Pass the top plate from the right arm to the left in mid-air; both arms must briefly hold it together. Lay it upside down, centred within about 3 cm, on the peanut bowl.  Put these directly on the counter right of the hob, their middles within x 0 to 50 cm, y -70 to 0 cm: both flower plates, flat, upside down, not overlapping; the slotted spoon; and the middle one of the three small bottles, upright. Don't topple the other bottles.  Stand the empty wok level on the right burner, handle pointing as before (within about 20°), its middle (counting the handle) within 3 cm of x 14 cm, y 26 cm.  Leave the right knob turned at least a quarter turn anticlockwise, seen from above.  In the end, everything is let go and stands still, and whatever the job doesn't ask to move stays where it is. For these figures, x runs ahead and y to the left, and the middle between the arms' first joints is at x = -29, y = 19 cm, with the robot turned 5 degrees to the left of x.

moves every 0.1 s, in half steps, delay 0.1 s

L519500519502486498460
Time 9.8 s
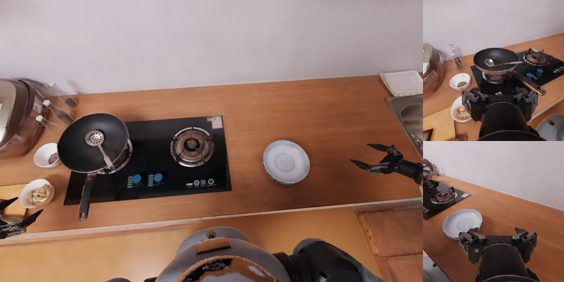C564 R639674321452557566580498560103e636646193 L352672274528557577593503464102e392645152

L539502540504470499460
L561502549506468499460
L567498552506472499474e543516470
L565498552504472499486e536508477
L564506546502470498494
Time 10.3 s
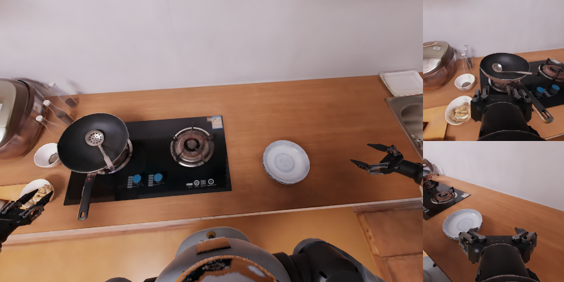C564 R639674321452557566580498560103e636646193 L360672284506553584600502492050e400650146

L566502548502470498500
L564510546498470498500e486434486
L566512546494472497500e464448509
L566512544493472495500
L566510546493472495500
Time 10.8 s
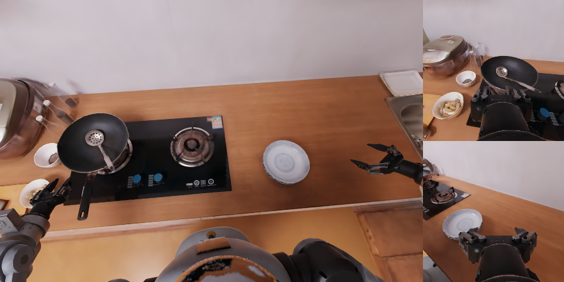C564 R639674321452557566580498560103e636646193 L371674296480554582597499524046e397642146

L563508550492474497500e402466591
L563510550489472494500e383434624
L562518544485472494500
L553514540487476494500
L543510537489480494500
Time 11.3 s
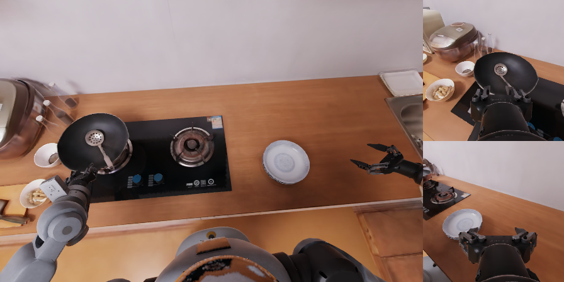C564 R639674321452557566580498560103e636646193 L385677308462563567586498551046e374633174

L528506530490482497500
L514502518494490499500
L508504513496492499500
L510506512494488497500
L514504514494490497500
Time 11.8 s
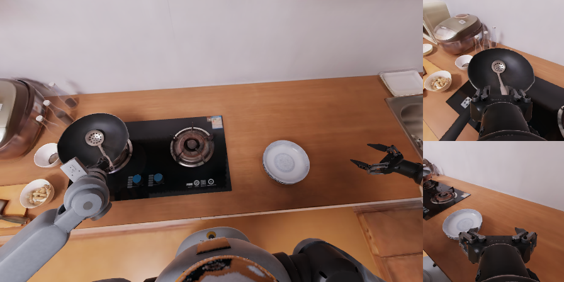C564 R639674321452557566580498560103e636646193 L391679313456569558579499562046e365623200

L510502514496492499500
L506500511498494500500
L507502509498494498500
L505504507498494498500
L505502507498494500500
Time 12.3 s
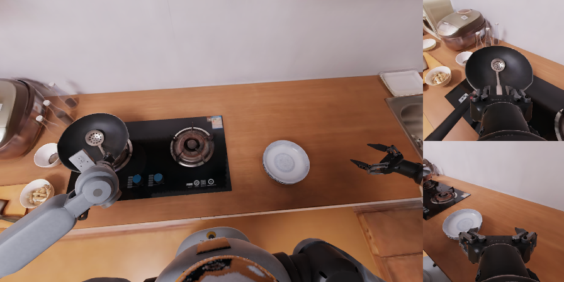C564 R639674321452557566580498560103e636646193 L394679316453571553574499567046e364618212

L505502507496494499500
L503502505
hold
hold
hold
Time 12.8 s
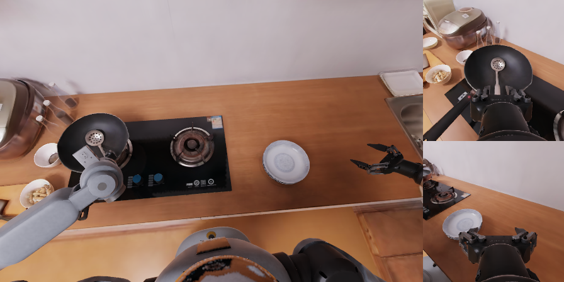C564 R639674321452557566580498560103e636646193 L395680317452572550572500569046e365617217

L493520505
L488538510
L488548512
L488548512
L488542510500502500500
L491536509
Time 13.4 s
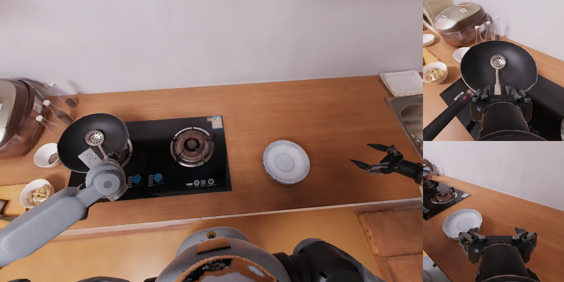C564 R639674321452557566580498560103e636646193 L393689320452572550573500569046e365617219

L493520503500500500460
L498508502500500500460
L500500502500500500466e501490504
L500500500500500500482e501490504
L500500500500500500482
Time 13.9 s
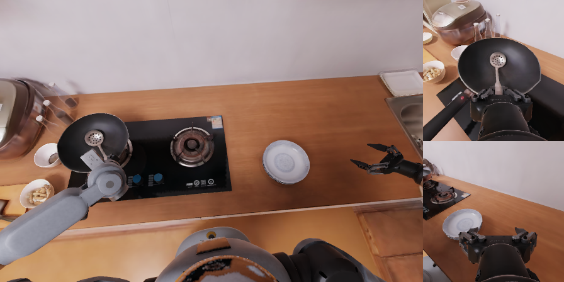C564 R639674321452557566580498560103e636646193 L392693321452572551573500569019e365617219

L500500500500500500482
L502480500503504505490
L502458502509508507490
L504446503513510510490
L504446501513510510490
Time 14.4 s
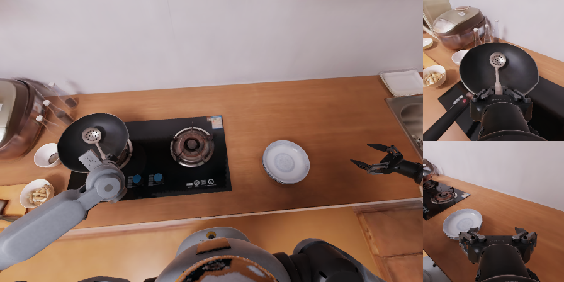C564 R639674321452557566580498560103e636646193 L391687321451568555575500566019e365617217

L504468501505506505490
L504488501
L502496502
L500496502
L500496502
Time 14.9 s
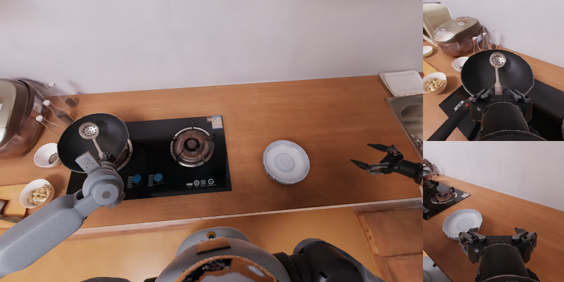C564 R639674321452557566580498560103e636646193 L392682321451565558577501564019e364618213

L500496502
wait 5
L520482513507510505490
L541464526515520508490
L558464531515524508490
L558468529513524510490
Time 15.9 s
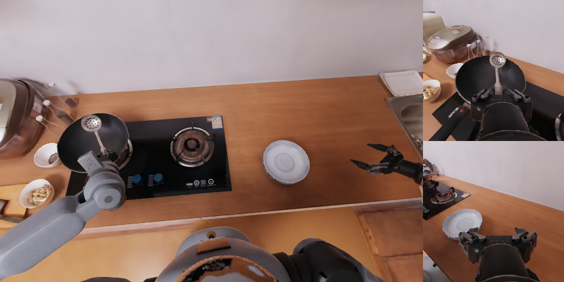C564 R639674321452557566580498560103e636646193 L396677325454558567582500557019e364618214

L564480534511524508490
L566494534507524505490
L566502534504524503490
L564506534502522500490
L561510537500520502490
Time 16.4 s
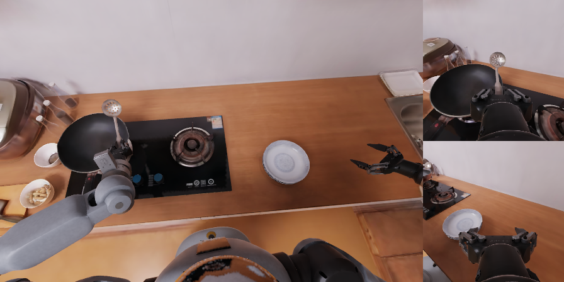C564 R639674321452557566580498560103e636646193 L412673334467550580592500538019e365616220

L559514537500520502490
L559514537500522500490
L560516535500520500490
L560516533500520500490
L562518531500520500490
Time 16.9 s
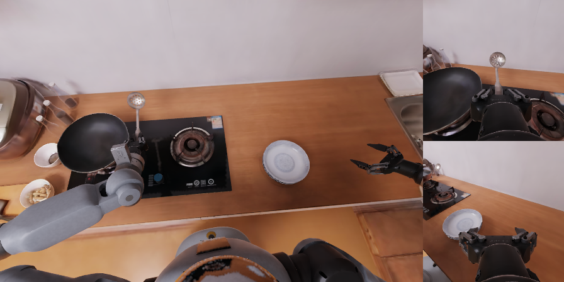C564 R639674321452557566580498560103e636646193 L429676343483550585598500520019e367613231

L560518529500518502490
L565518526500520500490
L565518524500520500490
L563520523500518500490
L566520522500520500490
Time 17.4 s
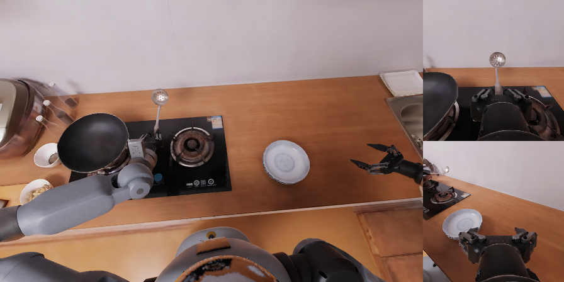C564 R639674321452557566580498560103e636646193 L445680350498550587600500502019e371612242

L566518522500520500490
L566520520500518502490
L566520520500518502490
L568518518500518500490
L566518518500518500490
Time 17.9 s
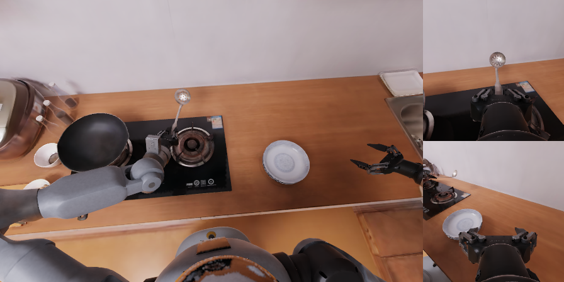C564 R639674321452557566580498560103e636646193 L465685356514550585599500484019e377612255

L568518516500518500490
L566520516500518500490
L566520516500518500490
L566520516500518500490
L567518514502518500490
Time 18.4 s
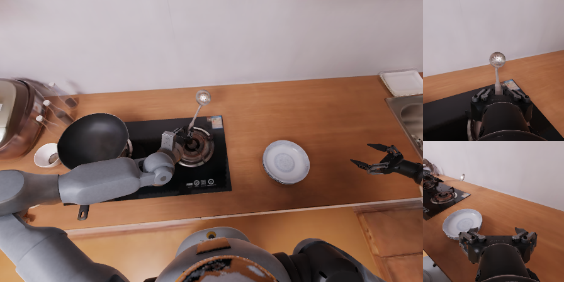C564 R639674321452557566580498560103e636646193 L481689359527550582595500469019e383613264

L567520514502518500490
L567522514500518500490
L566520516500518500490
L566518516500518500490
L566518516500518500490
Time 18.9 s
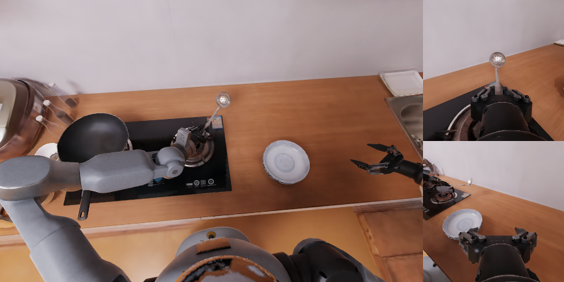C564 R639674321452557566580498560103e636646193 L499694362541550576588500453019e391614274

L566520516500518500490
L566520516500518500490
L566520516502518500490e549498538
L566518516502518500490e551496536
L564520516500516502490
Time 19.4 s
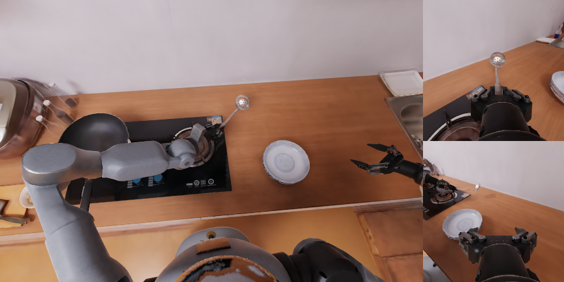C564 R639674321452557566580498560103e636646193 L517699365553550568579500439019e402616282

L562520519500516502490
L566520516500518500490
L564520517502518500490
L564520517502516500490e556508528
L564522517500516500490e559508527
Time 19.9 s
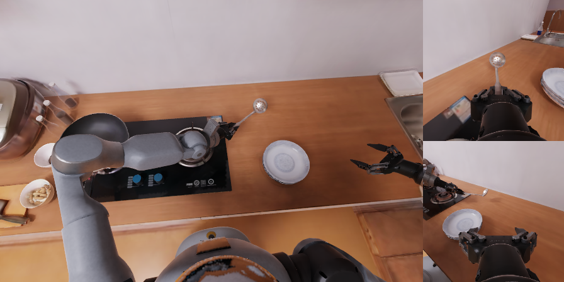C564 R639674321452557566580498560103e636646193 L534703368564550559568500426019e415618290

L562530517500514500490
L554538520502510500490
L546550515500506500490
L540558514
L523554509
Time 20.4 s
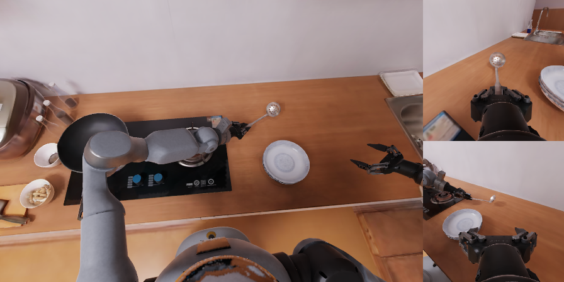C564 R639674321452557566580498560103e636646193 L549712372569550552560500420019e428624295

L510546503
L501524504502500500528
L502512498500502502528
L501506496500502502523
L501504496500500500507
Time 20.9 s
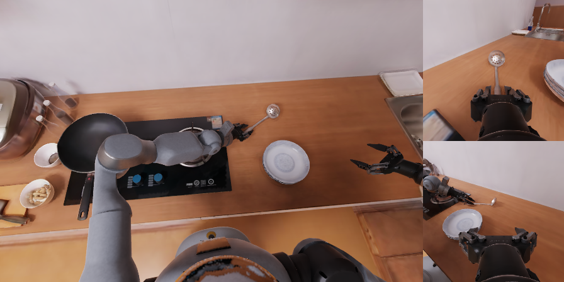C564 R639674321452557566580498560103e636646193 L551719373569550552560500420042e432629296

L503502496
L503504496
L503504494
L503504494
L494474489
L484442484
L482422483
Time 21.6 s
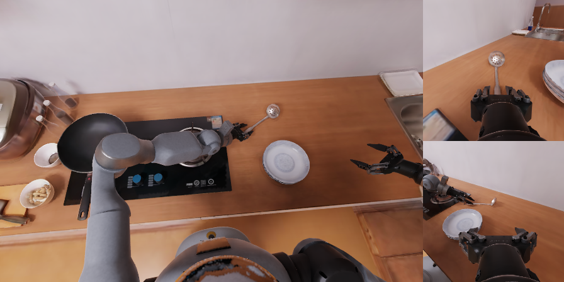C564 R639674321452557566580498560103e636646193 L550716373569550553561500420046e431627296

L485426478
L495460479
L502490488
L503506490
L503506494
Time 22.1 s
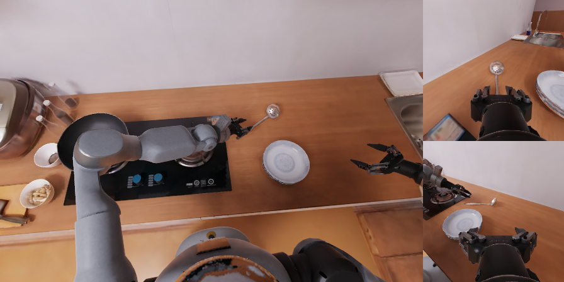C564 R639674321452557566580498560103e636646193 L547703371569549553560500420046e424619294

L503506494
L501506494
L501506494
L503506494
L503506496
L501506496
L501506494
L501506494
L501506496
L501506496
L501506496
L503506494
L503506494
L501504496
L501504496
L501504496
L501504496
L501504496
L500504498
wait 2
L478494485503512508516
L454486469506524515516
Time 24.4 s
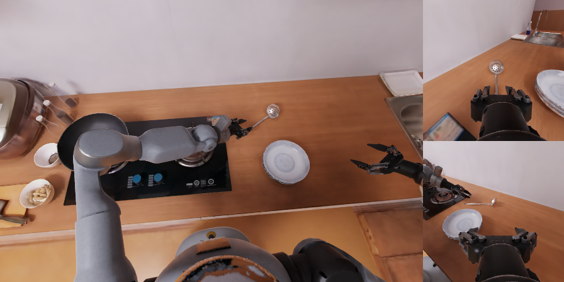C564 R639674321452557566580498560103e636646193 L547704369570551551559501419048e424618294

L438478469508526517510
L440482465505526519500
L445484462505528519500
L442480465508526517500e461462474
L440482465506526517500e462466472
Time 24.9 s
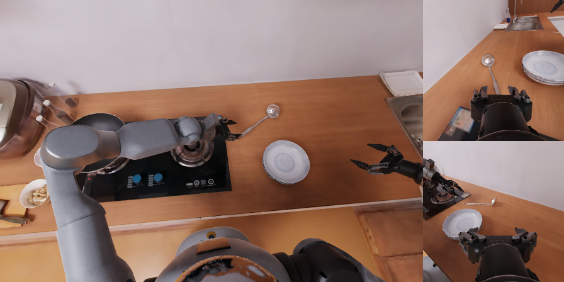C564 R639674321452557566580498560103e636646193 L532700360571560537536514408061e415605288

L445482462506526517500
L444480466507526519500
L441484463505528519500
L440486465506528517500
L438488467508526517500
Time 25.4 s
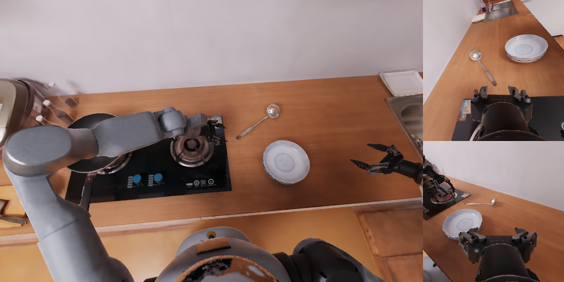C564 R639674321452557566580498560103e636646193 L517696350568570522509522403061e408595282

L440490465508526517500
L441492463507528519500
L441496463505528519500e481478475
L441496463506526517500e479482475
L440498465506526517500
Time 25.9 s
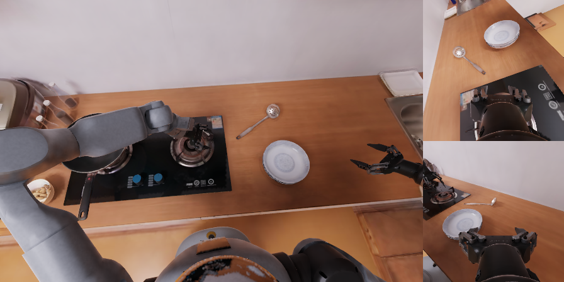C564 R639674321452557566580498560103e636646193 L501695340559580510480527406061e405586275

L443498463507528519500
L441502463507528519500
L441504461505528519500
L439506463505526519500
L441506463506526517500e481490477
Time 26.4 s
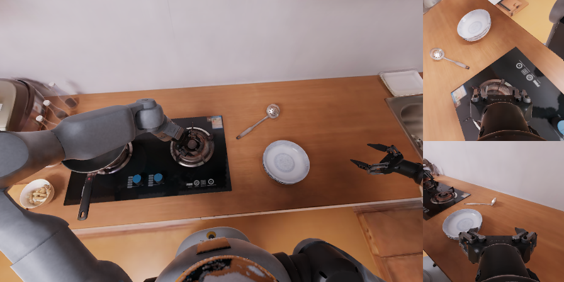C564 R639674321452557566580498560103e636646193 L485696331546589502453526416061e402580270

L441508461506528517500e479494477
L443510461506528517500
L443510461505528519500
L441512461505526519500
L443512461506526517500
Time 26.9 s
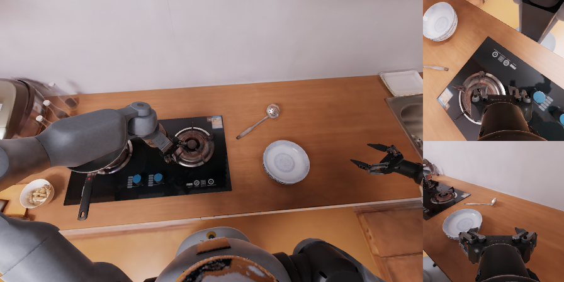C564 R639674321452557566580498560103e636646193 L470699322530595497430521432061e399577264

L441514459506528517500
L441514459505528519500
L443512459505528519500
L449510462504524517500e477504476
L456510467502520512500e475508478
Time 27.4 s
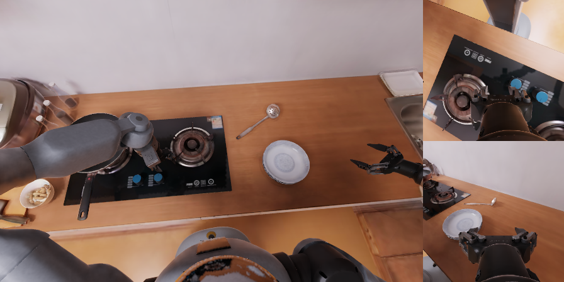C564 R639674321452557566580498560103e636646193 L454702312513599497412510453061e397574259

L469508475503518508500
L482504485501510506500
L486502488501508504500
L479502489503508507500
L482504487503508507500
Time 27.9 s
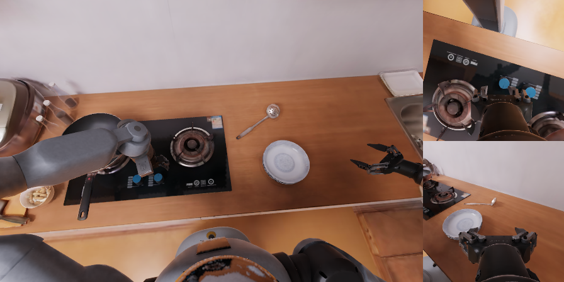C564 R639674321452557566580498560103e636646193 L447704308506600498407505464061e393575255

L487502490501508504500
L489502492502506502500
L488502496501504504500
L491502495501504504500
L489500494501506504500
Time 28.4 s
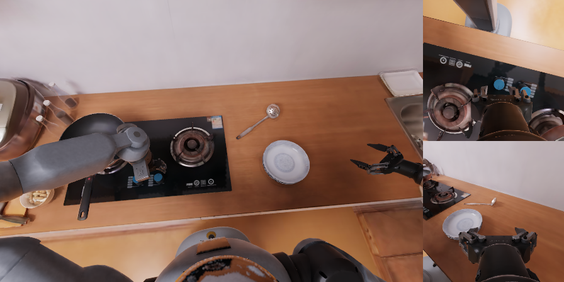C564 R639674321452557566580498560103e636646193 L444705305502600499405502468061e392574254

L489500494502506502500
L492500497
hold
hold
hold
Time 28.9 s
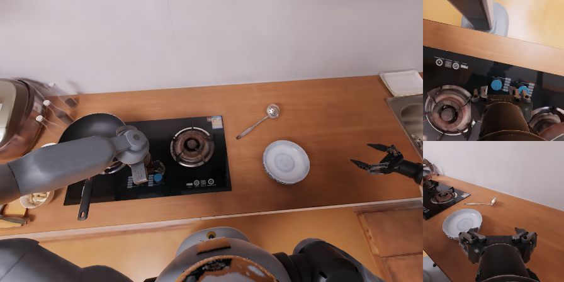C564 R639674321452557566580498560103e636646193 L442705305500600500404500471061e392575253

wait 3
L501524504
L505550509
L501558504
L499550504
L498528502498498502462
L498508500498498502462
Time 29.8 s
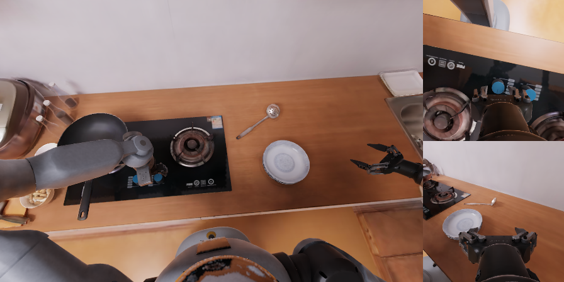C564 R639674321452557566580498560103e636646193 L443716305501600500404500472056e393579259

L499500504500500500473
L500500502500500500486
L500500502500500500486
L500500502500500500486
L500500502500460500490
L500500502500420500490
L498500502500402502490e482526499
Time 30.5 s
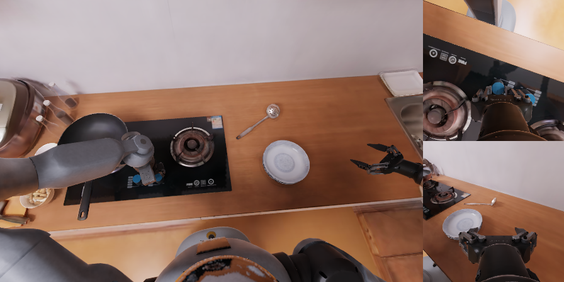C564 R639674321452557566580498560103e636646193 L443716305501600499412500452038e393580260

L498500502500396502490e472536496
L498500502500396500490
L498500502500396500490
L498500500500394500490
L498500500500394500490
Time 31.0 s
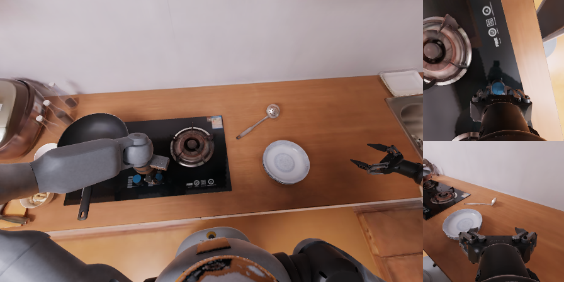C564 R639674321452557566580498560103e636646193 L443716306501600500492500400038e389586259

L496500501498402502490e601396529
L496500501498392502490e607402528
L496500501500422502520e572440517
L494500499500456502520e541466508
L492500499499492504515
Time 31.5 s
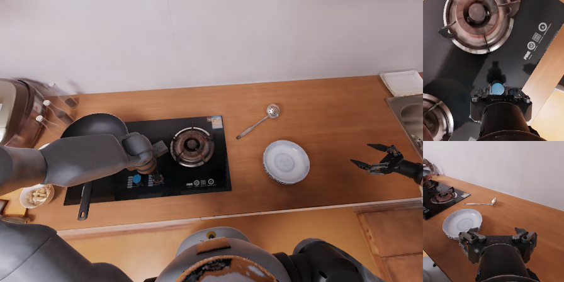C564 R639674321452557566580498560103e636646193 L443716306501600500558500419047e403571263

hold
hold
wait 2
L502456500
L500412500
L499436504e534442463
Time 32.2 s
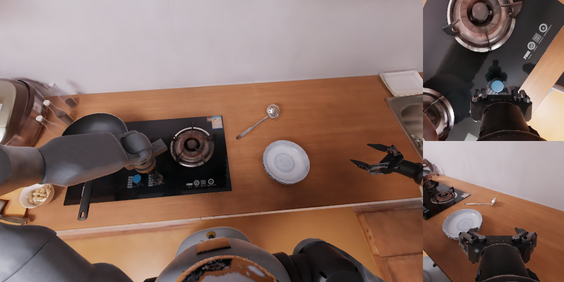C564 R639674321452557566580498560103e636646193 L443710306500600500560500420056e405568261

L498482500e518478488
L499502492
hold
hold
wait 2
L476484497504508499490
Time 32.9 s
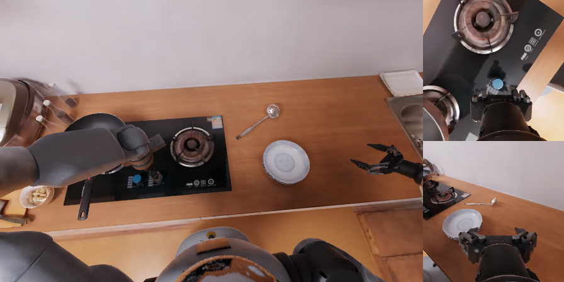C564 R639674321452557566580498560103e636646193 L443705306500600500560500420056e409561256

L454466495508516499490
L446458496510518501493e509456439
L448460494510520501500e527450443
L442460494510520503500
L443460492508518501500
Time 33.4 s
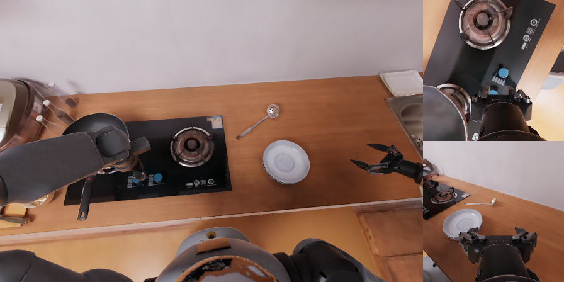C564 R639674321452557566580498560103e636646193 L431696306500600508546507412047e409554244

L446460494508518501500e503474438
L446460496510520501500e505478438
L442460494510520501500
L442462494510518501500
L442466496510520501500
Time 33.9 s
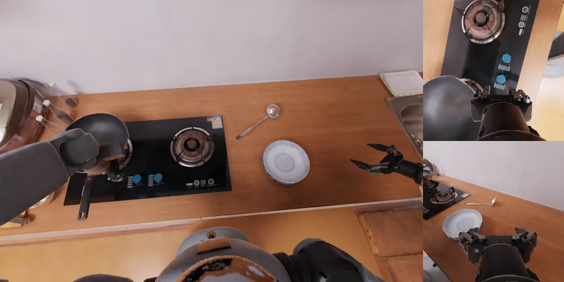C564 R639674321452557566580498560103e636646193 L415685304501598517527516405047e407549225

L442468496510522499500
L436472497512520500500
L433472500512520502500
L434478498510522501500e464524444
L431480502512522502500e459530446
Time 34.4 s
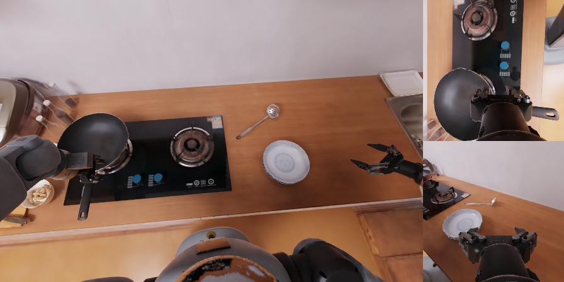C564 R639674321452557566580498560103e636646193 L401679303505597525508525403047e402551212

L431486502512520500500
L429490500512520502500
L427494501512520502500
L427496501512522502500
L425498503514522502500e461544466
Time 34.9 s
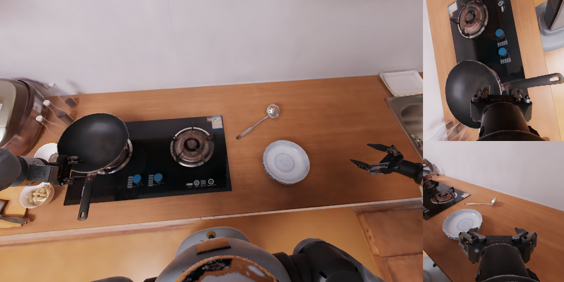C564 R639674321452557566580498560103e636646193 L385676302510594533487534407047e393558201

L425498503514520500500e458550468
L455498504508510499500
L457502504506508501500
L459508504506514501500
L451510501506510501500e468546483
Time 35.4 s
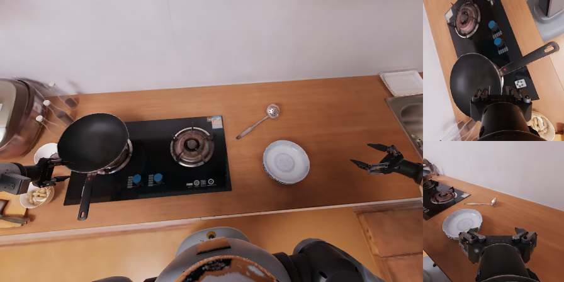C564 R639674321452557566580498560103e636646193 L372677303515591538473541413047e386567196

L471502502506506501500e477538480
L479506503
L481510503502504500500
L480512501502504500500
L482510501502504500500e483530489
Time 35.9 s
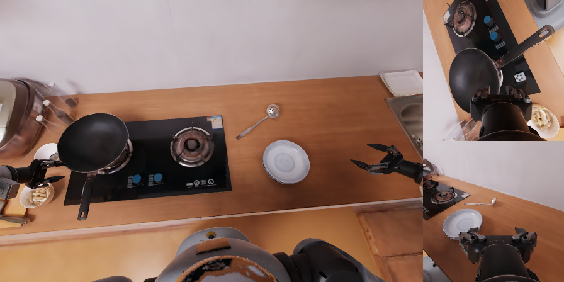C564 R639674321452557566580498560103e636646193 L365679303517590541468544416047e381574193

L486508502e484532487
L488506502502502500500
L486506500
L486506500502502502500
L488506500
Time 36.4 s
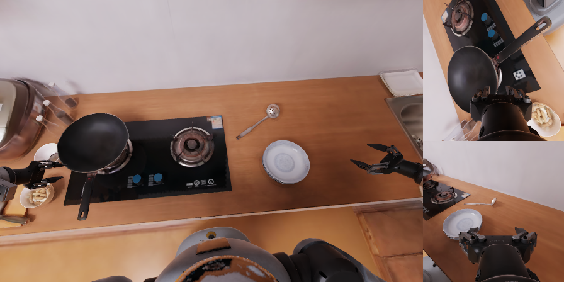C564 R639674321452557566580498560103e636646193 L362682303518589541466545418047e378579192

L494504501e491518495
L496502501e493516495
L496500501
L494500499
hold
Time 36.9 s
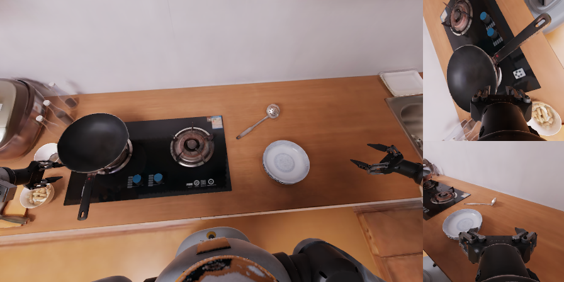C564 R639674321452557566580498560103e636646193 L361682303518589542465545418047e377582192

hold
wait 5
L506524513
L510550528
L516558529
L512552526
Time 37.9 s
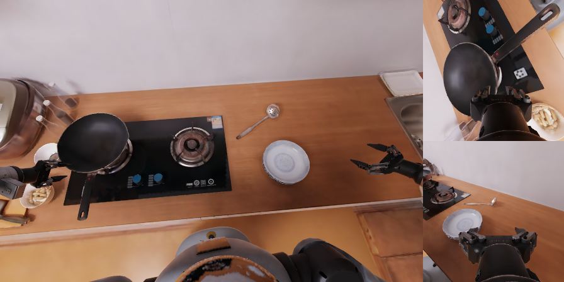C564 R639674321452557566580498560103e636646193 L362689306517589541465545418047e374586194

L510546526
L511544524
L506526515
L501510504500502498460
L498500502500500500460
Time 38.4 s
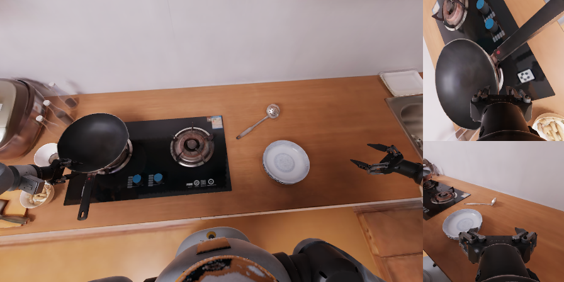C564 R639674321452557566580498560103e636646193 L364699311518589541465545418041e369596198

L498500502500500500466
L502500500500500500486
L502498502502500500494
L502498502502500500495
L502498502500500500495
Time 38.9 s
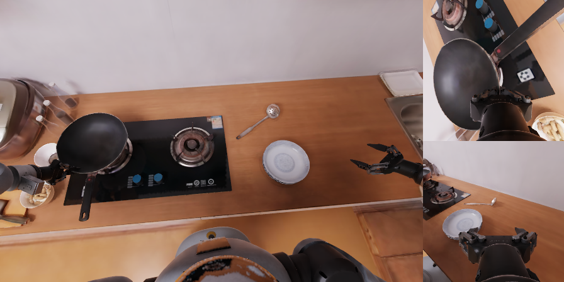C564 R639674321452557566580498560103e636646193 L364699311518589541464545418007e370595198

L502480502
L502462502
L501448506
L502438514
L504454517506500499495
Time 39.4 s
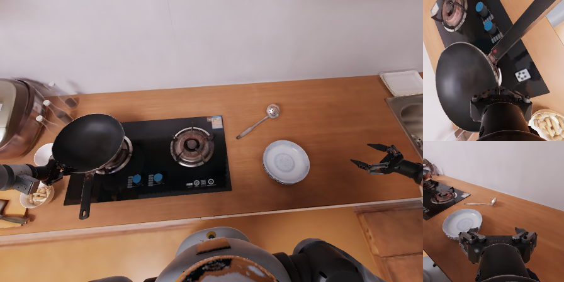C564 R639674321452557566580498560103e636646193 L364695309518590539464543417007e371593197

L504474515
L504486513
L504486513
L504484513
L504484513
L504484513
L504484513
L530472515
L554462516
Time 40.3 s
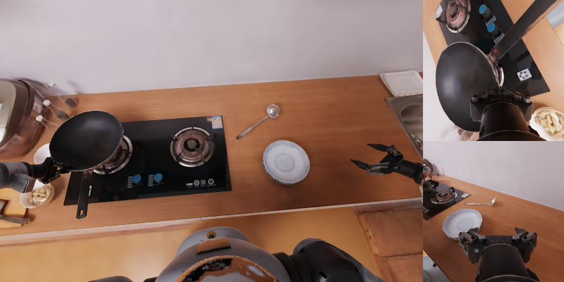C564 R639674321452557566580498560103e636646193 L364691310518590540465544417007e371591197

L573466513
L574476509
L574486507
L574488509
L576496507
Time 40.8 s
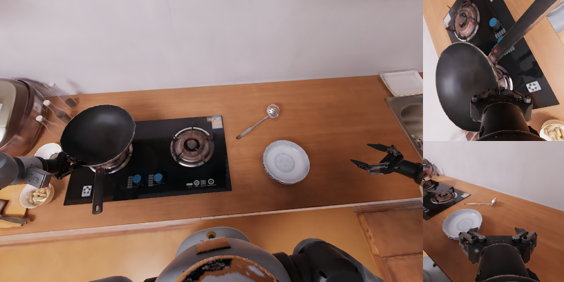C564 R639674321452557566580498560103e636646193 L381685313518589541465545418007e373586196

L576498507
L576498507
L576498507
L576500505
L576500505e489516517
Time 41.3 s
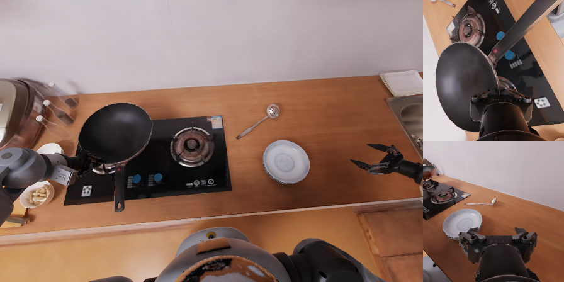C564 R639674321452557566580498560103e636646193 L398685314517589541465545418007e373586199

L576500505e489516521
L576500507
L576500507
L574500507
L574498509
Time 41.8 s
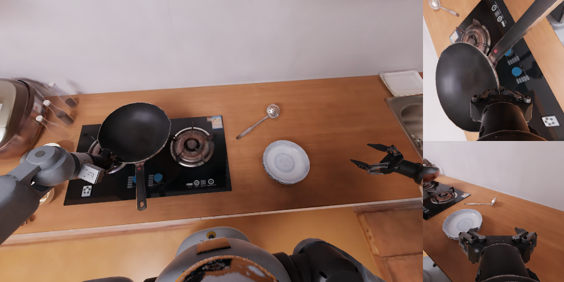C564 R639674321452557566580498560103e636646193 L417685316518590541465545417007e372587205

L574498509
L574498507
L574498507e511482550
L572498508e513484552
L572498508
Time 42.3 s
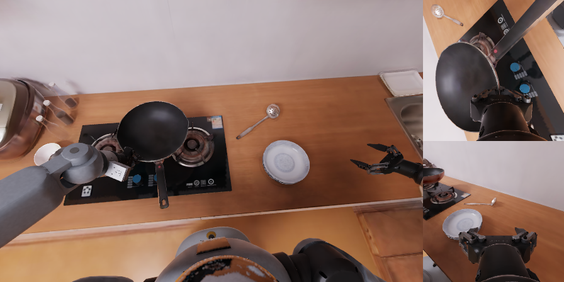C564 R639674321452557566580498560103e636646193 L435685317518590541465545417007e375581217

L571498510
L572500508
L570502508
L569506510
L565518510
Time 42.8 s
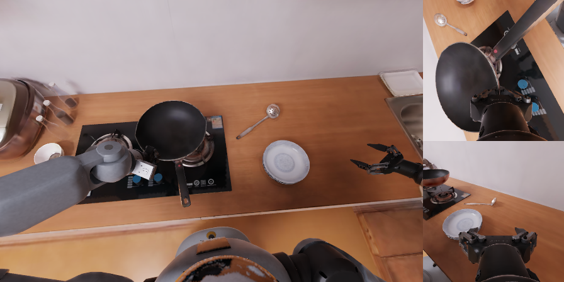C564 R639674321452557566580498560103e636646193 L453686319518590541465544417007e382575233

L561528509
L546544507
L535554507
L518546505
L507530505e520496527
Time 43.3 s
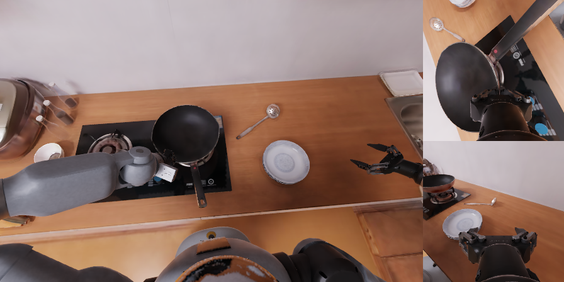C564 R639674321452557566580498560103e636646193 L465696319518590540465544418007e389575249

L501510510502500500531e517488511
L497500508502500500531
L496502501500500500524
L495506495498500500507
L495506495
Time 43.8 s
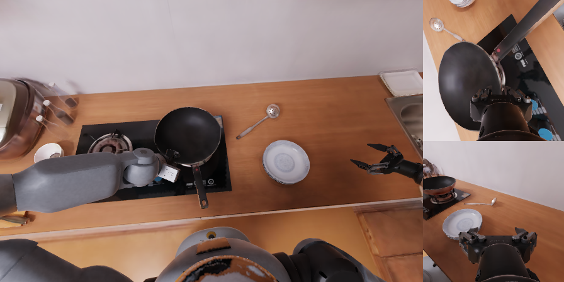C564 R639674321452557566580498560103e636646193 L466698321519589542465546419036e391574251

L495508495
L495508495
L495506495
L487472480
L481440463
L482426455
L483428453e487468409
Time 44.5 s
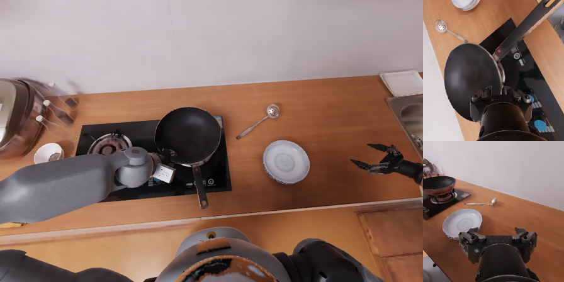C564 R639674321452557566580498560103e636646193 L464688317519589542465546418036e389571242

L482426455e490472405
L480426457
L488460472
L496494489
L496510489
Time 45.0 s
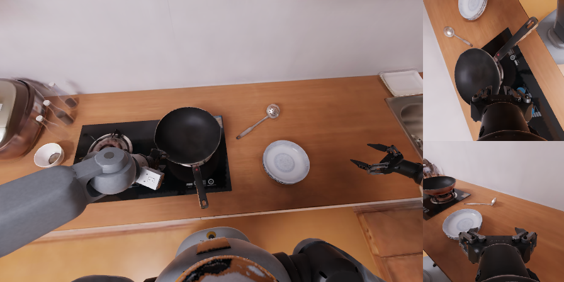C564 R639674321452557566580498560103e636646193 L461672310519588543465547419036e386566223

L497508492
L497508492
L497508493
L497508493
L497508493
L497508493
L497508493
L497508493
L499504496
hold
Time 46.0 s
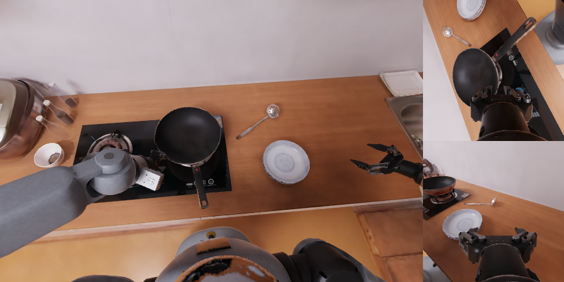C564 R639674321452557566580498560103e636646193 L460673309519589542465546418036e385567223

hold
hold
R485508490504488488460
R471514480507478479460
R461516474506474475460
R461516474506474475460e499466478
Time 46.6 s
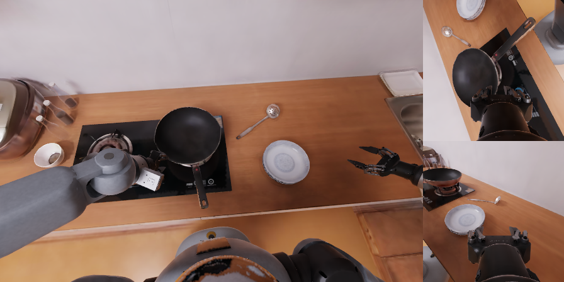C564 R636676319451560563573488568068e635646192 L460673309519589541465545418036e385567223

R461516474508472475460e500458476
R462520470506472473467
R464520472506474473482
R461516474508474475493
R461516474508474475500e495466479
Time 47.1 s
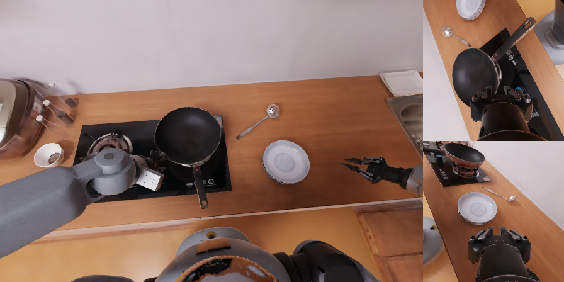C564 R627681312452568555549468581017e634640187 L460673309519589541465545418036e385567223

R461516474508474475500e495458477
R462520470504472472500
R462516472506472475500
R459514476508472475500
R461516476508474475500e489476478
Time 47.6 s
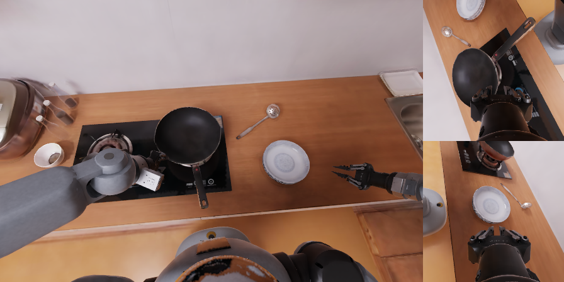C564 R617685306457576548518455587016e632635182 L460673309519589541465545418036e385567223

R459514474508474475500e489474478
R462518470506474473500
R461520476508472475500
R459520478508472475500
R462530482505474477500
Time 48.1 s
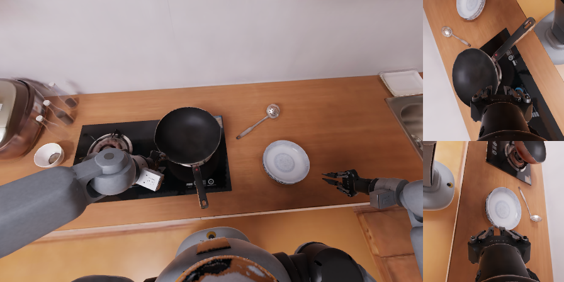C564 R609690300465582545485448584016e630632178 L460673309519589541465545418036e385567223

R463532489505476481500
R471526492504484486500
R479522495503488490500
R484522498503490492500
R488520500503492494500
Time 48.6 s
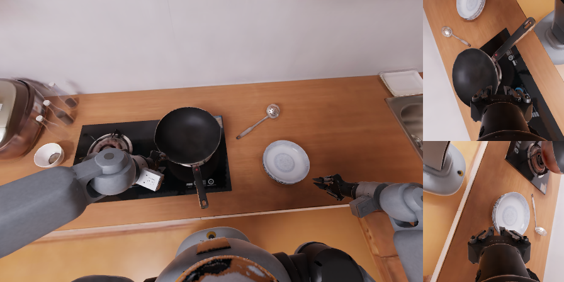C564 R603697298471586543464449578016e628633176 L460673309519589541465545418036e385567223

R488516498501494494500
R490512499501494494500
R490510501501494496500
R492510501501494496500
R492512501503494496500
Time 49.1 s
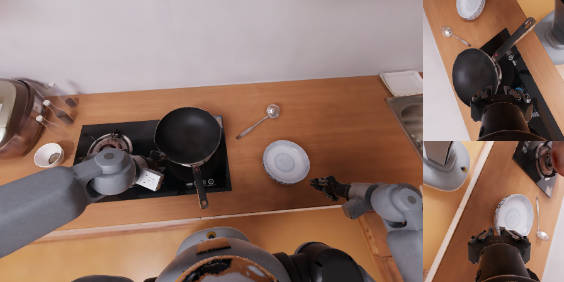C564 R601701297473587542457450575016e629633177 L460673309519589541465545418036e385567223

R492510501
R494506499
hold
hold
hold
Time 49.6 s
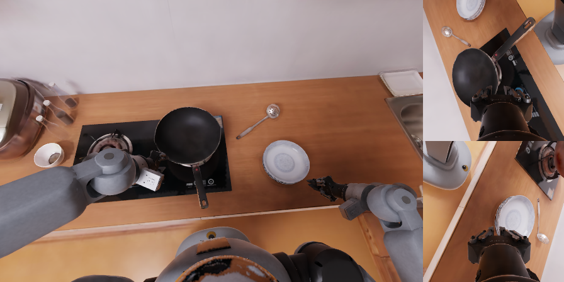C564 R600702298473586542455450574016e629634177 L460673309519589541465545418036e385567223

R492510513
R484520526
R477524531
R479524531
R484522524
R489522517
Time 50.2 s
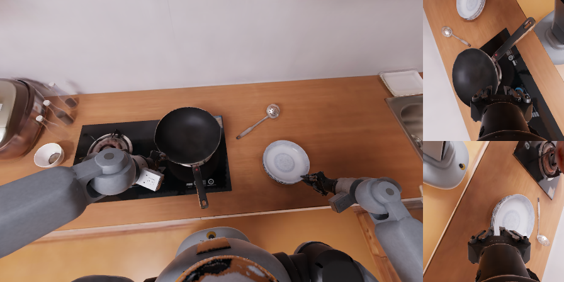C564 R596707304473586543455450574016e634634184 L460673309519589541465545418036e385567223

R492520513
R492520511
R495514505498498498484
R498506500498498498485
R498500502500500500492
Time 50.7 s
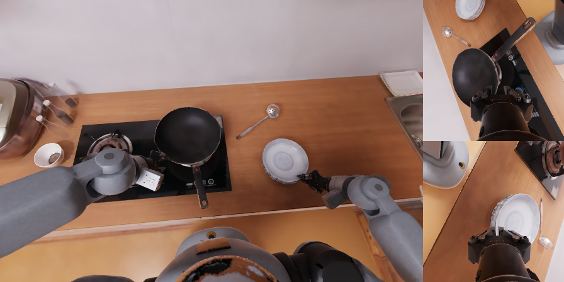C564 R595711306474587542454450574007e636634189 L460673309519589541465545418036e385567223

R498500502500500500495
R498500502500500500495
R498500502500500500495
R500476500
R500454500502500502495
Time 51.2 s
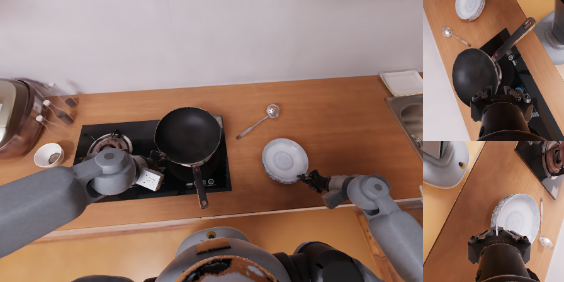C564 R595711306474587542455451574006e636635188 L460673309519589541465545418036e385567223

R497428506515498508495
R497412508526498514495
R501442508519502509496
R503478507508502503496
R497494504
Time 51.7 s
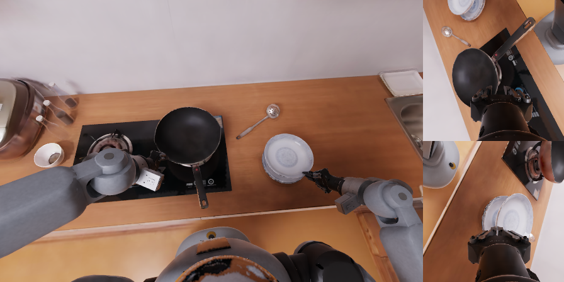C564 R595697306469580550458441568005e630637180 L460673309519589541465545418036e385567223

R499494504
R499494504
R499494504
R499494504
R499494504
R499496504
hold
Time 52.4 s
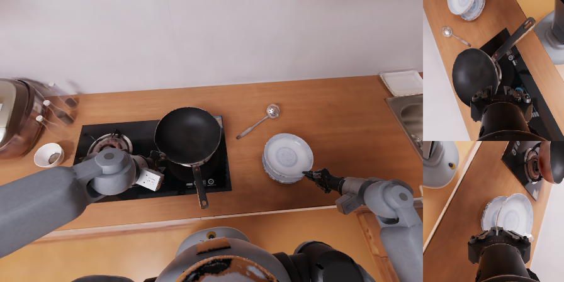C564 R594697306468580551458440568005e631637181 L460673309519589541465545418036e385567223

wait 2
R483486520497498495496 L521484507497494492510
R466476539491496491496 L542470516495488481510
R450468549491490491496 L547458525495486479507
R453468548493490491496 L547458527495486479500
R459468548494492489496 L549458527495486479500e516484513
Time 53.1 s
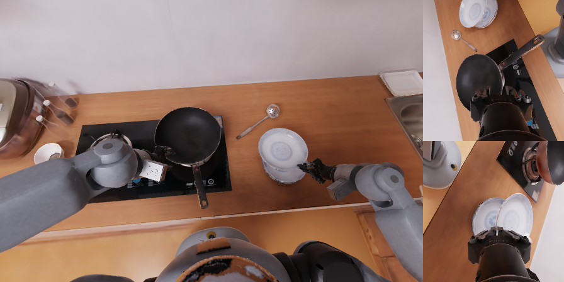C564 R588692314471584545454446570005e639634196 L469667310527588539477545414046e386567225

R459468548492492489496 L547460525495486477500e519482511
R456466550491492491496 L547460527495486479500
R458466550492492489496 L551462528495486479500
R459462547490490486496 L553468528495488481500
R457460544488490486496 L553472526495488481500e527480524
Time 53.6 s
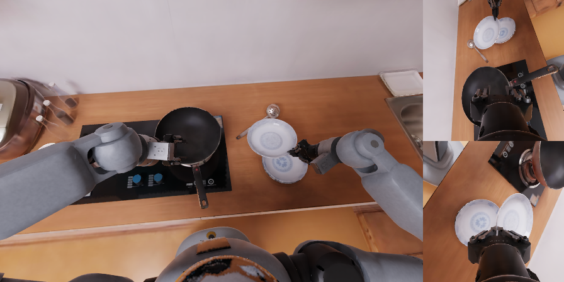C564 R577685325476590536445457572005e647628227 L482658315539584537497542409046e389564230

R459458547488490486496 L556474528496488483500e535474525
R461456547488490486496 L554478528496488485500
R461454545486490484496 L557482527496490485500
R462452541485488482496 L557486527496490485500
R460450539485488482496 L559488527496492485500e539480534
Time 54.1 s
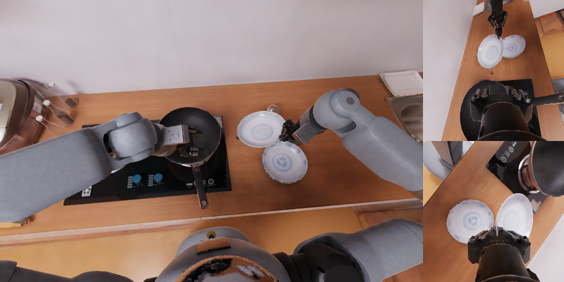C564 R566674334486597521433475570005e641616259 L497653321548579538513536408046e396561238

R466448537483488479496 L559490527496492487500e546478533
R472446538483488477496 L556492528497490490500
R474446539483490477496 L559494527498492488500
R477450535485490478496 L555494524497494490500
R483456532487492480496e389384526 L545494523497494492500
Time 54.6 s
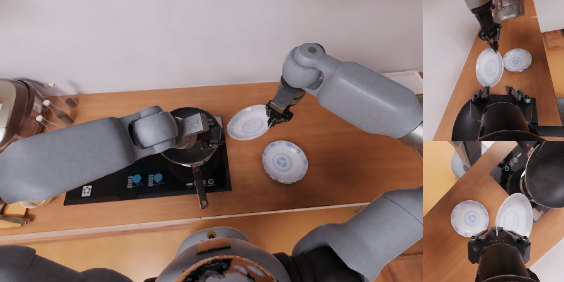C564 R555662341500600503423498563005e621585278 L512652327554575538523531408046e404558247

R488466527490494484496e399408515 L540494518499496492500
R501480520496498489496 L523496511e523490507
R500484514495500491496 L517496509499498496500e524486503
R497484510493498491496e441460503 L516496513499496496500
R494482511495496491496e435456501 L516496513
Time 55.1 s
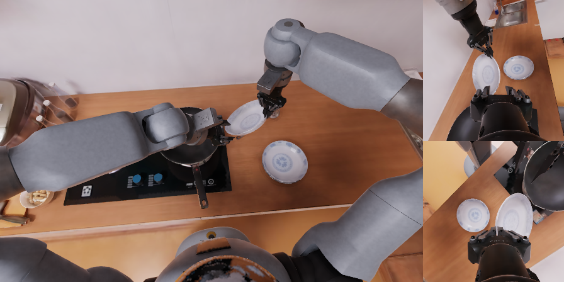C564 R551656345509599495420510559005e602568283 L520651330557572539528527408046e410557252

R500484512497498492496 L517498509500498498500
R503488510497500493496 L515496508500498498500
R501492506497498493496e456476498 L511498506498498498500
R501492506497498493496e452472495 L511496508
R501488508497500493496 L511496508501498496500
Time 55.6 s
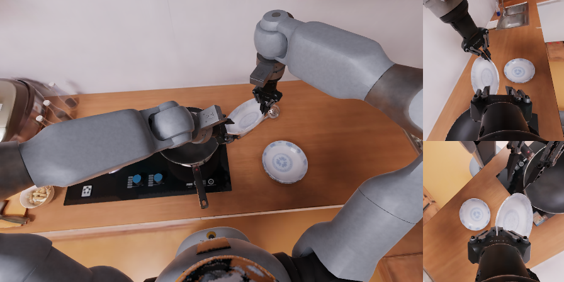C564 R549653347513599491419516556005e590560283 L523651331558571539529526408046e412557254

R503488510499500494496 L511498508
R503494505e461480492 L506500503
R506498501e471482492 L504498503
R512496502 L502496502
R510500501 L502498502
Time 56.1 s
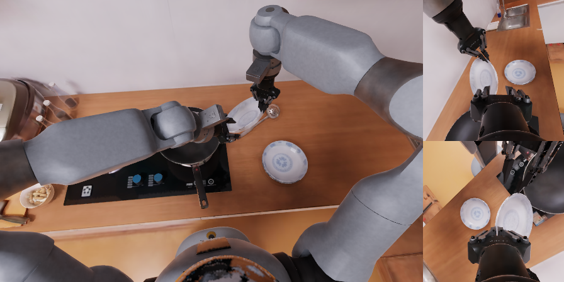C564 R548651348515598490419518555005e582556282 L525651332559571539530526408046e413558255

R508500501 L502498502
R508498501 L502498502
R508498501 L502498502
R508500501 L502498502
R508500501
R508498501
R508498501
R508500501
R508500501
R508498501
R508498501
R508500501
R508500501
R508498501
R508498501
R506500501
R508500501
R508498501
R508498501
R508500501
R508500501
R506498501
R508498501 L513520506502494502500
R508500501 L526540514502488502500
R508500501 L531550511500492502500
R508498501 L525540512
R508498501 L520528513500498502500
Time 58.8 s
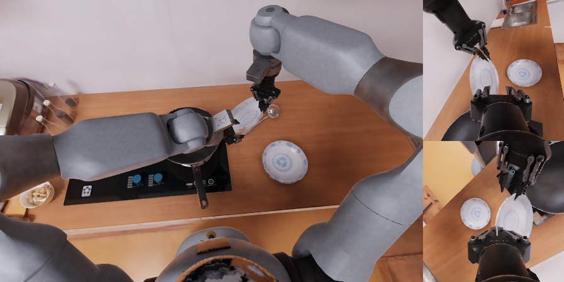C564 R548651348515598490419518555005e582556282 L530658335556571544536527411046e419559262

R506500501 L511514510e498522524
R508498501 L509512505e490526525
R508498501 L509514509
R508500501 L509514509
R508500501 L507510507
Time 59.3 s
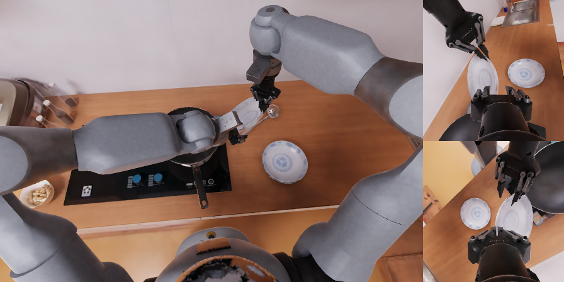C564 R548651348515598490419518555005e582556282 L533662337555571544536527411046e421563267

R506498501 L505508507
R508498501 L505510507e493520517
R508500501 L505510507e491522519
R508500501 L505508505
R508498501 L503504505
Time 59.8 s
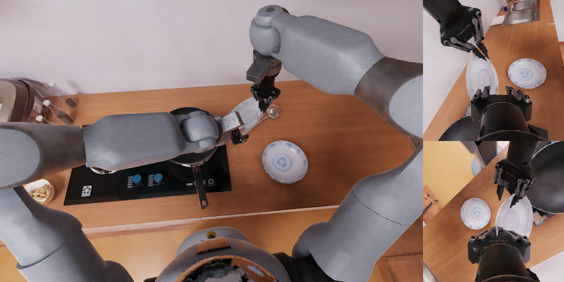C564 R548651348515598490419518555005e582556282 L535664339555571544536527411046e421566270

R508498501 L502504502502500500460
R506500501 L500502502502500500460
R508500501 L500502498500502500466
R508498501 L501504496500502500486
R508498501 L498502498500500500493
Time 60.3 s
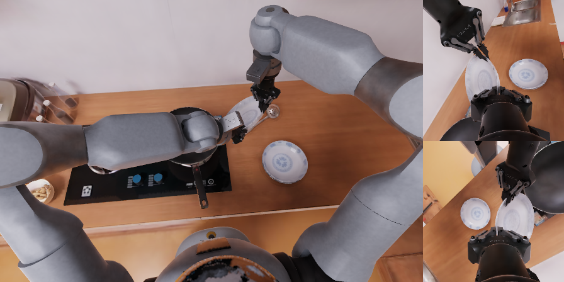C564 R548651348515598490419518555005e582556282 L535664340555570545536528411008e422566271

R508498501 L498502498498500500493
R506500501 L498502498498500502493
R506500501 L498502498
R506498501 L498502498
R506498501 L498504498
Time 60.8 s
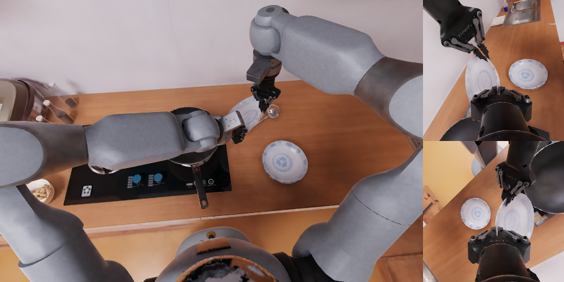C564 R548651348516598490419518555005e582556282 L536664340555571545536528411008e422566271

R506498501 L498504498
R506498501 L498502498
R506498501
R504500503 L498504498
R504500503 L496504497
L496504497
L496504497
L496504497
L496504497
R504500501500500500524 L496504497
R504500501500500500524 L496504497
R502502500498500500519
R498504498498500500506 L505492505
R495506495 L505492505
R495506495 L503494505
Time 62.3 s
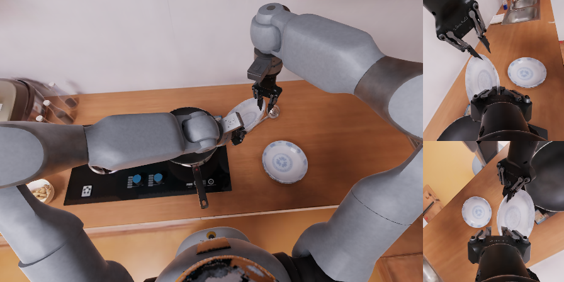C564 R550650349517598491419519556028e583556281 L535666339554572544536527411008e422566271

R495506495 L501494504
R488464500506500513500 L501494504
R479422505515498524500 L501494504
R483440504511498520500 L501494504
R490484499503500507500e496488483 L502496502
R493506495e486492496 L502496502
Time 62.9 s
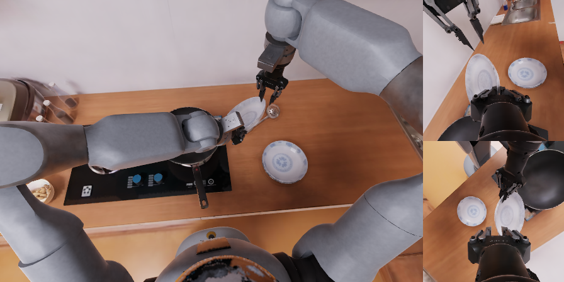C564 R548640350507600498418507556028e588554276 L535665339554572544536527411008e422566271

R497504495 L502496502
R495506495 L502496502
R495506495 L502496502
R495506495 L502496502
R495506495
R495506495
R497504495
hold
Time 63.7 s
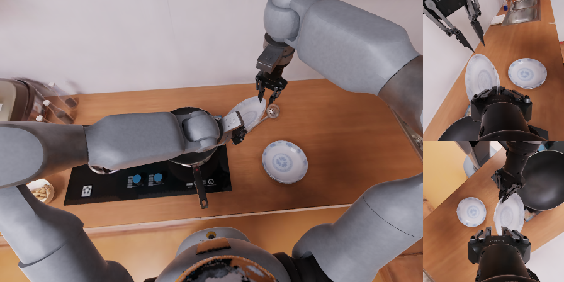C564 R547641350507600497418507556028e586553275 L535665339554571544536527411008e421566271

hold
hold
R509510495500500502487 L474488498501496492493
R518518490500500502487 L448474496502492484493
R526520488500500502491e503486476 L430474492501488482493
R524518487e496482473 L436478484499490482493
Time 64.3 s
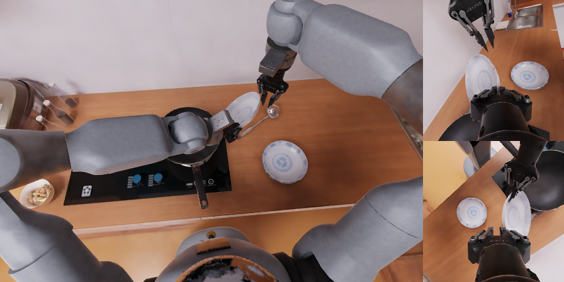C564 R549643348505600497417506556017e588553274 L528660340558566548542526413008e413568266

R528518486502500500500 L438480485499490482493
R526520486 L437478487499490482493
R526520486 L438480483501490482493
R524520487502500500500e507492481 L438482483501490482493e421546444
R524520487e505492481 L438486481499490482493e424554440
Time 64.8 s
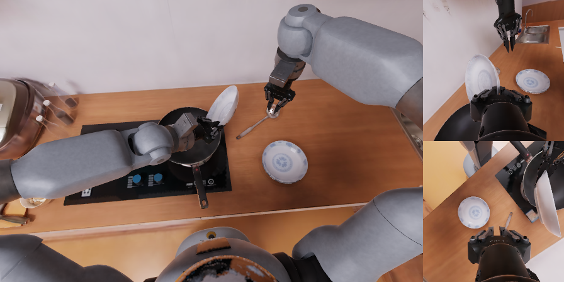C564 R555648346504600498417504556016e591551270 L512653338564555554554518418008e392574253

R526518486500500500500 L438488479499490482493
R524520485 L439492475499490480493
R524520487502502502500 L439492475499490480493
R524520487 L439496475499490480493
R524520485 L439496473499490480493
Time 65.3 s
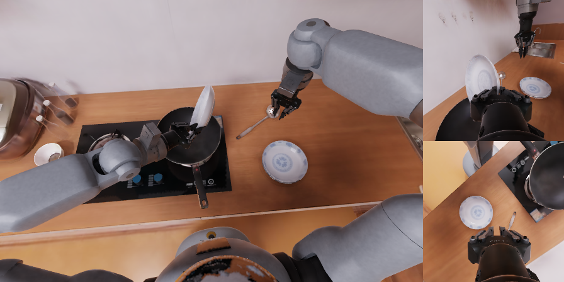C564 R561653343503600500418503557016e595551266 L494649335566543562565508425008e375589234

R524520485502500502500 L440500471499490480493
R522520487 L442500471499492480493
R522520485501500504500 L444502472499492480493
R522520485 L442500471499490480493
R525520483501500504500 L442500471499490480493
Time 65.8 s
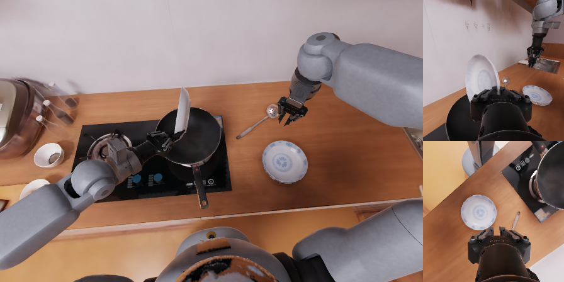C564 R567659339501600501418500557016e601553262 L476648330566530569573496432008e366611211

R522518485 L444498472499490480493
R523518483502502502500 L444500472499490480493
R520520485501502504500 L446498472501490478493
R521520483501500504500e549528483 L443498473501490478493
R523520483503500505500e551532481 L443500473501492480493e544562420
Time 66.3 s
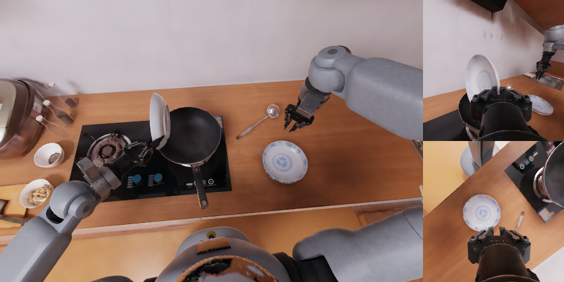C564 R573664336499600503418497558016e608556258 L459648324563518576578482440008e370640186

R516518484503500507500 L441500475501490480493e545548426
R519518483 L437500477501488480493
R521518483503500505500 L439502475501490478493
R521520483503500505500e545532472 L441504473501490478493
R519520483503502507500 L439506475499490480493
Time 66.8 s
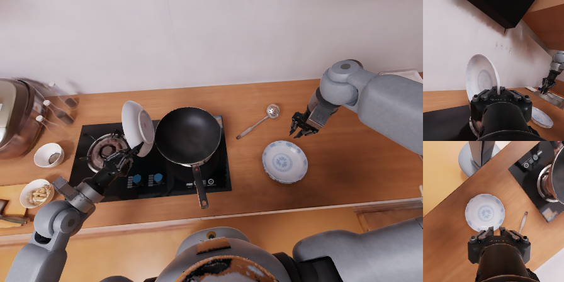C564 R578668332495600506419493558016e618562253 L442648318557506582579469447008e383654167

R517518482503502507500 L441504475501490480493
R519518483503500505500 L441504475501490478493
R519518483503500505500 L441504475501490478493
R519518481503500507500 L439504475501490478493
R519518481505500507500e542544464 L439506473501490478493
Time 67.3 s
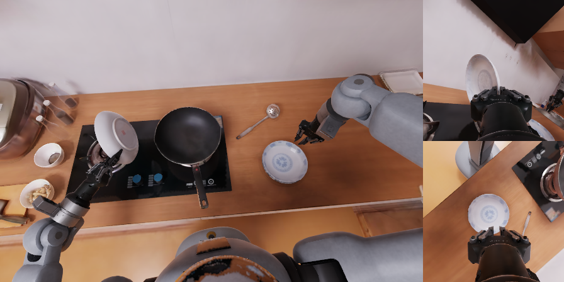C564 R583673328491599508420488558016e627570245 L425650312548496588577455456008e395659156

R519518483505502507500e540548463 L441506475501490478493
R517518480503502507500 L441506475501490478493
R519518481503500507500 L441506475501490478493
R517518482505500507500 L441508475501490478493
R517518482505502507500 L443508473501490478493
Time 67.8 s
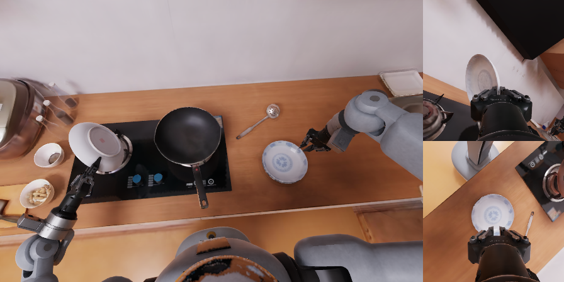C564 R589678323485598513421480558016e635579235 L406653306535487593571440464008e405662149

R517518480505502507500 L441508473501490478493
R517518480505500507500e512522459 L441508473503492478493
R517516480503500507500e510518461 L441508475503492478493
R517516482503502507500 L441510475501490478493
R519518481505502507500 L443510475501490478493
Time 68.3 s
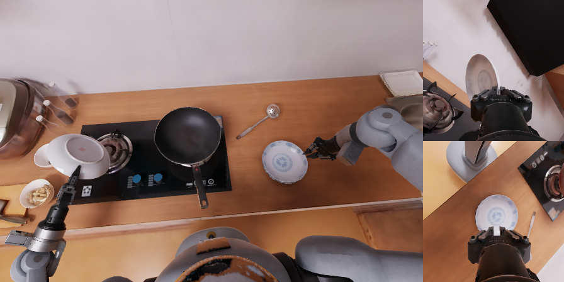C564 R593682319480597517423474558016e638583226 L390656300524481595563429470008e410664146

R521518479505500507500 L443508473503490478493
R521516479503502507500 L443510473503490478493
R523516479503502505500 L443508475503490478493e503490492
R523518479505502505500 L443508475503490480493e499486492
R521518479505502507500 L445512476503492480493
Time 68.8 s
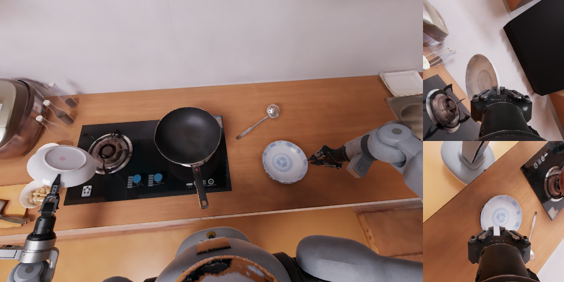C564 R598687314474594521425467558016e637583217 L373660293509477597552418476008e414664144

R521518479503502507500 L445512476503492478493
R521516481503502507500 L443510475503490478493
R521516481505502505500 L443510475503490478493e497486493
R523518481505502505500 L443508475503490478493e491482495
R521518479503502507500 L445512478501492480493
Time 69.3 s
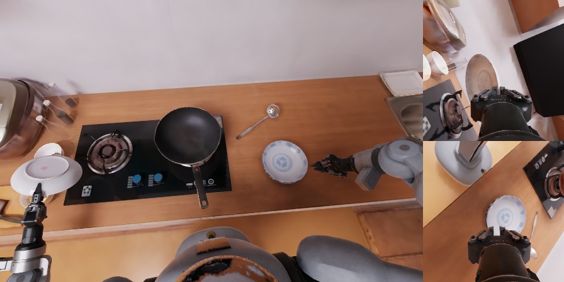C564 R603691309469592526428460557016e635583210 L356664287494475597538410479008e414663143

R521520483503502507500 L445514478501492480493
R520522485505502505500 L441510477503490480493
R514528488503502507500e496494497 L443508477503490480493e486482498
R512530490503502507500e499492508 L443508475503490478493e482476495
R511532492 L450512481503492480493
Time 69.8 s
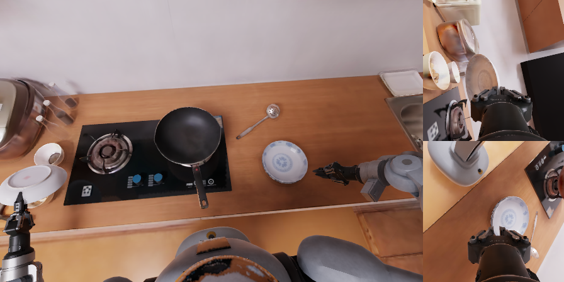C564 R606697306464588530431453555016e635584207 L339668280479477595523404482008e413661143

R503526496502502502500 L460510484502494484493
R498520502 L469504489502496488493
R500512500e500490516 L484496496503498494493e484478498
R500510502e497484520 L488494496503498494493e482474497
R502510498 L490498497503500492493
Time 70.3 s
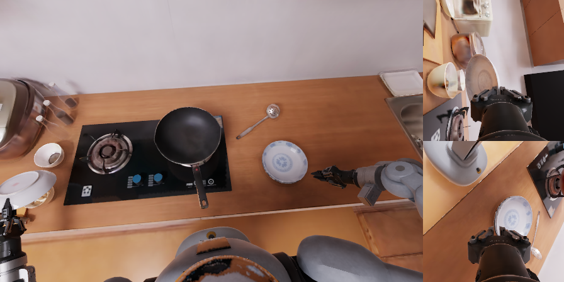C564 R606702305462587531433451556016e635583209 L329671276471480593514402483008e410658143

R502510500500500500500 L488500496503500492493
R500508502 L492498499503500494493
R500508500e498490516 L496494501503500496493e488482498
R502506500502500502500e497486518 L496494501503500496493e486478498
R504506501 L498496500503500496493
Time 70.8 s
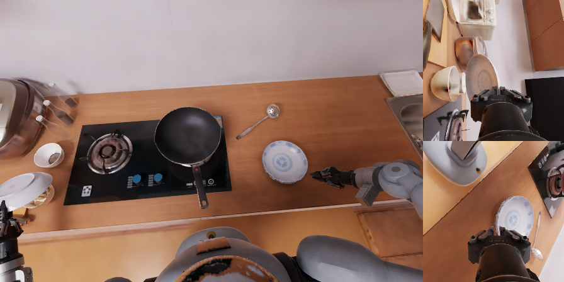C564 R606704305461587532433450555016e635582212 L325672275468481593510402483008e408656143

R506508501 L496496497503500494493
R502508500 L496494499
R500506498e496488516 L500494502
R500502500e496486514 L504492503
R504500499 L508490503
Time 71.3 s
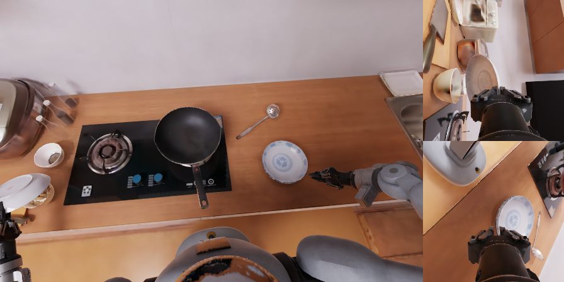C564 R606705305461586532434449555016e635580214 L323673274466482592507402483008e407654143

L507488505
L507488505
L507488505
L507490505
L507490505
L508490503
L508490503
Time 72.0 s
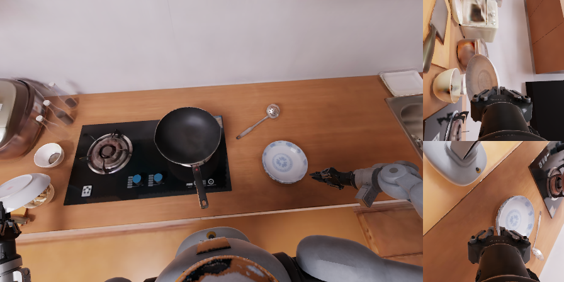C564 R606705305461586532434450555016e634580214 L323673274466482592507402483008e407654143

L508492503
L506492503
L506492503
L506494503
L506494503
L506492503
L506492503
L506494503
L506494503
L506492503
L506492503
L506494503
L506494503
L506494503
L506494503
L506494503
L504494503
L504496503
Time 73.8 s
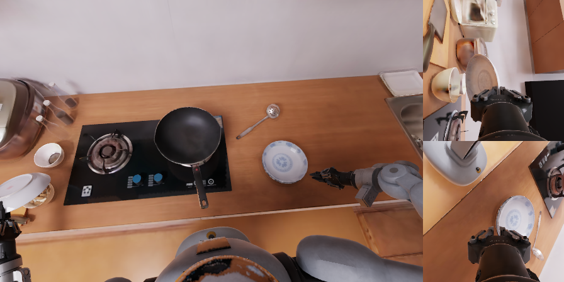C564 R606705305461586532434450555016e634580214 L324672274467481592507402482008e407655143

hold
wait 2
L505524497506500501493
L505548493512500502493
L501564490510498501493
L494560485510498501493
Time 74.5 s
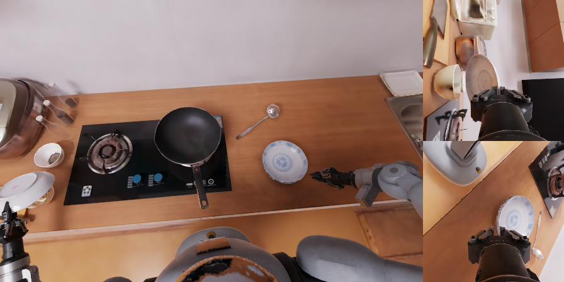C564 R606705305461587532434450555016e634580214 L326677274468475591508403476008e407659146

L496554487510498503493e486528528
L496556489510498503493e483528530
L499556492512500504493
L499556492512500504493
L496546489496498497514
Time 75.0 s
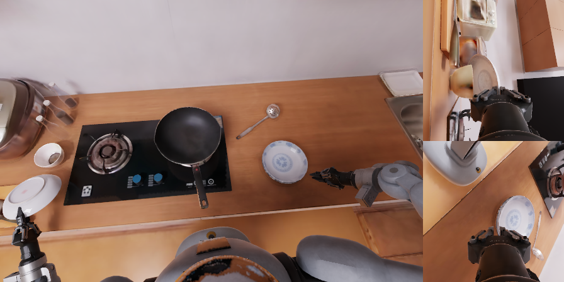C564 R606705305461587532434450555016e634580214 L326689272469463588512407465008e405667152

L496536489481498493510
L501532492473500492519e489444466
L505540495471500490513e485440467
L506548501469502489522
L506552503467502489516
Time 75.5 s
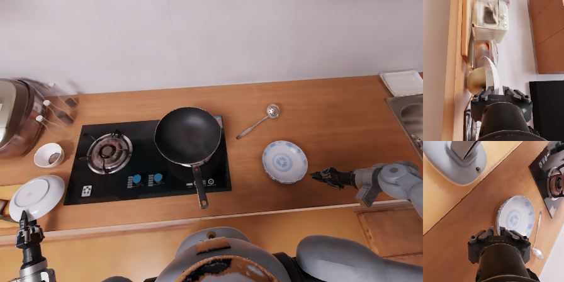C564 R606705305461587532434450555016e634580214 L325699270466481592505402482031e403661149

L501546506467500489522
L501546508469500489515
L513526484483502493509
L521512455494502499500
L521514436
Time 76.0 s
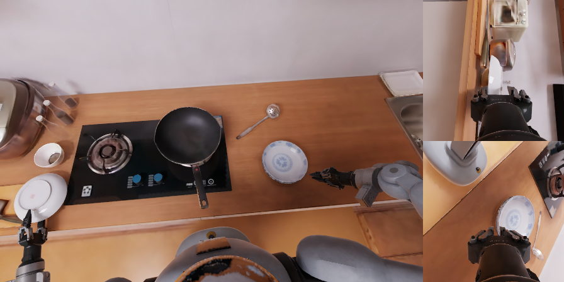C564 R606705305461587532434450555016e634580214 L327707269466503594498400502056e402651145

L519512438
L518494444
L518482448e518450472
L516454462e514436472
L512434473
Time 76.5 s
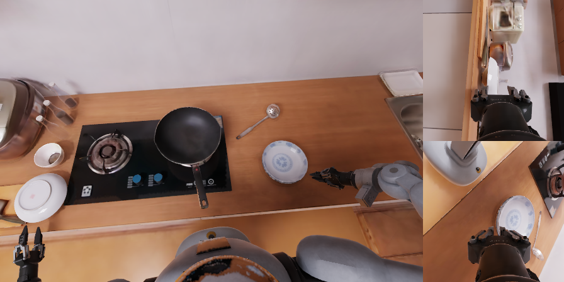C564 R606705305461587532433450555016e634580214 L331703255466503594498400503056e408643138

L508458487
L507494495
L505512497
L501512494
L501512494
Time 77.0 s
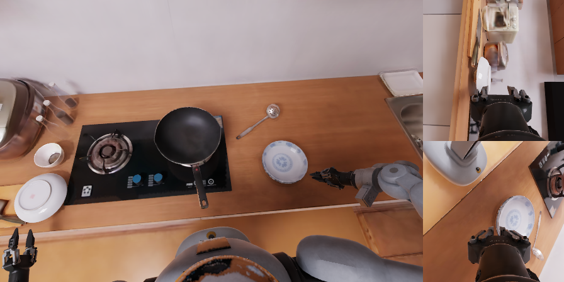C564 R606705305461587532433450555016e634580214 L332694254466503594499400502056e410636135

L501512494
L501512494
L501512494
L501508494
L501506496
L500504498
L500504498
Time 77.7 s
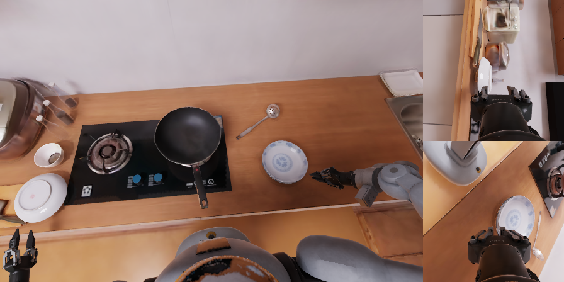C564 R606705305461587532433450555016e635580215 L332696253466504594498400504056e410636135

L500504498
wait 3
R488510510
R477520519
R466524523
R464522523
R471522518e511512532
R476520513e508508529
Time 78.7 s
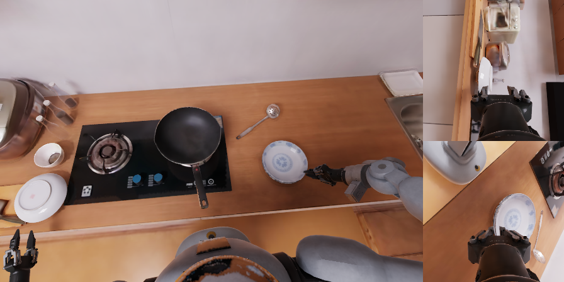C564 R602710310462587532433450555016e638584219 L332696253466504594498400504056e410636135

R483520506
R485520506
R489512504500498502484
R493504503500498500484
R495500503500500500492
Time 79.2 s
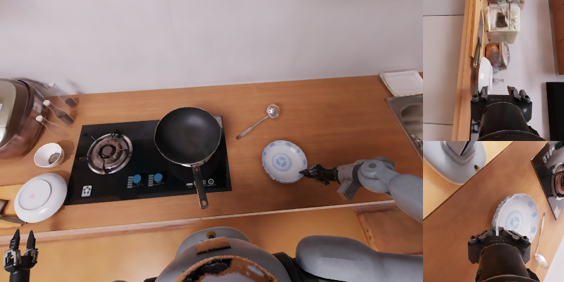C564 R600714311462587531433451555008e639586223 L332696253466504594498400504056e410636135

R493500503500500502494
R494500501502500502494
R494500501502500502494
R494478501
R494454501
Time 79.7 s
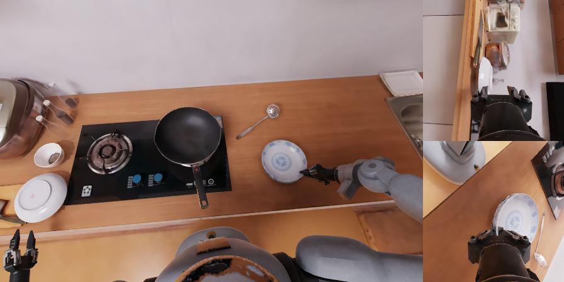C564 R600714311462587531433450555007e639586223 L332696253466504594498400504056e410636135

R495426505510500512494
R493412505519500523495e467450461
R499446504512502514495e477466478
R506486501
hold
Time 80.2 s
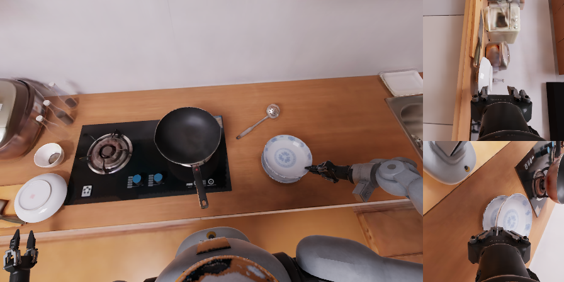C564 R600700311454581537438441551006e634578217 L332696253466504594498400504056e410636135

R493498503
R493498503
R496498501
R496498501
R496498501
R495498503
R495498503
R496498501
R496498501
R496498501
R497498504
R497498504
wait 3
R523482507496490489495
R549468511487480478495
R568458520486476472495
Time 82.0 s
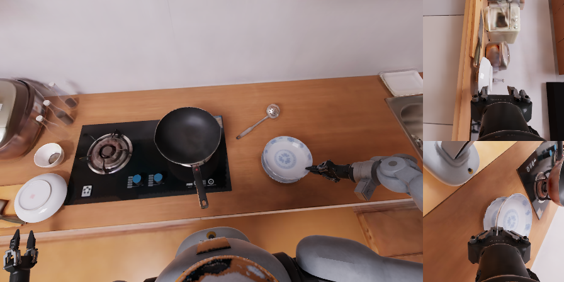C564 R601698311456584532433445550006e632576220 L332696253466504594498400504056e410636135

R568458522488476472495e449420584
R565460524488478472495e390366642
R571468514483476467495
R569474512483474465495
R566470520485476465495e382446616
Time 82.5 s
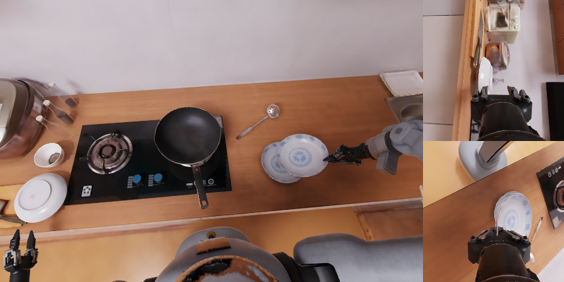C564 R617687316474596512411472536006e612555244 L332696253466504594498400504056e410636135

R563468525489476466495e397464594
R563468527491476466495
R558470531491476466495
R553470536493476467495e429492556
R551470540495476467495e419494559
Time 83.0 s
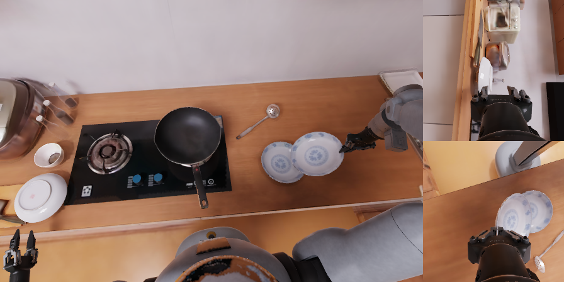C564 R629680323498600501402498519006e594549261 L332696253466504594498400504056e410636135

R553472536495476465495
R551476538497476465495
R546478545499474465495e433504541
R543480549501474466495e433508543
R546480545501476466495
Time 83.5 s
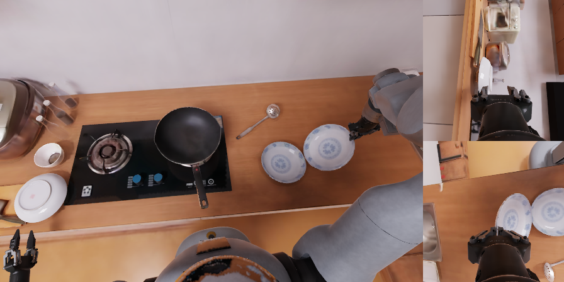C564 R640675334526597503403526496006e578549273 L332696253466504594498400504056e410636135

R544484547503476466495
R537488552505476466495
R533490553505476466495
R532492555505476466495e502510512
R530492559507476467495e519510509
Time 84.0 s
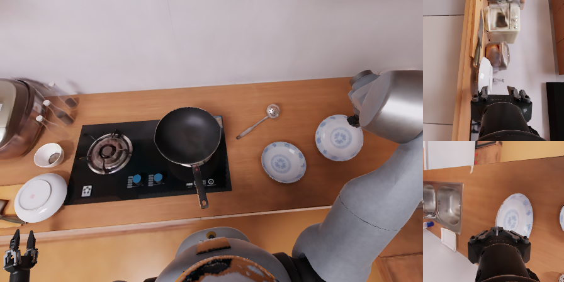C564 R650672347551585515418553479006e570552279 L332696253466504594498400504056e410636135

R525496562510476471495
R521494564512474471495
R523492564513476470495e526520518
R522492568513476470495e538524520
R516500571514478474495
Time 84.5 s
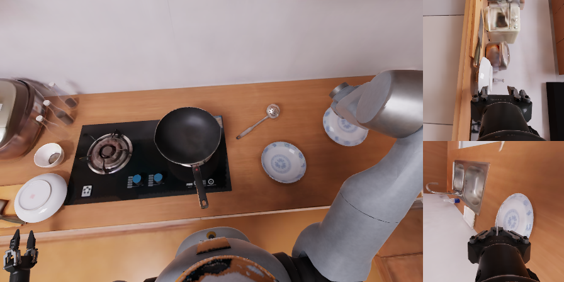C564 R655671364566566537441575470006e574556284 L332696253466504594498400504056e410636135

R516500571516478474495
R516498573516478474495e525540536
R516502571516480476495e533546535
R512506572517480478495
R509506574517478478495
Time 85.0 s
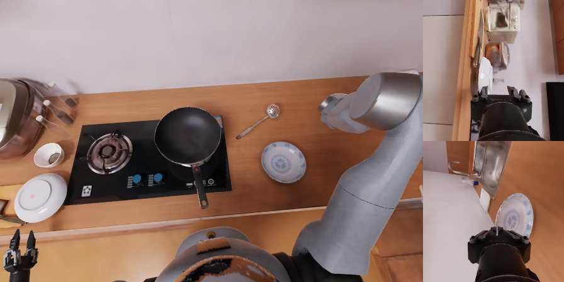C564 R658672382568545558464589472006e580566293 L332696253466504594498400504056e410636135

R512506572517480478495
R512510567517482480495
R509514564517482480495
R507518537510490487495
R506520513503498494495
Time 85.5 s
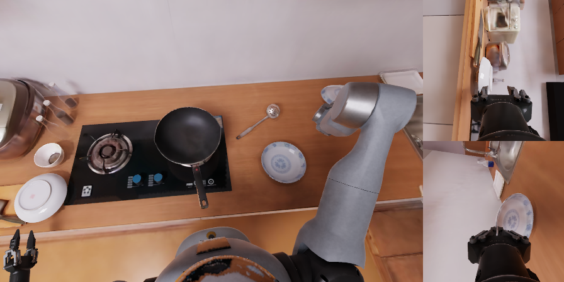C564 R659677398563526573482596481006e583581303 L332696253466504594498400504056e410636135

R503508505503500496514
R502506500500500498508
R502504498498500500505
hold
R504496501
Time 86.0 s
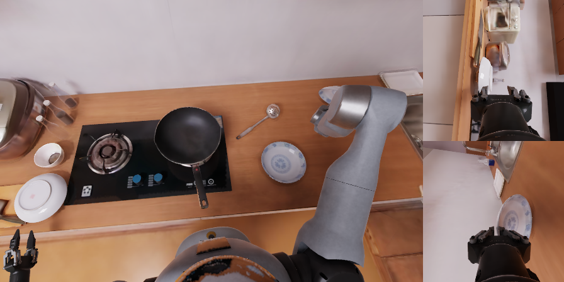C564 R659679399562525574483597481013e583585305 L332696253466504594498400504056e410636135

R504494501
R492500487
R480506473498500500500
R467518463495498503512
R461524460495498505512e499482492
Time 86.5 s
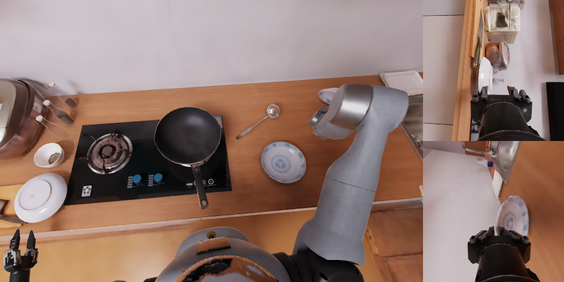C564 R657681396562527573482596480015e583584305 L332696253466504594498400504056e410636135

R462536456493500505519
R464544456491500505513
R478528472496500501508
R481532477496498501513
R477548474493498503511
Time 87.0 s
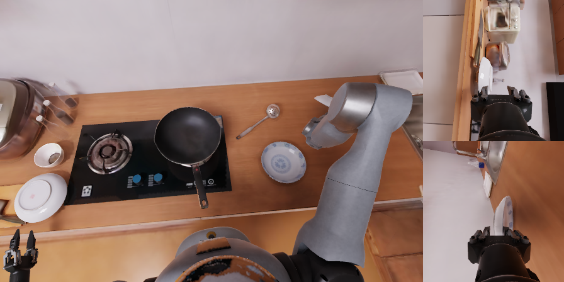C564 R649690386561534572477594475039e582583304 L332696253466504594498400504056e410636135

R481540479496500501508
R486542484496500501513
R486556484493498503511
R492542487495500503508
R497540492498500502511
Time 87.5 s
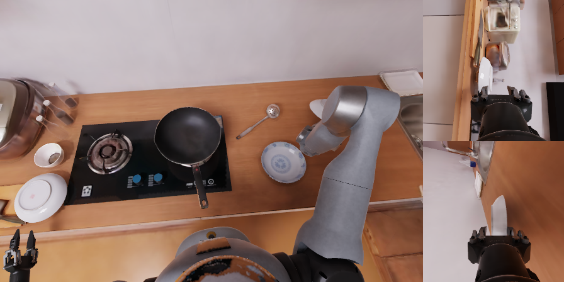C564 R644702381559540570474592470056e582588307 L332696253466504594498400504056e410636135

R496550497495500503510
R501558496493500503513
R502546502498500502508
R490524486
R476504468
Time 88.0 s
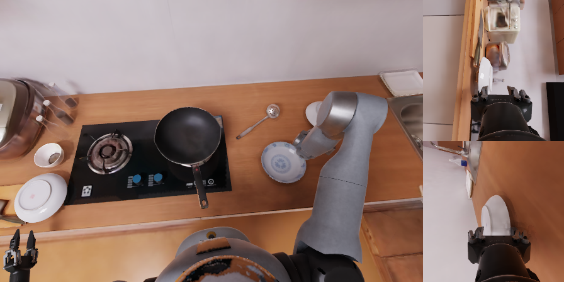C564 R643714380558544568471590467072e583594309 L332696253466504594498400504056e410636135

R468494459e499484494
R464488458e499480494
R463454460
R465422461
R469402463
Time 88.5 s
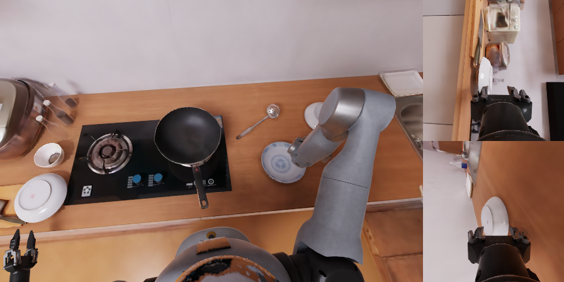C564 R634709370558544568471590467073e582588307 L332696253466504594498400504056e410636135

R472404459
R483442475
R496480489e506482485
R505498495e511498496
hold
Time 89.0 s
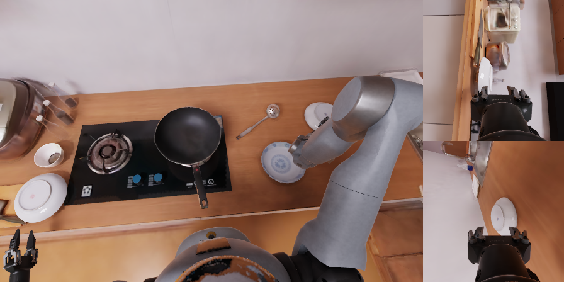C564 R630695364558544568471590467073e580573299 L332696253466504594498400504056e410636135

hold
hold
R495494491498506514460
R491492480496514528460
R489484478497518532463
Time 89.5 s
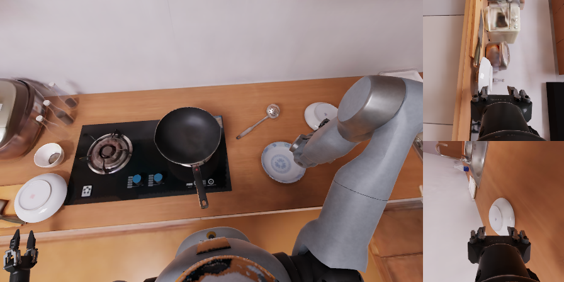C564 R629695362557549566464587466053e582570296 L332696253466504594498400504056e410636135

R487486478495518534482
R487486480495518534493
R491484480497520532500
R493486477497520532500
R491486478497518532500
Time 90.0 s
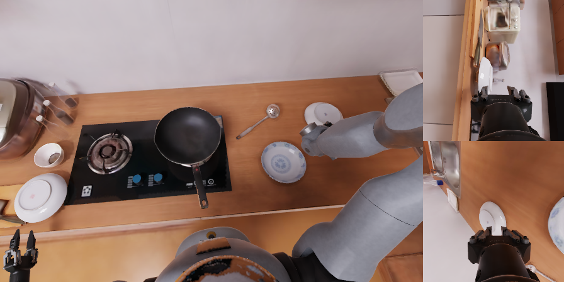C564 R625693355547571552431567472026e592558279 L332696253466504594498400504056e410636135

R493484479497520532500
R493484479495520534500
R493486479497518534500e545490438
R495486477497520532500e545496442
R494492473495520532500
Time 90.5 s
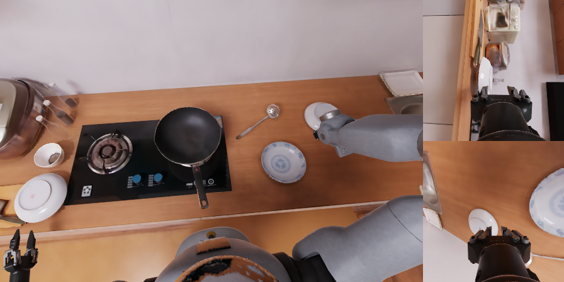C564 R621690349533584543412544481026e601554265 L332696253466504594498400504056e410636135

R494492475497520532500
R494494469497520532500
R495496465495520532500
R495498463495520534500
R496500461497520534500
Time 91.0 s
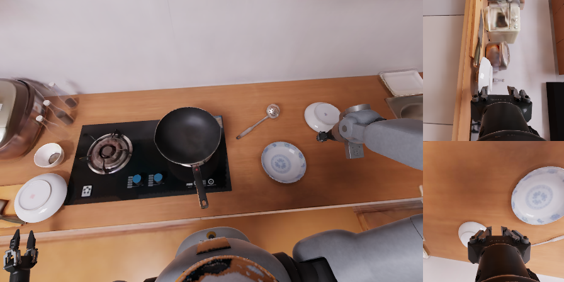C564 R617690341512593534401514496026e609555252 L332696253466504594498400504056e410636135

R494504457495520532500
R493508452495520532500
R493510448495520532500
R492514442495520534500
R491516440495520534500e508502473
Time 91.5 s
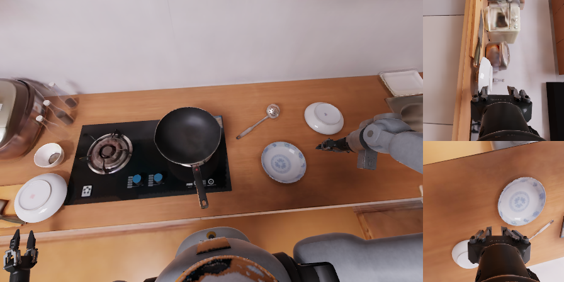C564 R614691329488595530402483513026e616557242 L332696253466504594498400504056e410636135

R491518436493520533500e503500480
R496518433493520531500
R493520436493520531500
R496514461495512519500
R496520473495512518500e504506515
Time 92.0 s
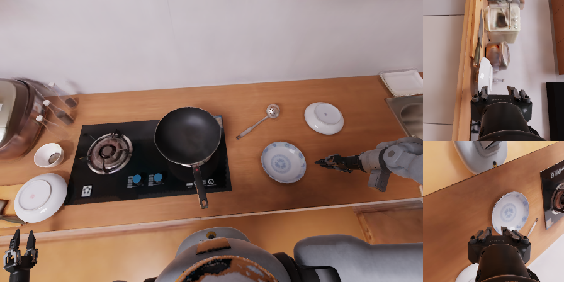C564 R610695314466589529414458530026e620559236 L332696253466504594498400504056e410636135

R494526473497514522500e509510522
R501530468495512519500
R502526484496510514500
R505526495497508510500
R502524498497506510500e510514528
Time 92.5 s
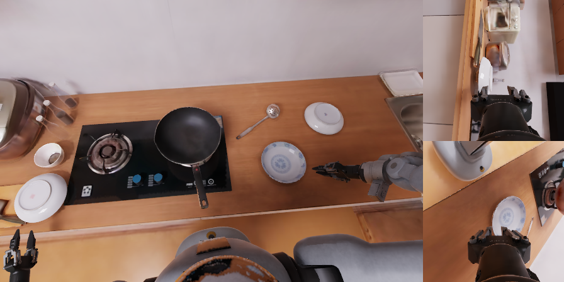C564 R608700309455583531425445538026e623563238 L332696253466504594498400504056e410636135

R502520498497504508500e504510531
R505518497497504504500
R502514500499504504500
R502514498499504504500
R502514498499504504500e503508521
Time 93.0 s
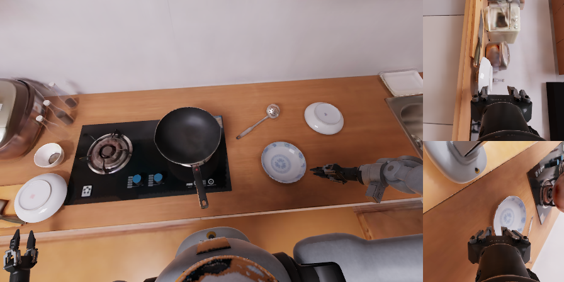C564 R608704309451581532430441541026e625566242 L332696253466504594498400504056e410636135

R502514498499502504500e500506524
R505510497
R504504499
hold
hold
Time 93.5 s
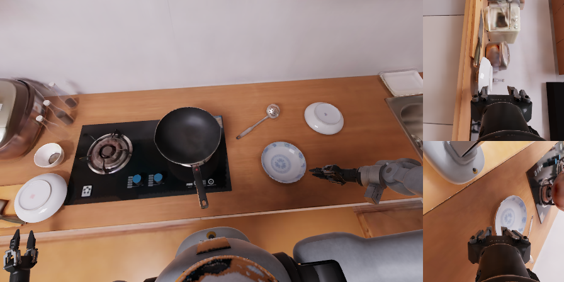C564 R608706309449580532432440542026e626568245 L332696253466504594498400504056e410636135

hold
R493518505
R480536511
R472544512
R470542512
R474534512
R476530511e512524518
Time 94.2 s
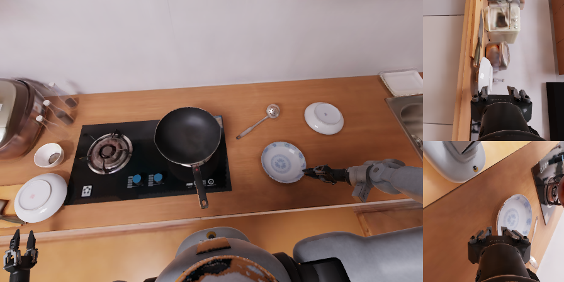C564 R604715312450580532432440542026e630574248 L332696253466504594498400504056e410636135

R487516506498502502474e504512515
R496506499498502502474
R500500502500500500485
R500502500500500500495
R500502500500500500495
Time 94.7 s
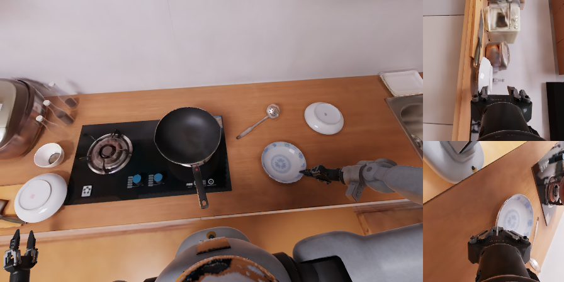C564 R601718313449580532433440543006e631575249 L332696253466504594498400504056e410636135

R500502500500500500495
R500480500
R500456500
R499428504
R497414506
R497444504
R497480504e484482502
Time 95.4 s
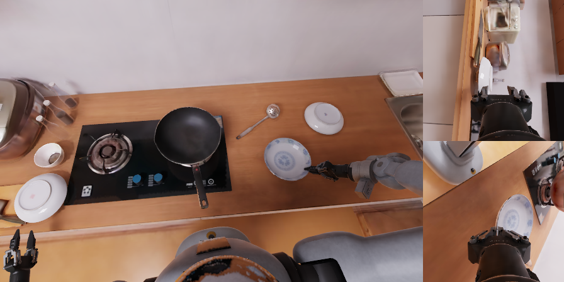C564 R602705313449580531432440543006e625567247 L332696253466504594498400504056e410636135

R496496499e493494507
R498496502
R497496504
R497496504
R495496503
R495496503
R497496504
R497496504
R497496504
R495496503
R495496503
R498496502
R498496502
R498496502
R498498502
R498498502
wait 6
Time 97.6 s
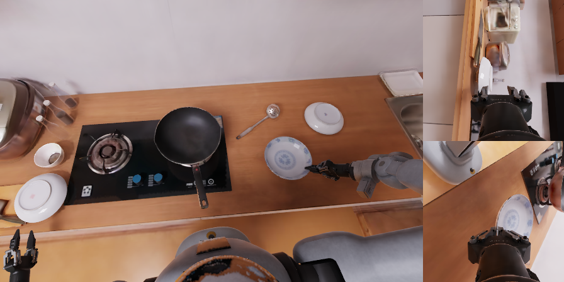C564 R601704313449580532432440543006e622564248 L332696253466504594498400504056e410636135

R516488502494492487495
R532476503488482474495
R539468510487478468495
R541472508487478468495e426454550
R541472508487478468495e417458555
R546474505487478466495
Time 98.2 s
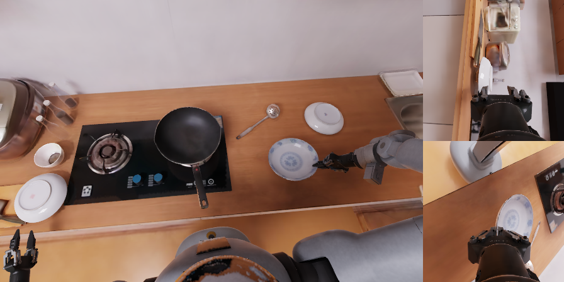C564 R609698313465592516415461537006e610556254 L332696253466504594498400504056e410636135

R547472507489478466495
R547470509489480466495e414474546
R549470513491480464495e404476551
R551472512491478462495
R551472510493478465495
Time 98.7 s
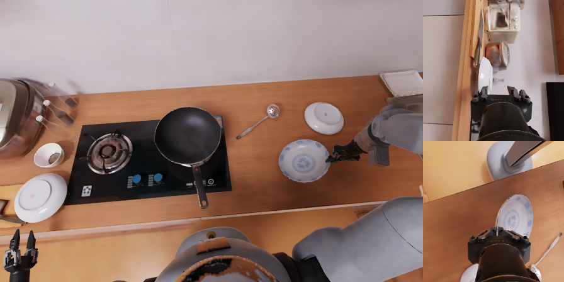C564 R620690315492600503403492522006e590548264 L332696253466504594498400504056e410636135

R551470512495478465495
R553470514495478465495e430492522
R553470514495478465495e434494521
R557470512497480463495
R555470512499480464495
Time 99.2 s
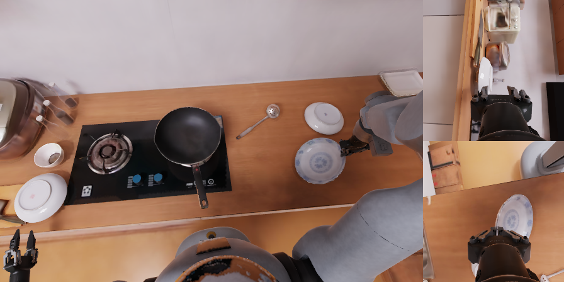C564 R632683319522597500403522503006e575546268 L332696253466504594498400504056e410636135

R553470514501478464495
R557470514501478464495e502494486
R558472515501480464495e521494481
R554476520505480466495
R554478520507480467495
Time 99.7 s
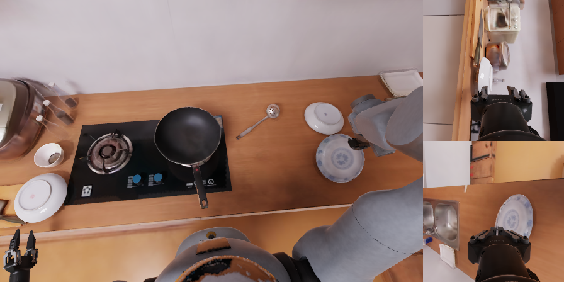C564 R646675323551585510416552486006e572545267 L332696253466504594498400504056e410636135

R558480517507480467495e535502493
R564482516507480467495e556506492
R558490521511480469495
R559492523511480467495
R564498516509482467495e546530533
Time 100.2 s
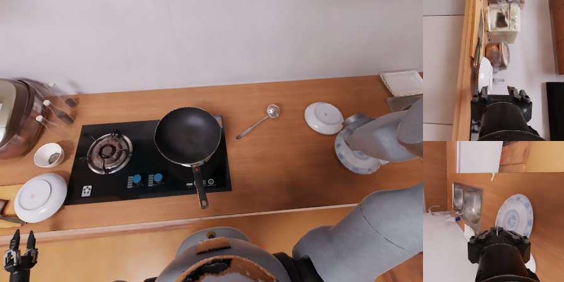C564 R661671330570565529438576478006e579547269 L332696253466504594498400504056e410636135

R568504516511482467495e559540539
R568510520515482470495
R568514518515482470495
R572514521515482470495
R568520520514482472495
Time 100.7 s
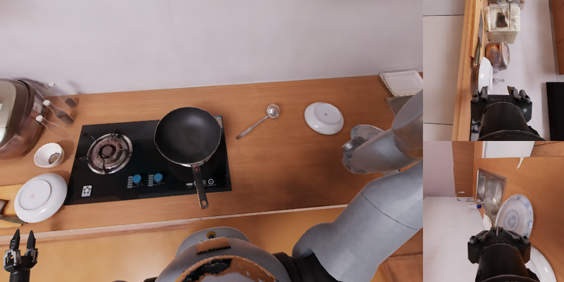C564 R676672336578540549465592481006e591559281 L332696253466504594498400504056e410636135

R564524517514484474495
R542528506507492483495
R518528501501500492495
R501510508502500498514
R499504504500498500507
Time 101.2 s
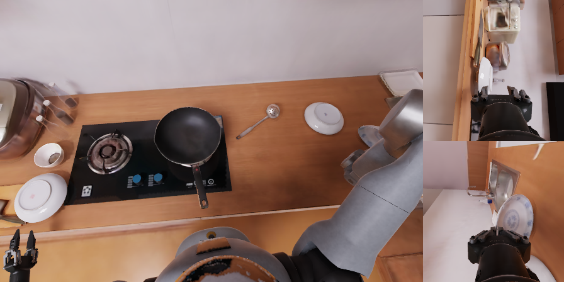C564 R686678339578524558481597485007e601575290 L332696253466504594498400504056e410636135

R502504500500498500505
R502500498
R505498497
R502498498
R488504488498500500500
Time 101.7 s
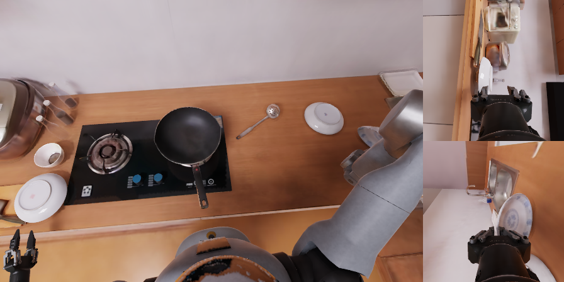C564 R686679340577525558480597486013e601575290 L332696253466504594498400504056e410636135

R473508478498500502500
R460518470495500503511
R456526467495500505511
R454538467495500505519
R454546467495500505513
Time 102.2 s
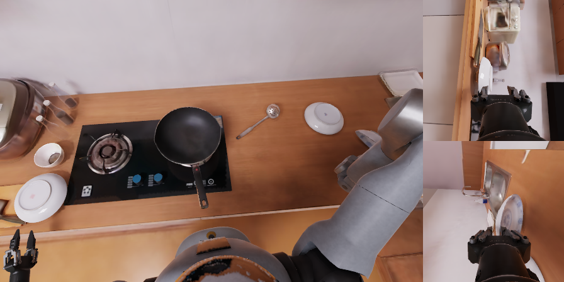C564 R678684333577529557476596483025e600575290 L332696253466504594498400504056e410636135

R471534476495500505508
R477538478495500505513
R473550478495500505512
R479544481495500503508
R484544484497500504513
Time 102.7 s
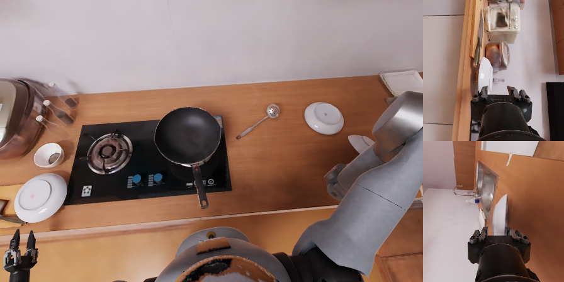C564 R669695328575536556471593479045e602579293 L332696253466504594498400504056e410636135

R484556484495500505511
R490544488495500503508
R495540495498498502511
R496552497497498504510
R499558496495500505513e508544517
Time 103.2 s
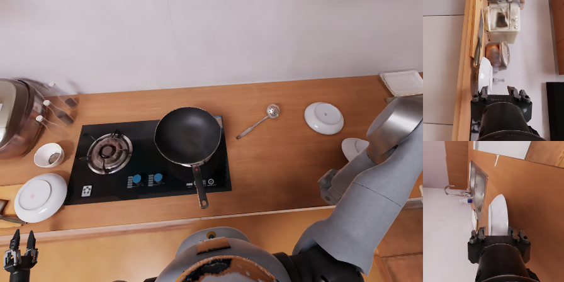C564 R666707325573541555467591475063e606587295 L332696253466504594498400504056e410636135

R502550500497500504508e504540517
R485524490
R469506475
R459498466
R455492465
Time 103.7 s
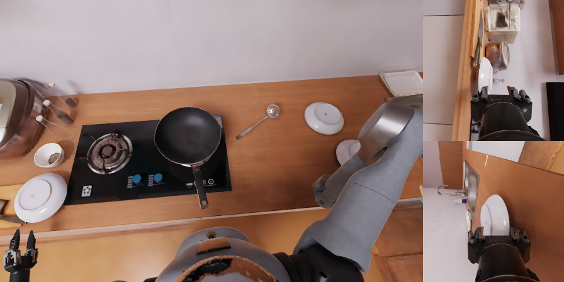C564 R662715321572544554465590474073e606593298 L332696253466504594498400504056e410636135

R456456467
R458424468e452430495
R460406468e439412489
R460404468
R477444478
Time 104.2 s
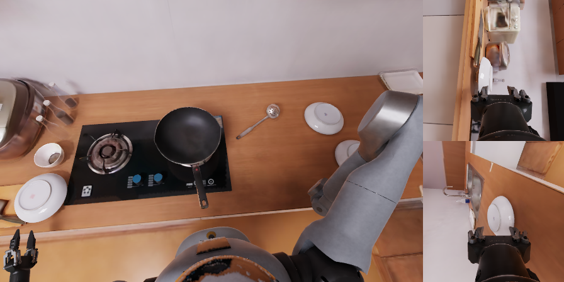C564 R651700314572544554465590474073e598582297 L332696253466504594498400504056e410636135

R493480491
R502498498
hold
hold
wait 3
L512472514487500508490
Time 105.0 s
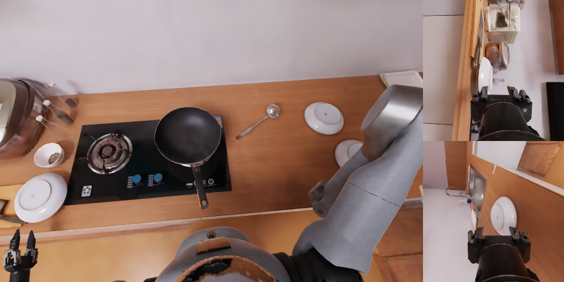C564 R649695312572544554465590474073e595576295 L332696253466504594498400504056e411635135

L522444528473502518490
L531432549473504520493
L530444557475504519500e526482486
L523458564480504515500e520516491
L512460570484504516500
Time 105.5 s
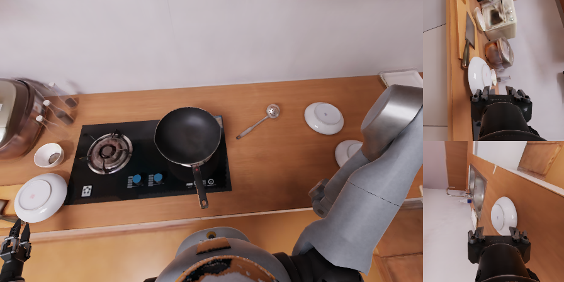C564 R649695312572544554465590474073e595576295 L335686261464521591512405527047e413625132

L511472574484504514500
L509480574482504514500e471524516
L507486574484504512500e469538520
L503480575488504512500
L503486573486502512500
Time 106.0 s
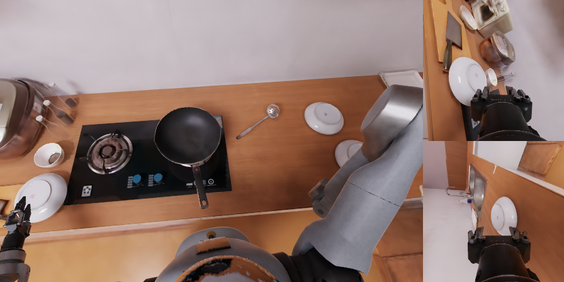C564 R649695312572544554465590474073e595576295 L336682278463532587524412542047e407629136

L501488573486502510500
L503490573484504510500e445518543
L500490571484502512500e447518547
L501484573486502512500
L503488573486504512500
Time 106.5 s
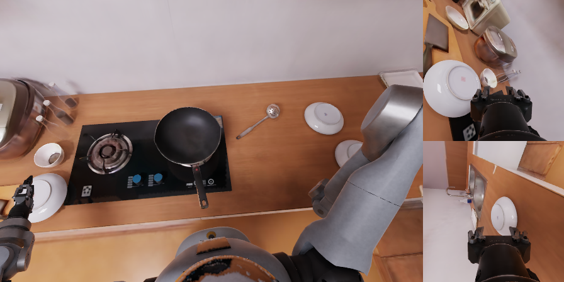C564 R649695312572544554465590474073e595576295 L335680296460541582532423554047e392631148

L500488571486502512500
L494492568484500512500
L496490568486502512500
L496490568486502510500
L494494568484502510500
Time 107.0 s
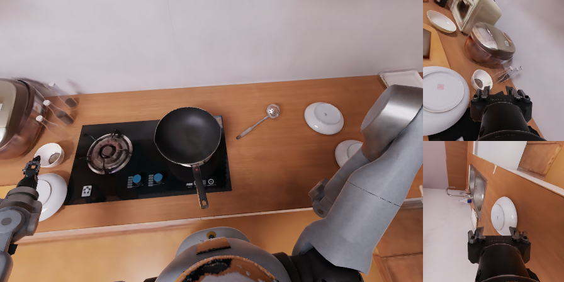C564 R649695312572544554465590474073e595576295 L335678314457547577541434563047e378628165

L494490570484502512500
L492492568484500512500
L494492568486500512500
L492490568486500512500
L492490568484500512500
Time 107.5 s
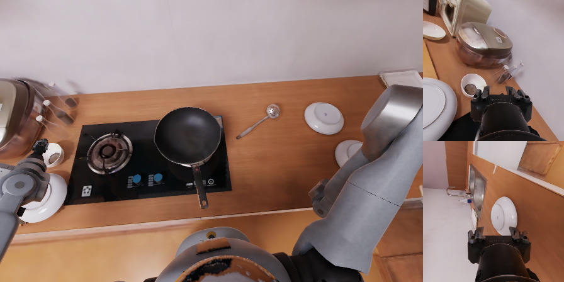C564 R649695312572544554465590474073e595576295 L334677331452553570548449572047e368625187

L492488570484502512500
L492490570486502512500
L488490567486500512500
L488492567484500510500
L486492569484500512500
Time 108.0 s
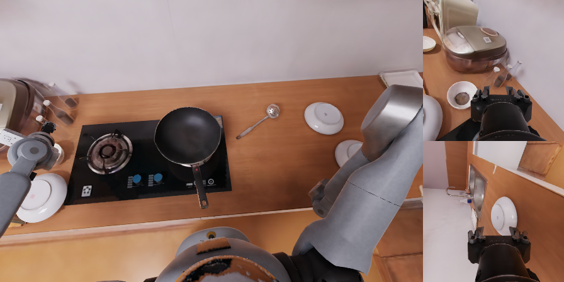C564 R649695312572544554465590474073e595576295 L333675349448558562553465577047e365622210

L482494566484498512500
L479498564484500512500
L473500563484500514500
L466506554484498514500
L471510544484498510500
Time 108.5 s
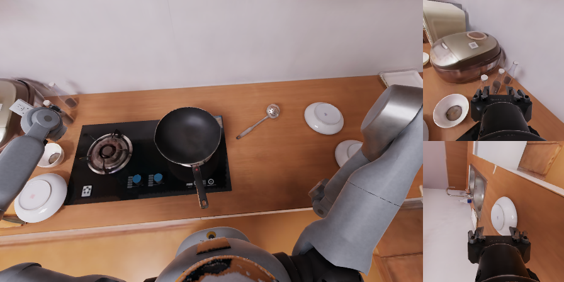C564 R649695312572544554465590474073e595576295 L330675366442560554557483580047e367618233

L469510530487498508500
L479504517493498505500
L486506514495498503500
L487508516495500505500
L491506519495502505500
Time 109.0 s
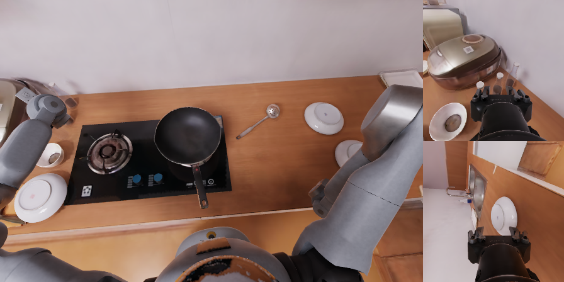C564 R649695312572544554465590474073e595576295 L325676373438561549557493582047e371617245

L490506515493500503500
L492504513
L492504511498500502500
L493506507495500503500
L495504509
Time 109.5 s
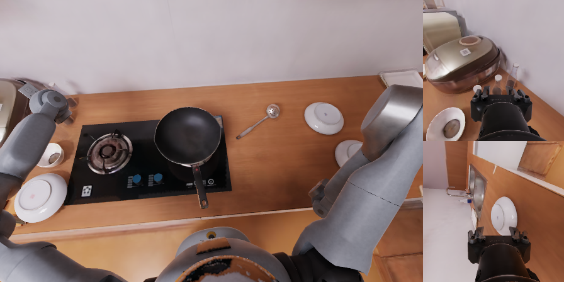C564 R649695312572544554465590474073e595576295 L323677376436561546557498582047e374617250

L496502512497500504500
L495502505
L500504502
hold
Le502490502
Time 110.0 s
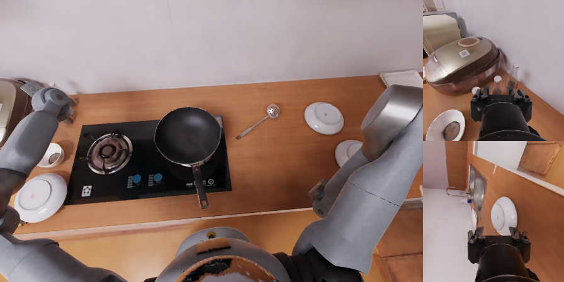C564 R649695312572544554465590474073e595576295 L322678377435561545557500582047e375617253

Le502490502
L502496502
L502496502
L502498502
L502498502
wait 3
L488514512
L472528524
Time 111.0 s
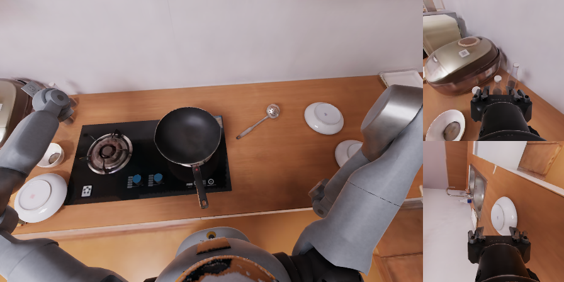C564 R649695312572544554465590474073e595576295 L322678378435561546558500582047e376616254

L460540522
L455538520
L457534518
L459530514
L471518506
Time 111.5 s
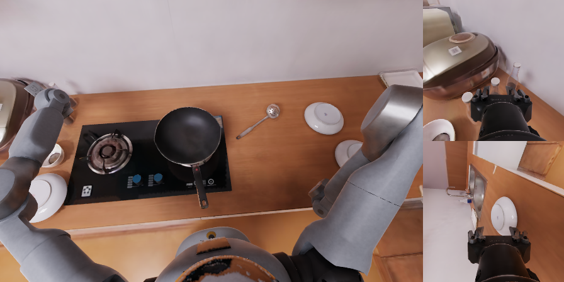C564 R649695312572544554465590474073e595576295 L314687385436561546558499581047e381620262

L482506497498498500460
L494500497498500500460e503492505
L498500500500500500466
L500500500500500500476
L500500500500500500476
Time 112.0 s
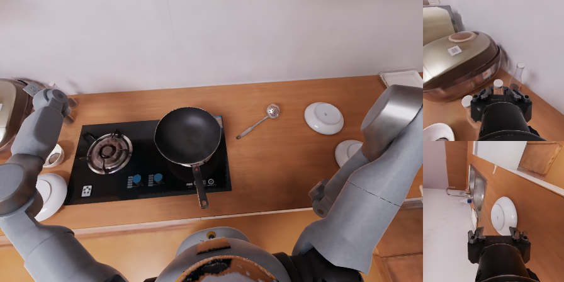C564 R649695312572544554465590474073e595576295 L311688386435562545558500582025e383620265

L500500500500500500476
L502466500
L500432500
L499444504
L498480500
L499504496
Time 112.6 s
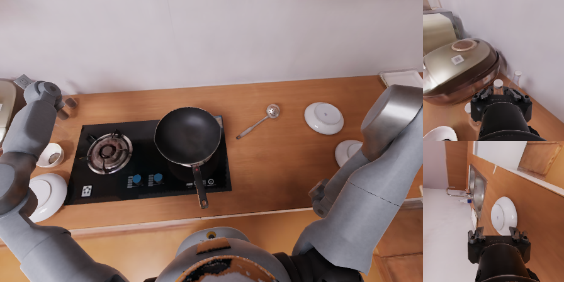C564 R649695312572544554465590474073e595576295 L312679386436561546558500582026e382617264

L498502498
hold
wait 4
L526494502500504500490
L556488506500510500490
L577484515500514500490
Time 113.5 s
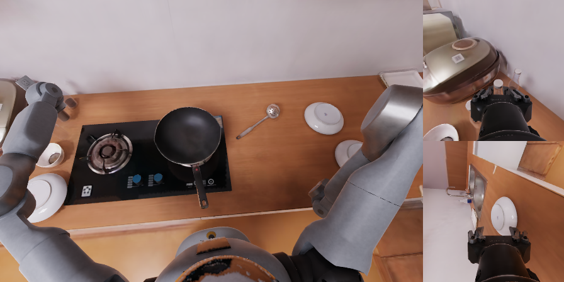C564 R649695312572544554465590474073e595576295 L314680385436562546559500581026e382616263

L581486516500512500490
L577486513500512500490
L575486513502514500490
L575486513502514500490
L577490511500514498490
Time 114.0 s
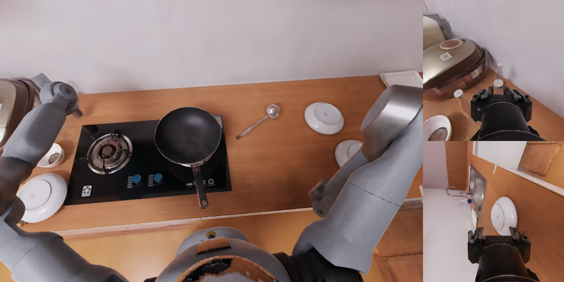C564 R649695312572544554465590474073e595576295 L332677388441561552567501574026e379613259

L577490511500514498490
L575490509500514500490
L575492509502516500490
L577492509502518500490
L575494509500516498490
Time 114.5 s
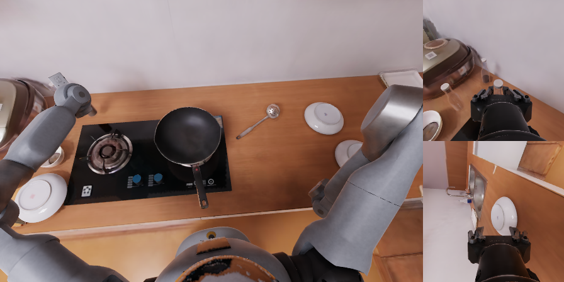C564 R649695312572544554465590474073e595576295 L351675390448561559576501565026e378612256

L577494509500516498490
L577494509500518500490
L577494509502518500490
L575494509502518500490
L576496507500518498490
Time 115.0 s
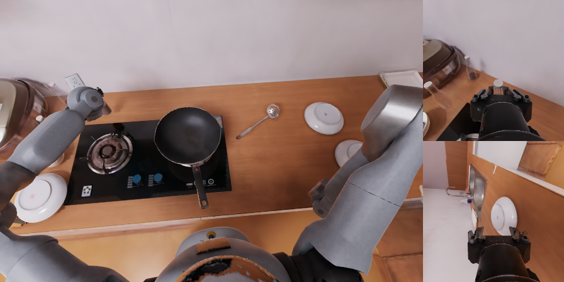C564 R649695312572544554465590474073e595576295 L369675392457562566584501554026e377611256

L576494507500518498490
L577494509502518500490
L579494510502518500490
L579494510500518498490
L575492509500518500490
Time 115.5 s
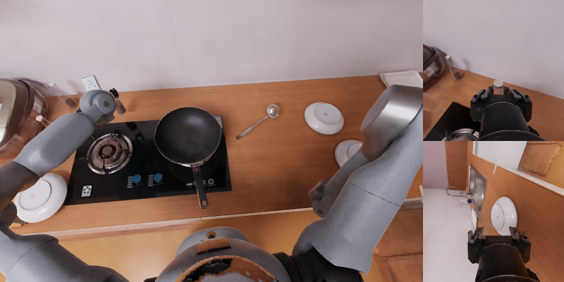C564 R649695312572544554465590474073e595576295 L388675394468562572591500541026e378610256

L577492509502518500490
L578494507502518500490
L578494507500518500490
L578494507500518498490
L577492509502518498490
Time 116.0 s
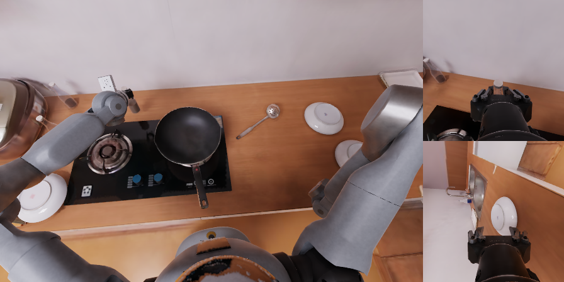C564 R649695312572544554465590474073e595576295 L406675396479562576596501526026e380609259

L576494507502518500490
L578496507500518500490
L576496507500516500490
L576496507500516500490
L578498505500518498490
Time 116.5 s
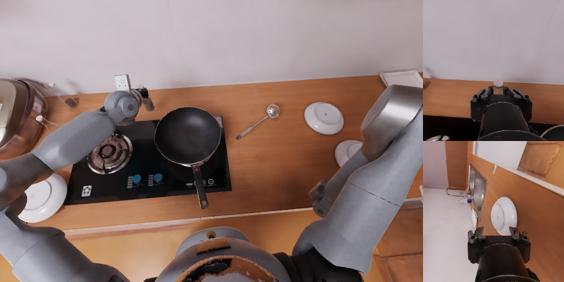C564 R649695312572544554465590474073e595576295 L425674398490562578599501512026e383608263

L576496505500518498490
L574496507500518500490
L576496507500518500490
L572496506500516500490
L570496508502516500490
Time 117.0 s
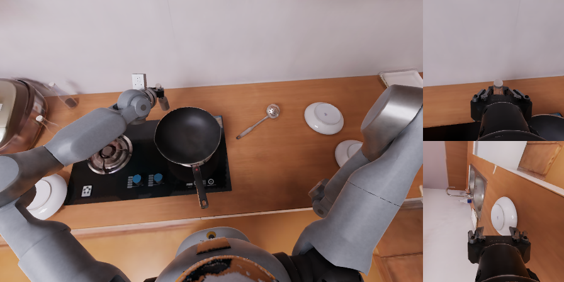C564 R649695312572544554465590474073e595576295 L444674399503562578600500496026e387607268

L574496509502516498490
L570498506500516498490
L570496506500516500490
L570494506500516500490
L572494506500516498490
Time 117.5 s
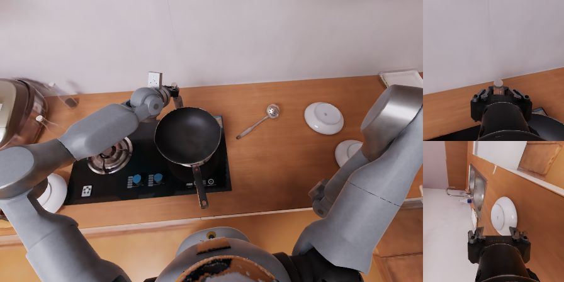C564 R649695312572544554465590474073e595576295 L462674400514562577598500481026e393607274

L570496506500516498490
L572496505500516500490
L570496502502516500490e531484521
L571496500502516500490e532482519
L565496497500514500490
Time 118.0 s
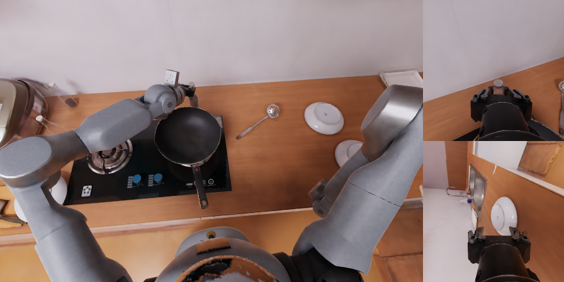C564 R649695312572544554465590474073e595576295 L481674401526562574594500467026e400606280

L569494496500514500490
L570494494500516500490
L570494488500516498490
L567496486500514498490
L569498482500514498490e529486512
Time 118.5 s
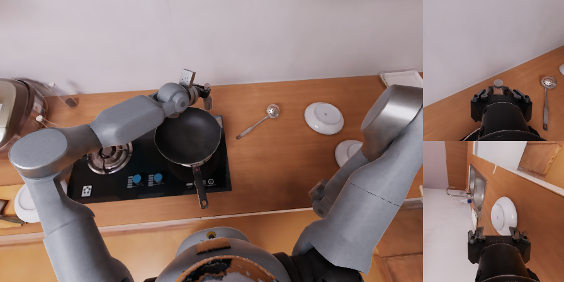C564 R649695312572544554465590474073e595576295 L499674398536562570589500454026e407604284

L570498478500514500490e530484513
L564496475502512500490
L565496471502512498490
L568496465500512498490
L568498462500512500490
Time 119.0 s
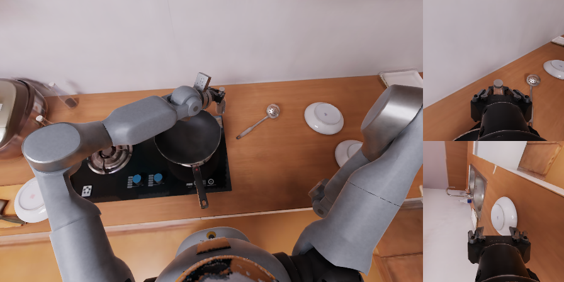C564 R649695312572544554465590474073e595576295 L515674392544561566583500445026e413602287

L565500459500512500490
L563500457500512500490
L557498454500510498490
L558496450500508498490
L556498448498508500490
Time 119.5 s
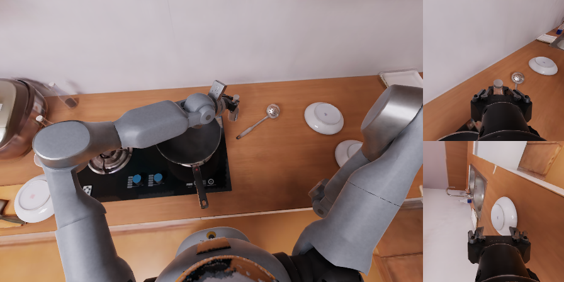C564 R649695312572544554465590474073e595576295 L530675382549561562578501437026e418602289

L559498444498510500490
L554496447500508498490
L555498445500508498490
L557500444500510500490
L555500443500510500490
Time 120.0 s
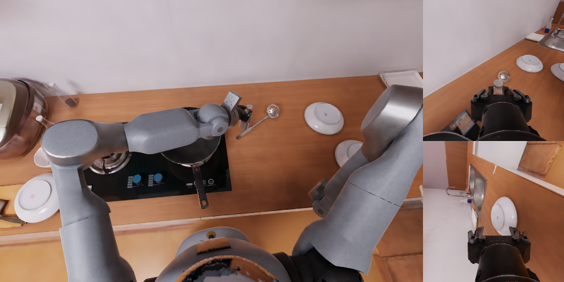C564 R649695312572544554465590474073e595576295 L543675369553562558573500432026e422602291

L552500447500508498490e517516509
L554502447500508498490e517520511
L552516447498508500490
L550524449500506500490
L535540465
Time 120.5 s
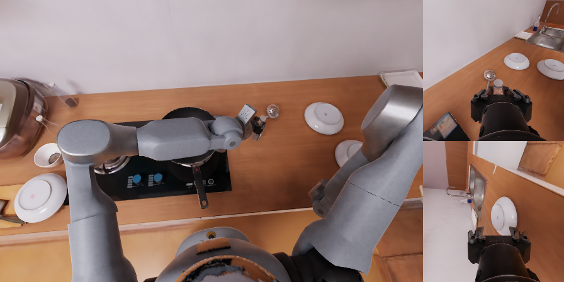C564 R649695312572544554465590474073e595576295 L556677356557562555569501427026e428605293

L526554474e514550512
L512548488e505550509
L507532493
L504510501500500498532
L500502502500500498532
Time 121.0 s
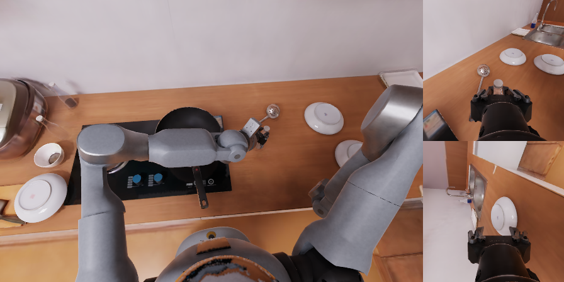C564 R649695312572544554465590474073e595576295 L561688352558562554568501427027e431613295

L500498500500500500527
L500500500498500500509
hold
hold
hold
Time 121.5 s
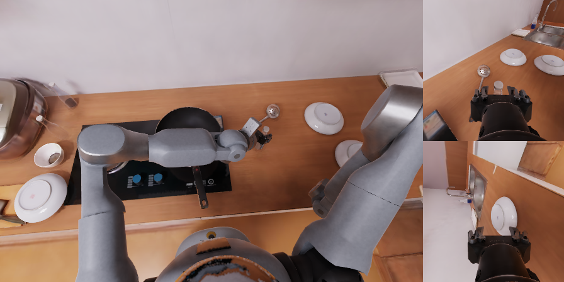C564 R649695312572544554465590474073e595576295 L561687352558561554568500427056e430613295

hold
L484482484
L470460471
L465448463
L466450459
L466450459
L465450461e455482477
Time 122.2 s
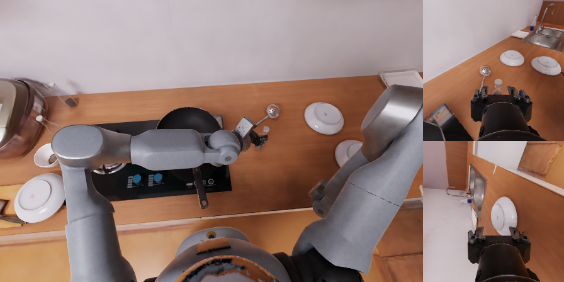C564 R649695312572544554465590474073e595576295 L553677346558561554569499427056e422608292

L482470473e473494488
L496492487
L501502496
hold
hold
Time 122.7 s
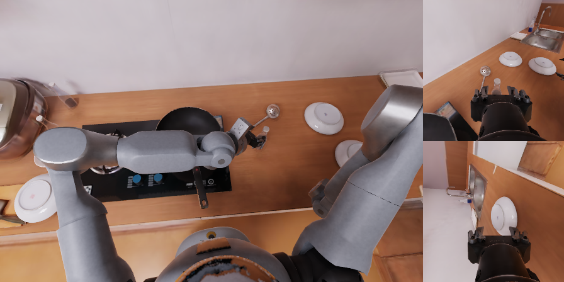C564 R649695312572544554465590474073e595576295 L549672342558561554568500427056e417606289

hold
hold
hold
hold
hold
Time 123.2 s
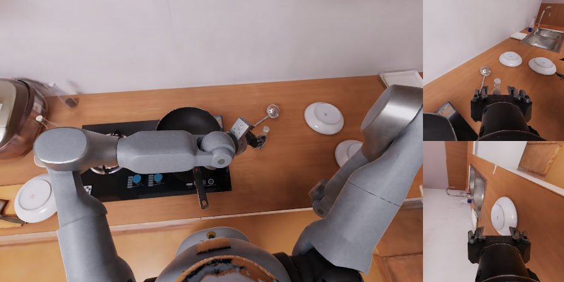C564 R649695312572544554465590474073e595576295 L549672342558561554568500427056e417606289

hold
hold
hold
hold
hold
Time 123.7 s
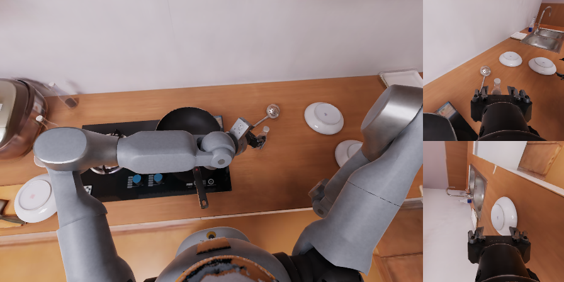C564 R649695312572544554465590474073e595576295 L549672342558561554568500427056e417606289

done
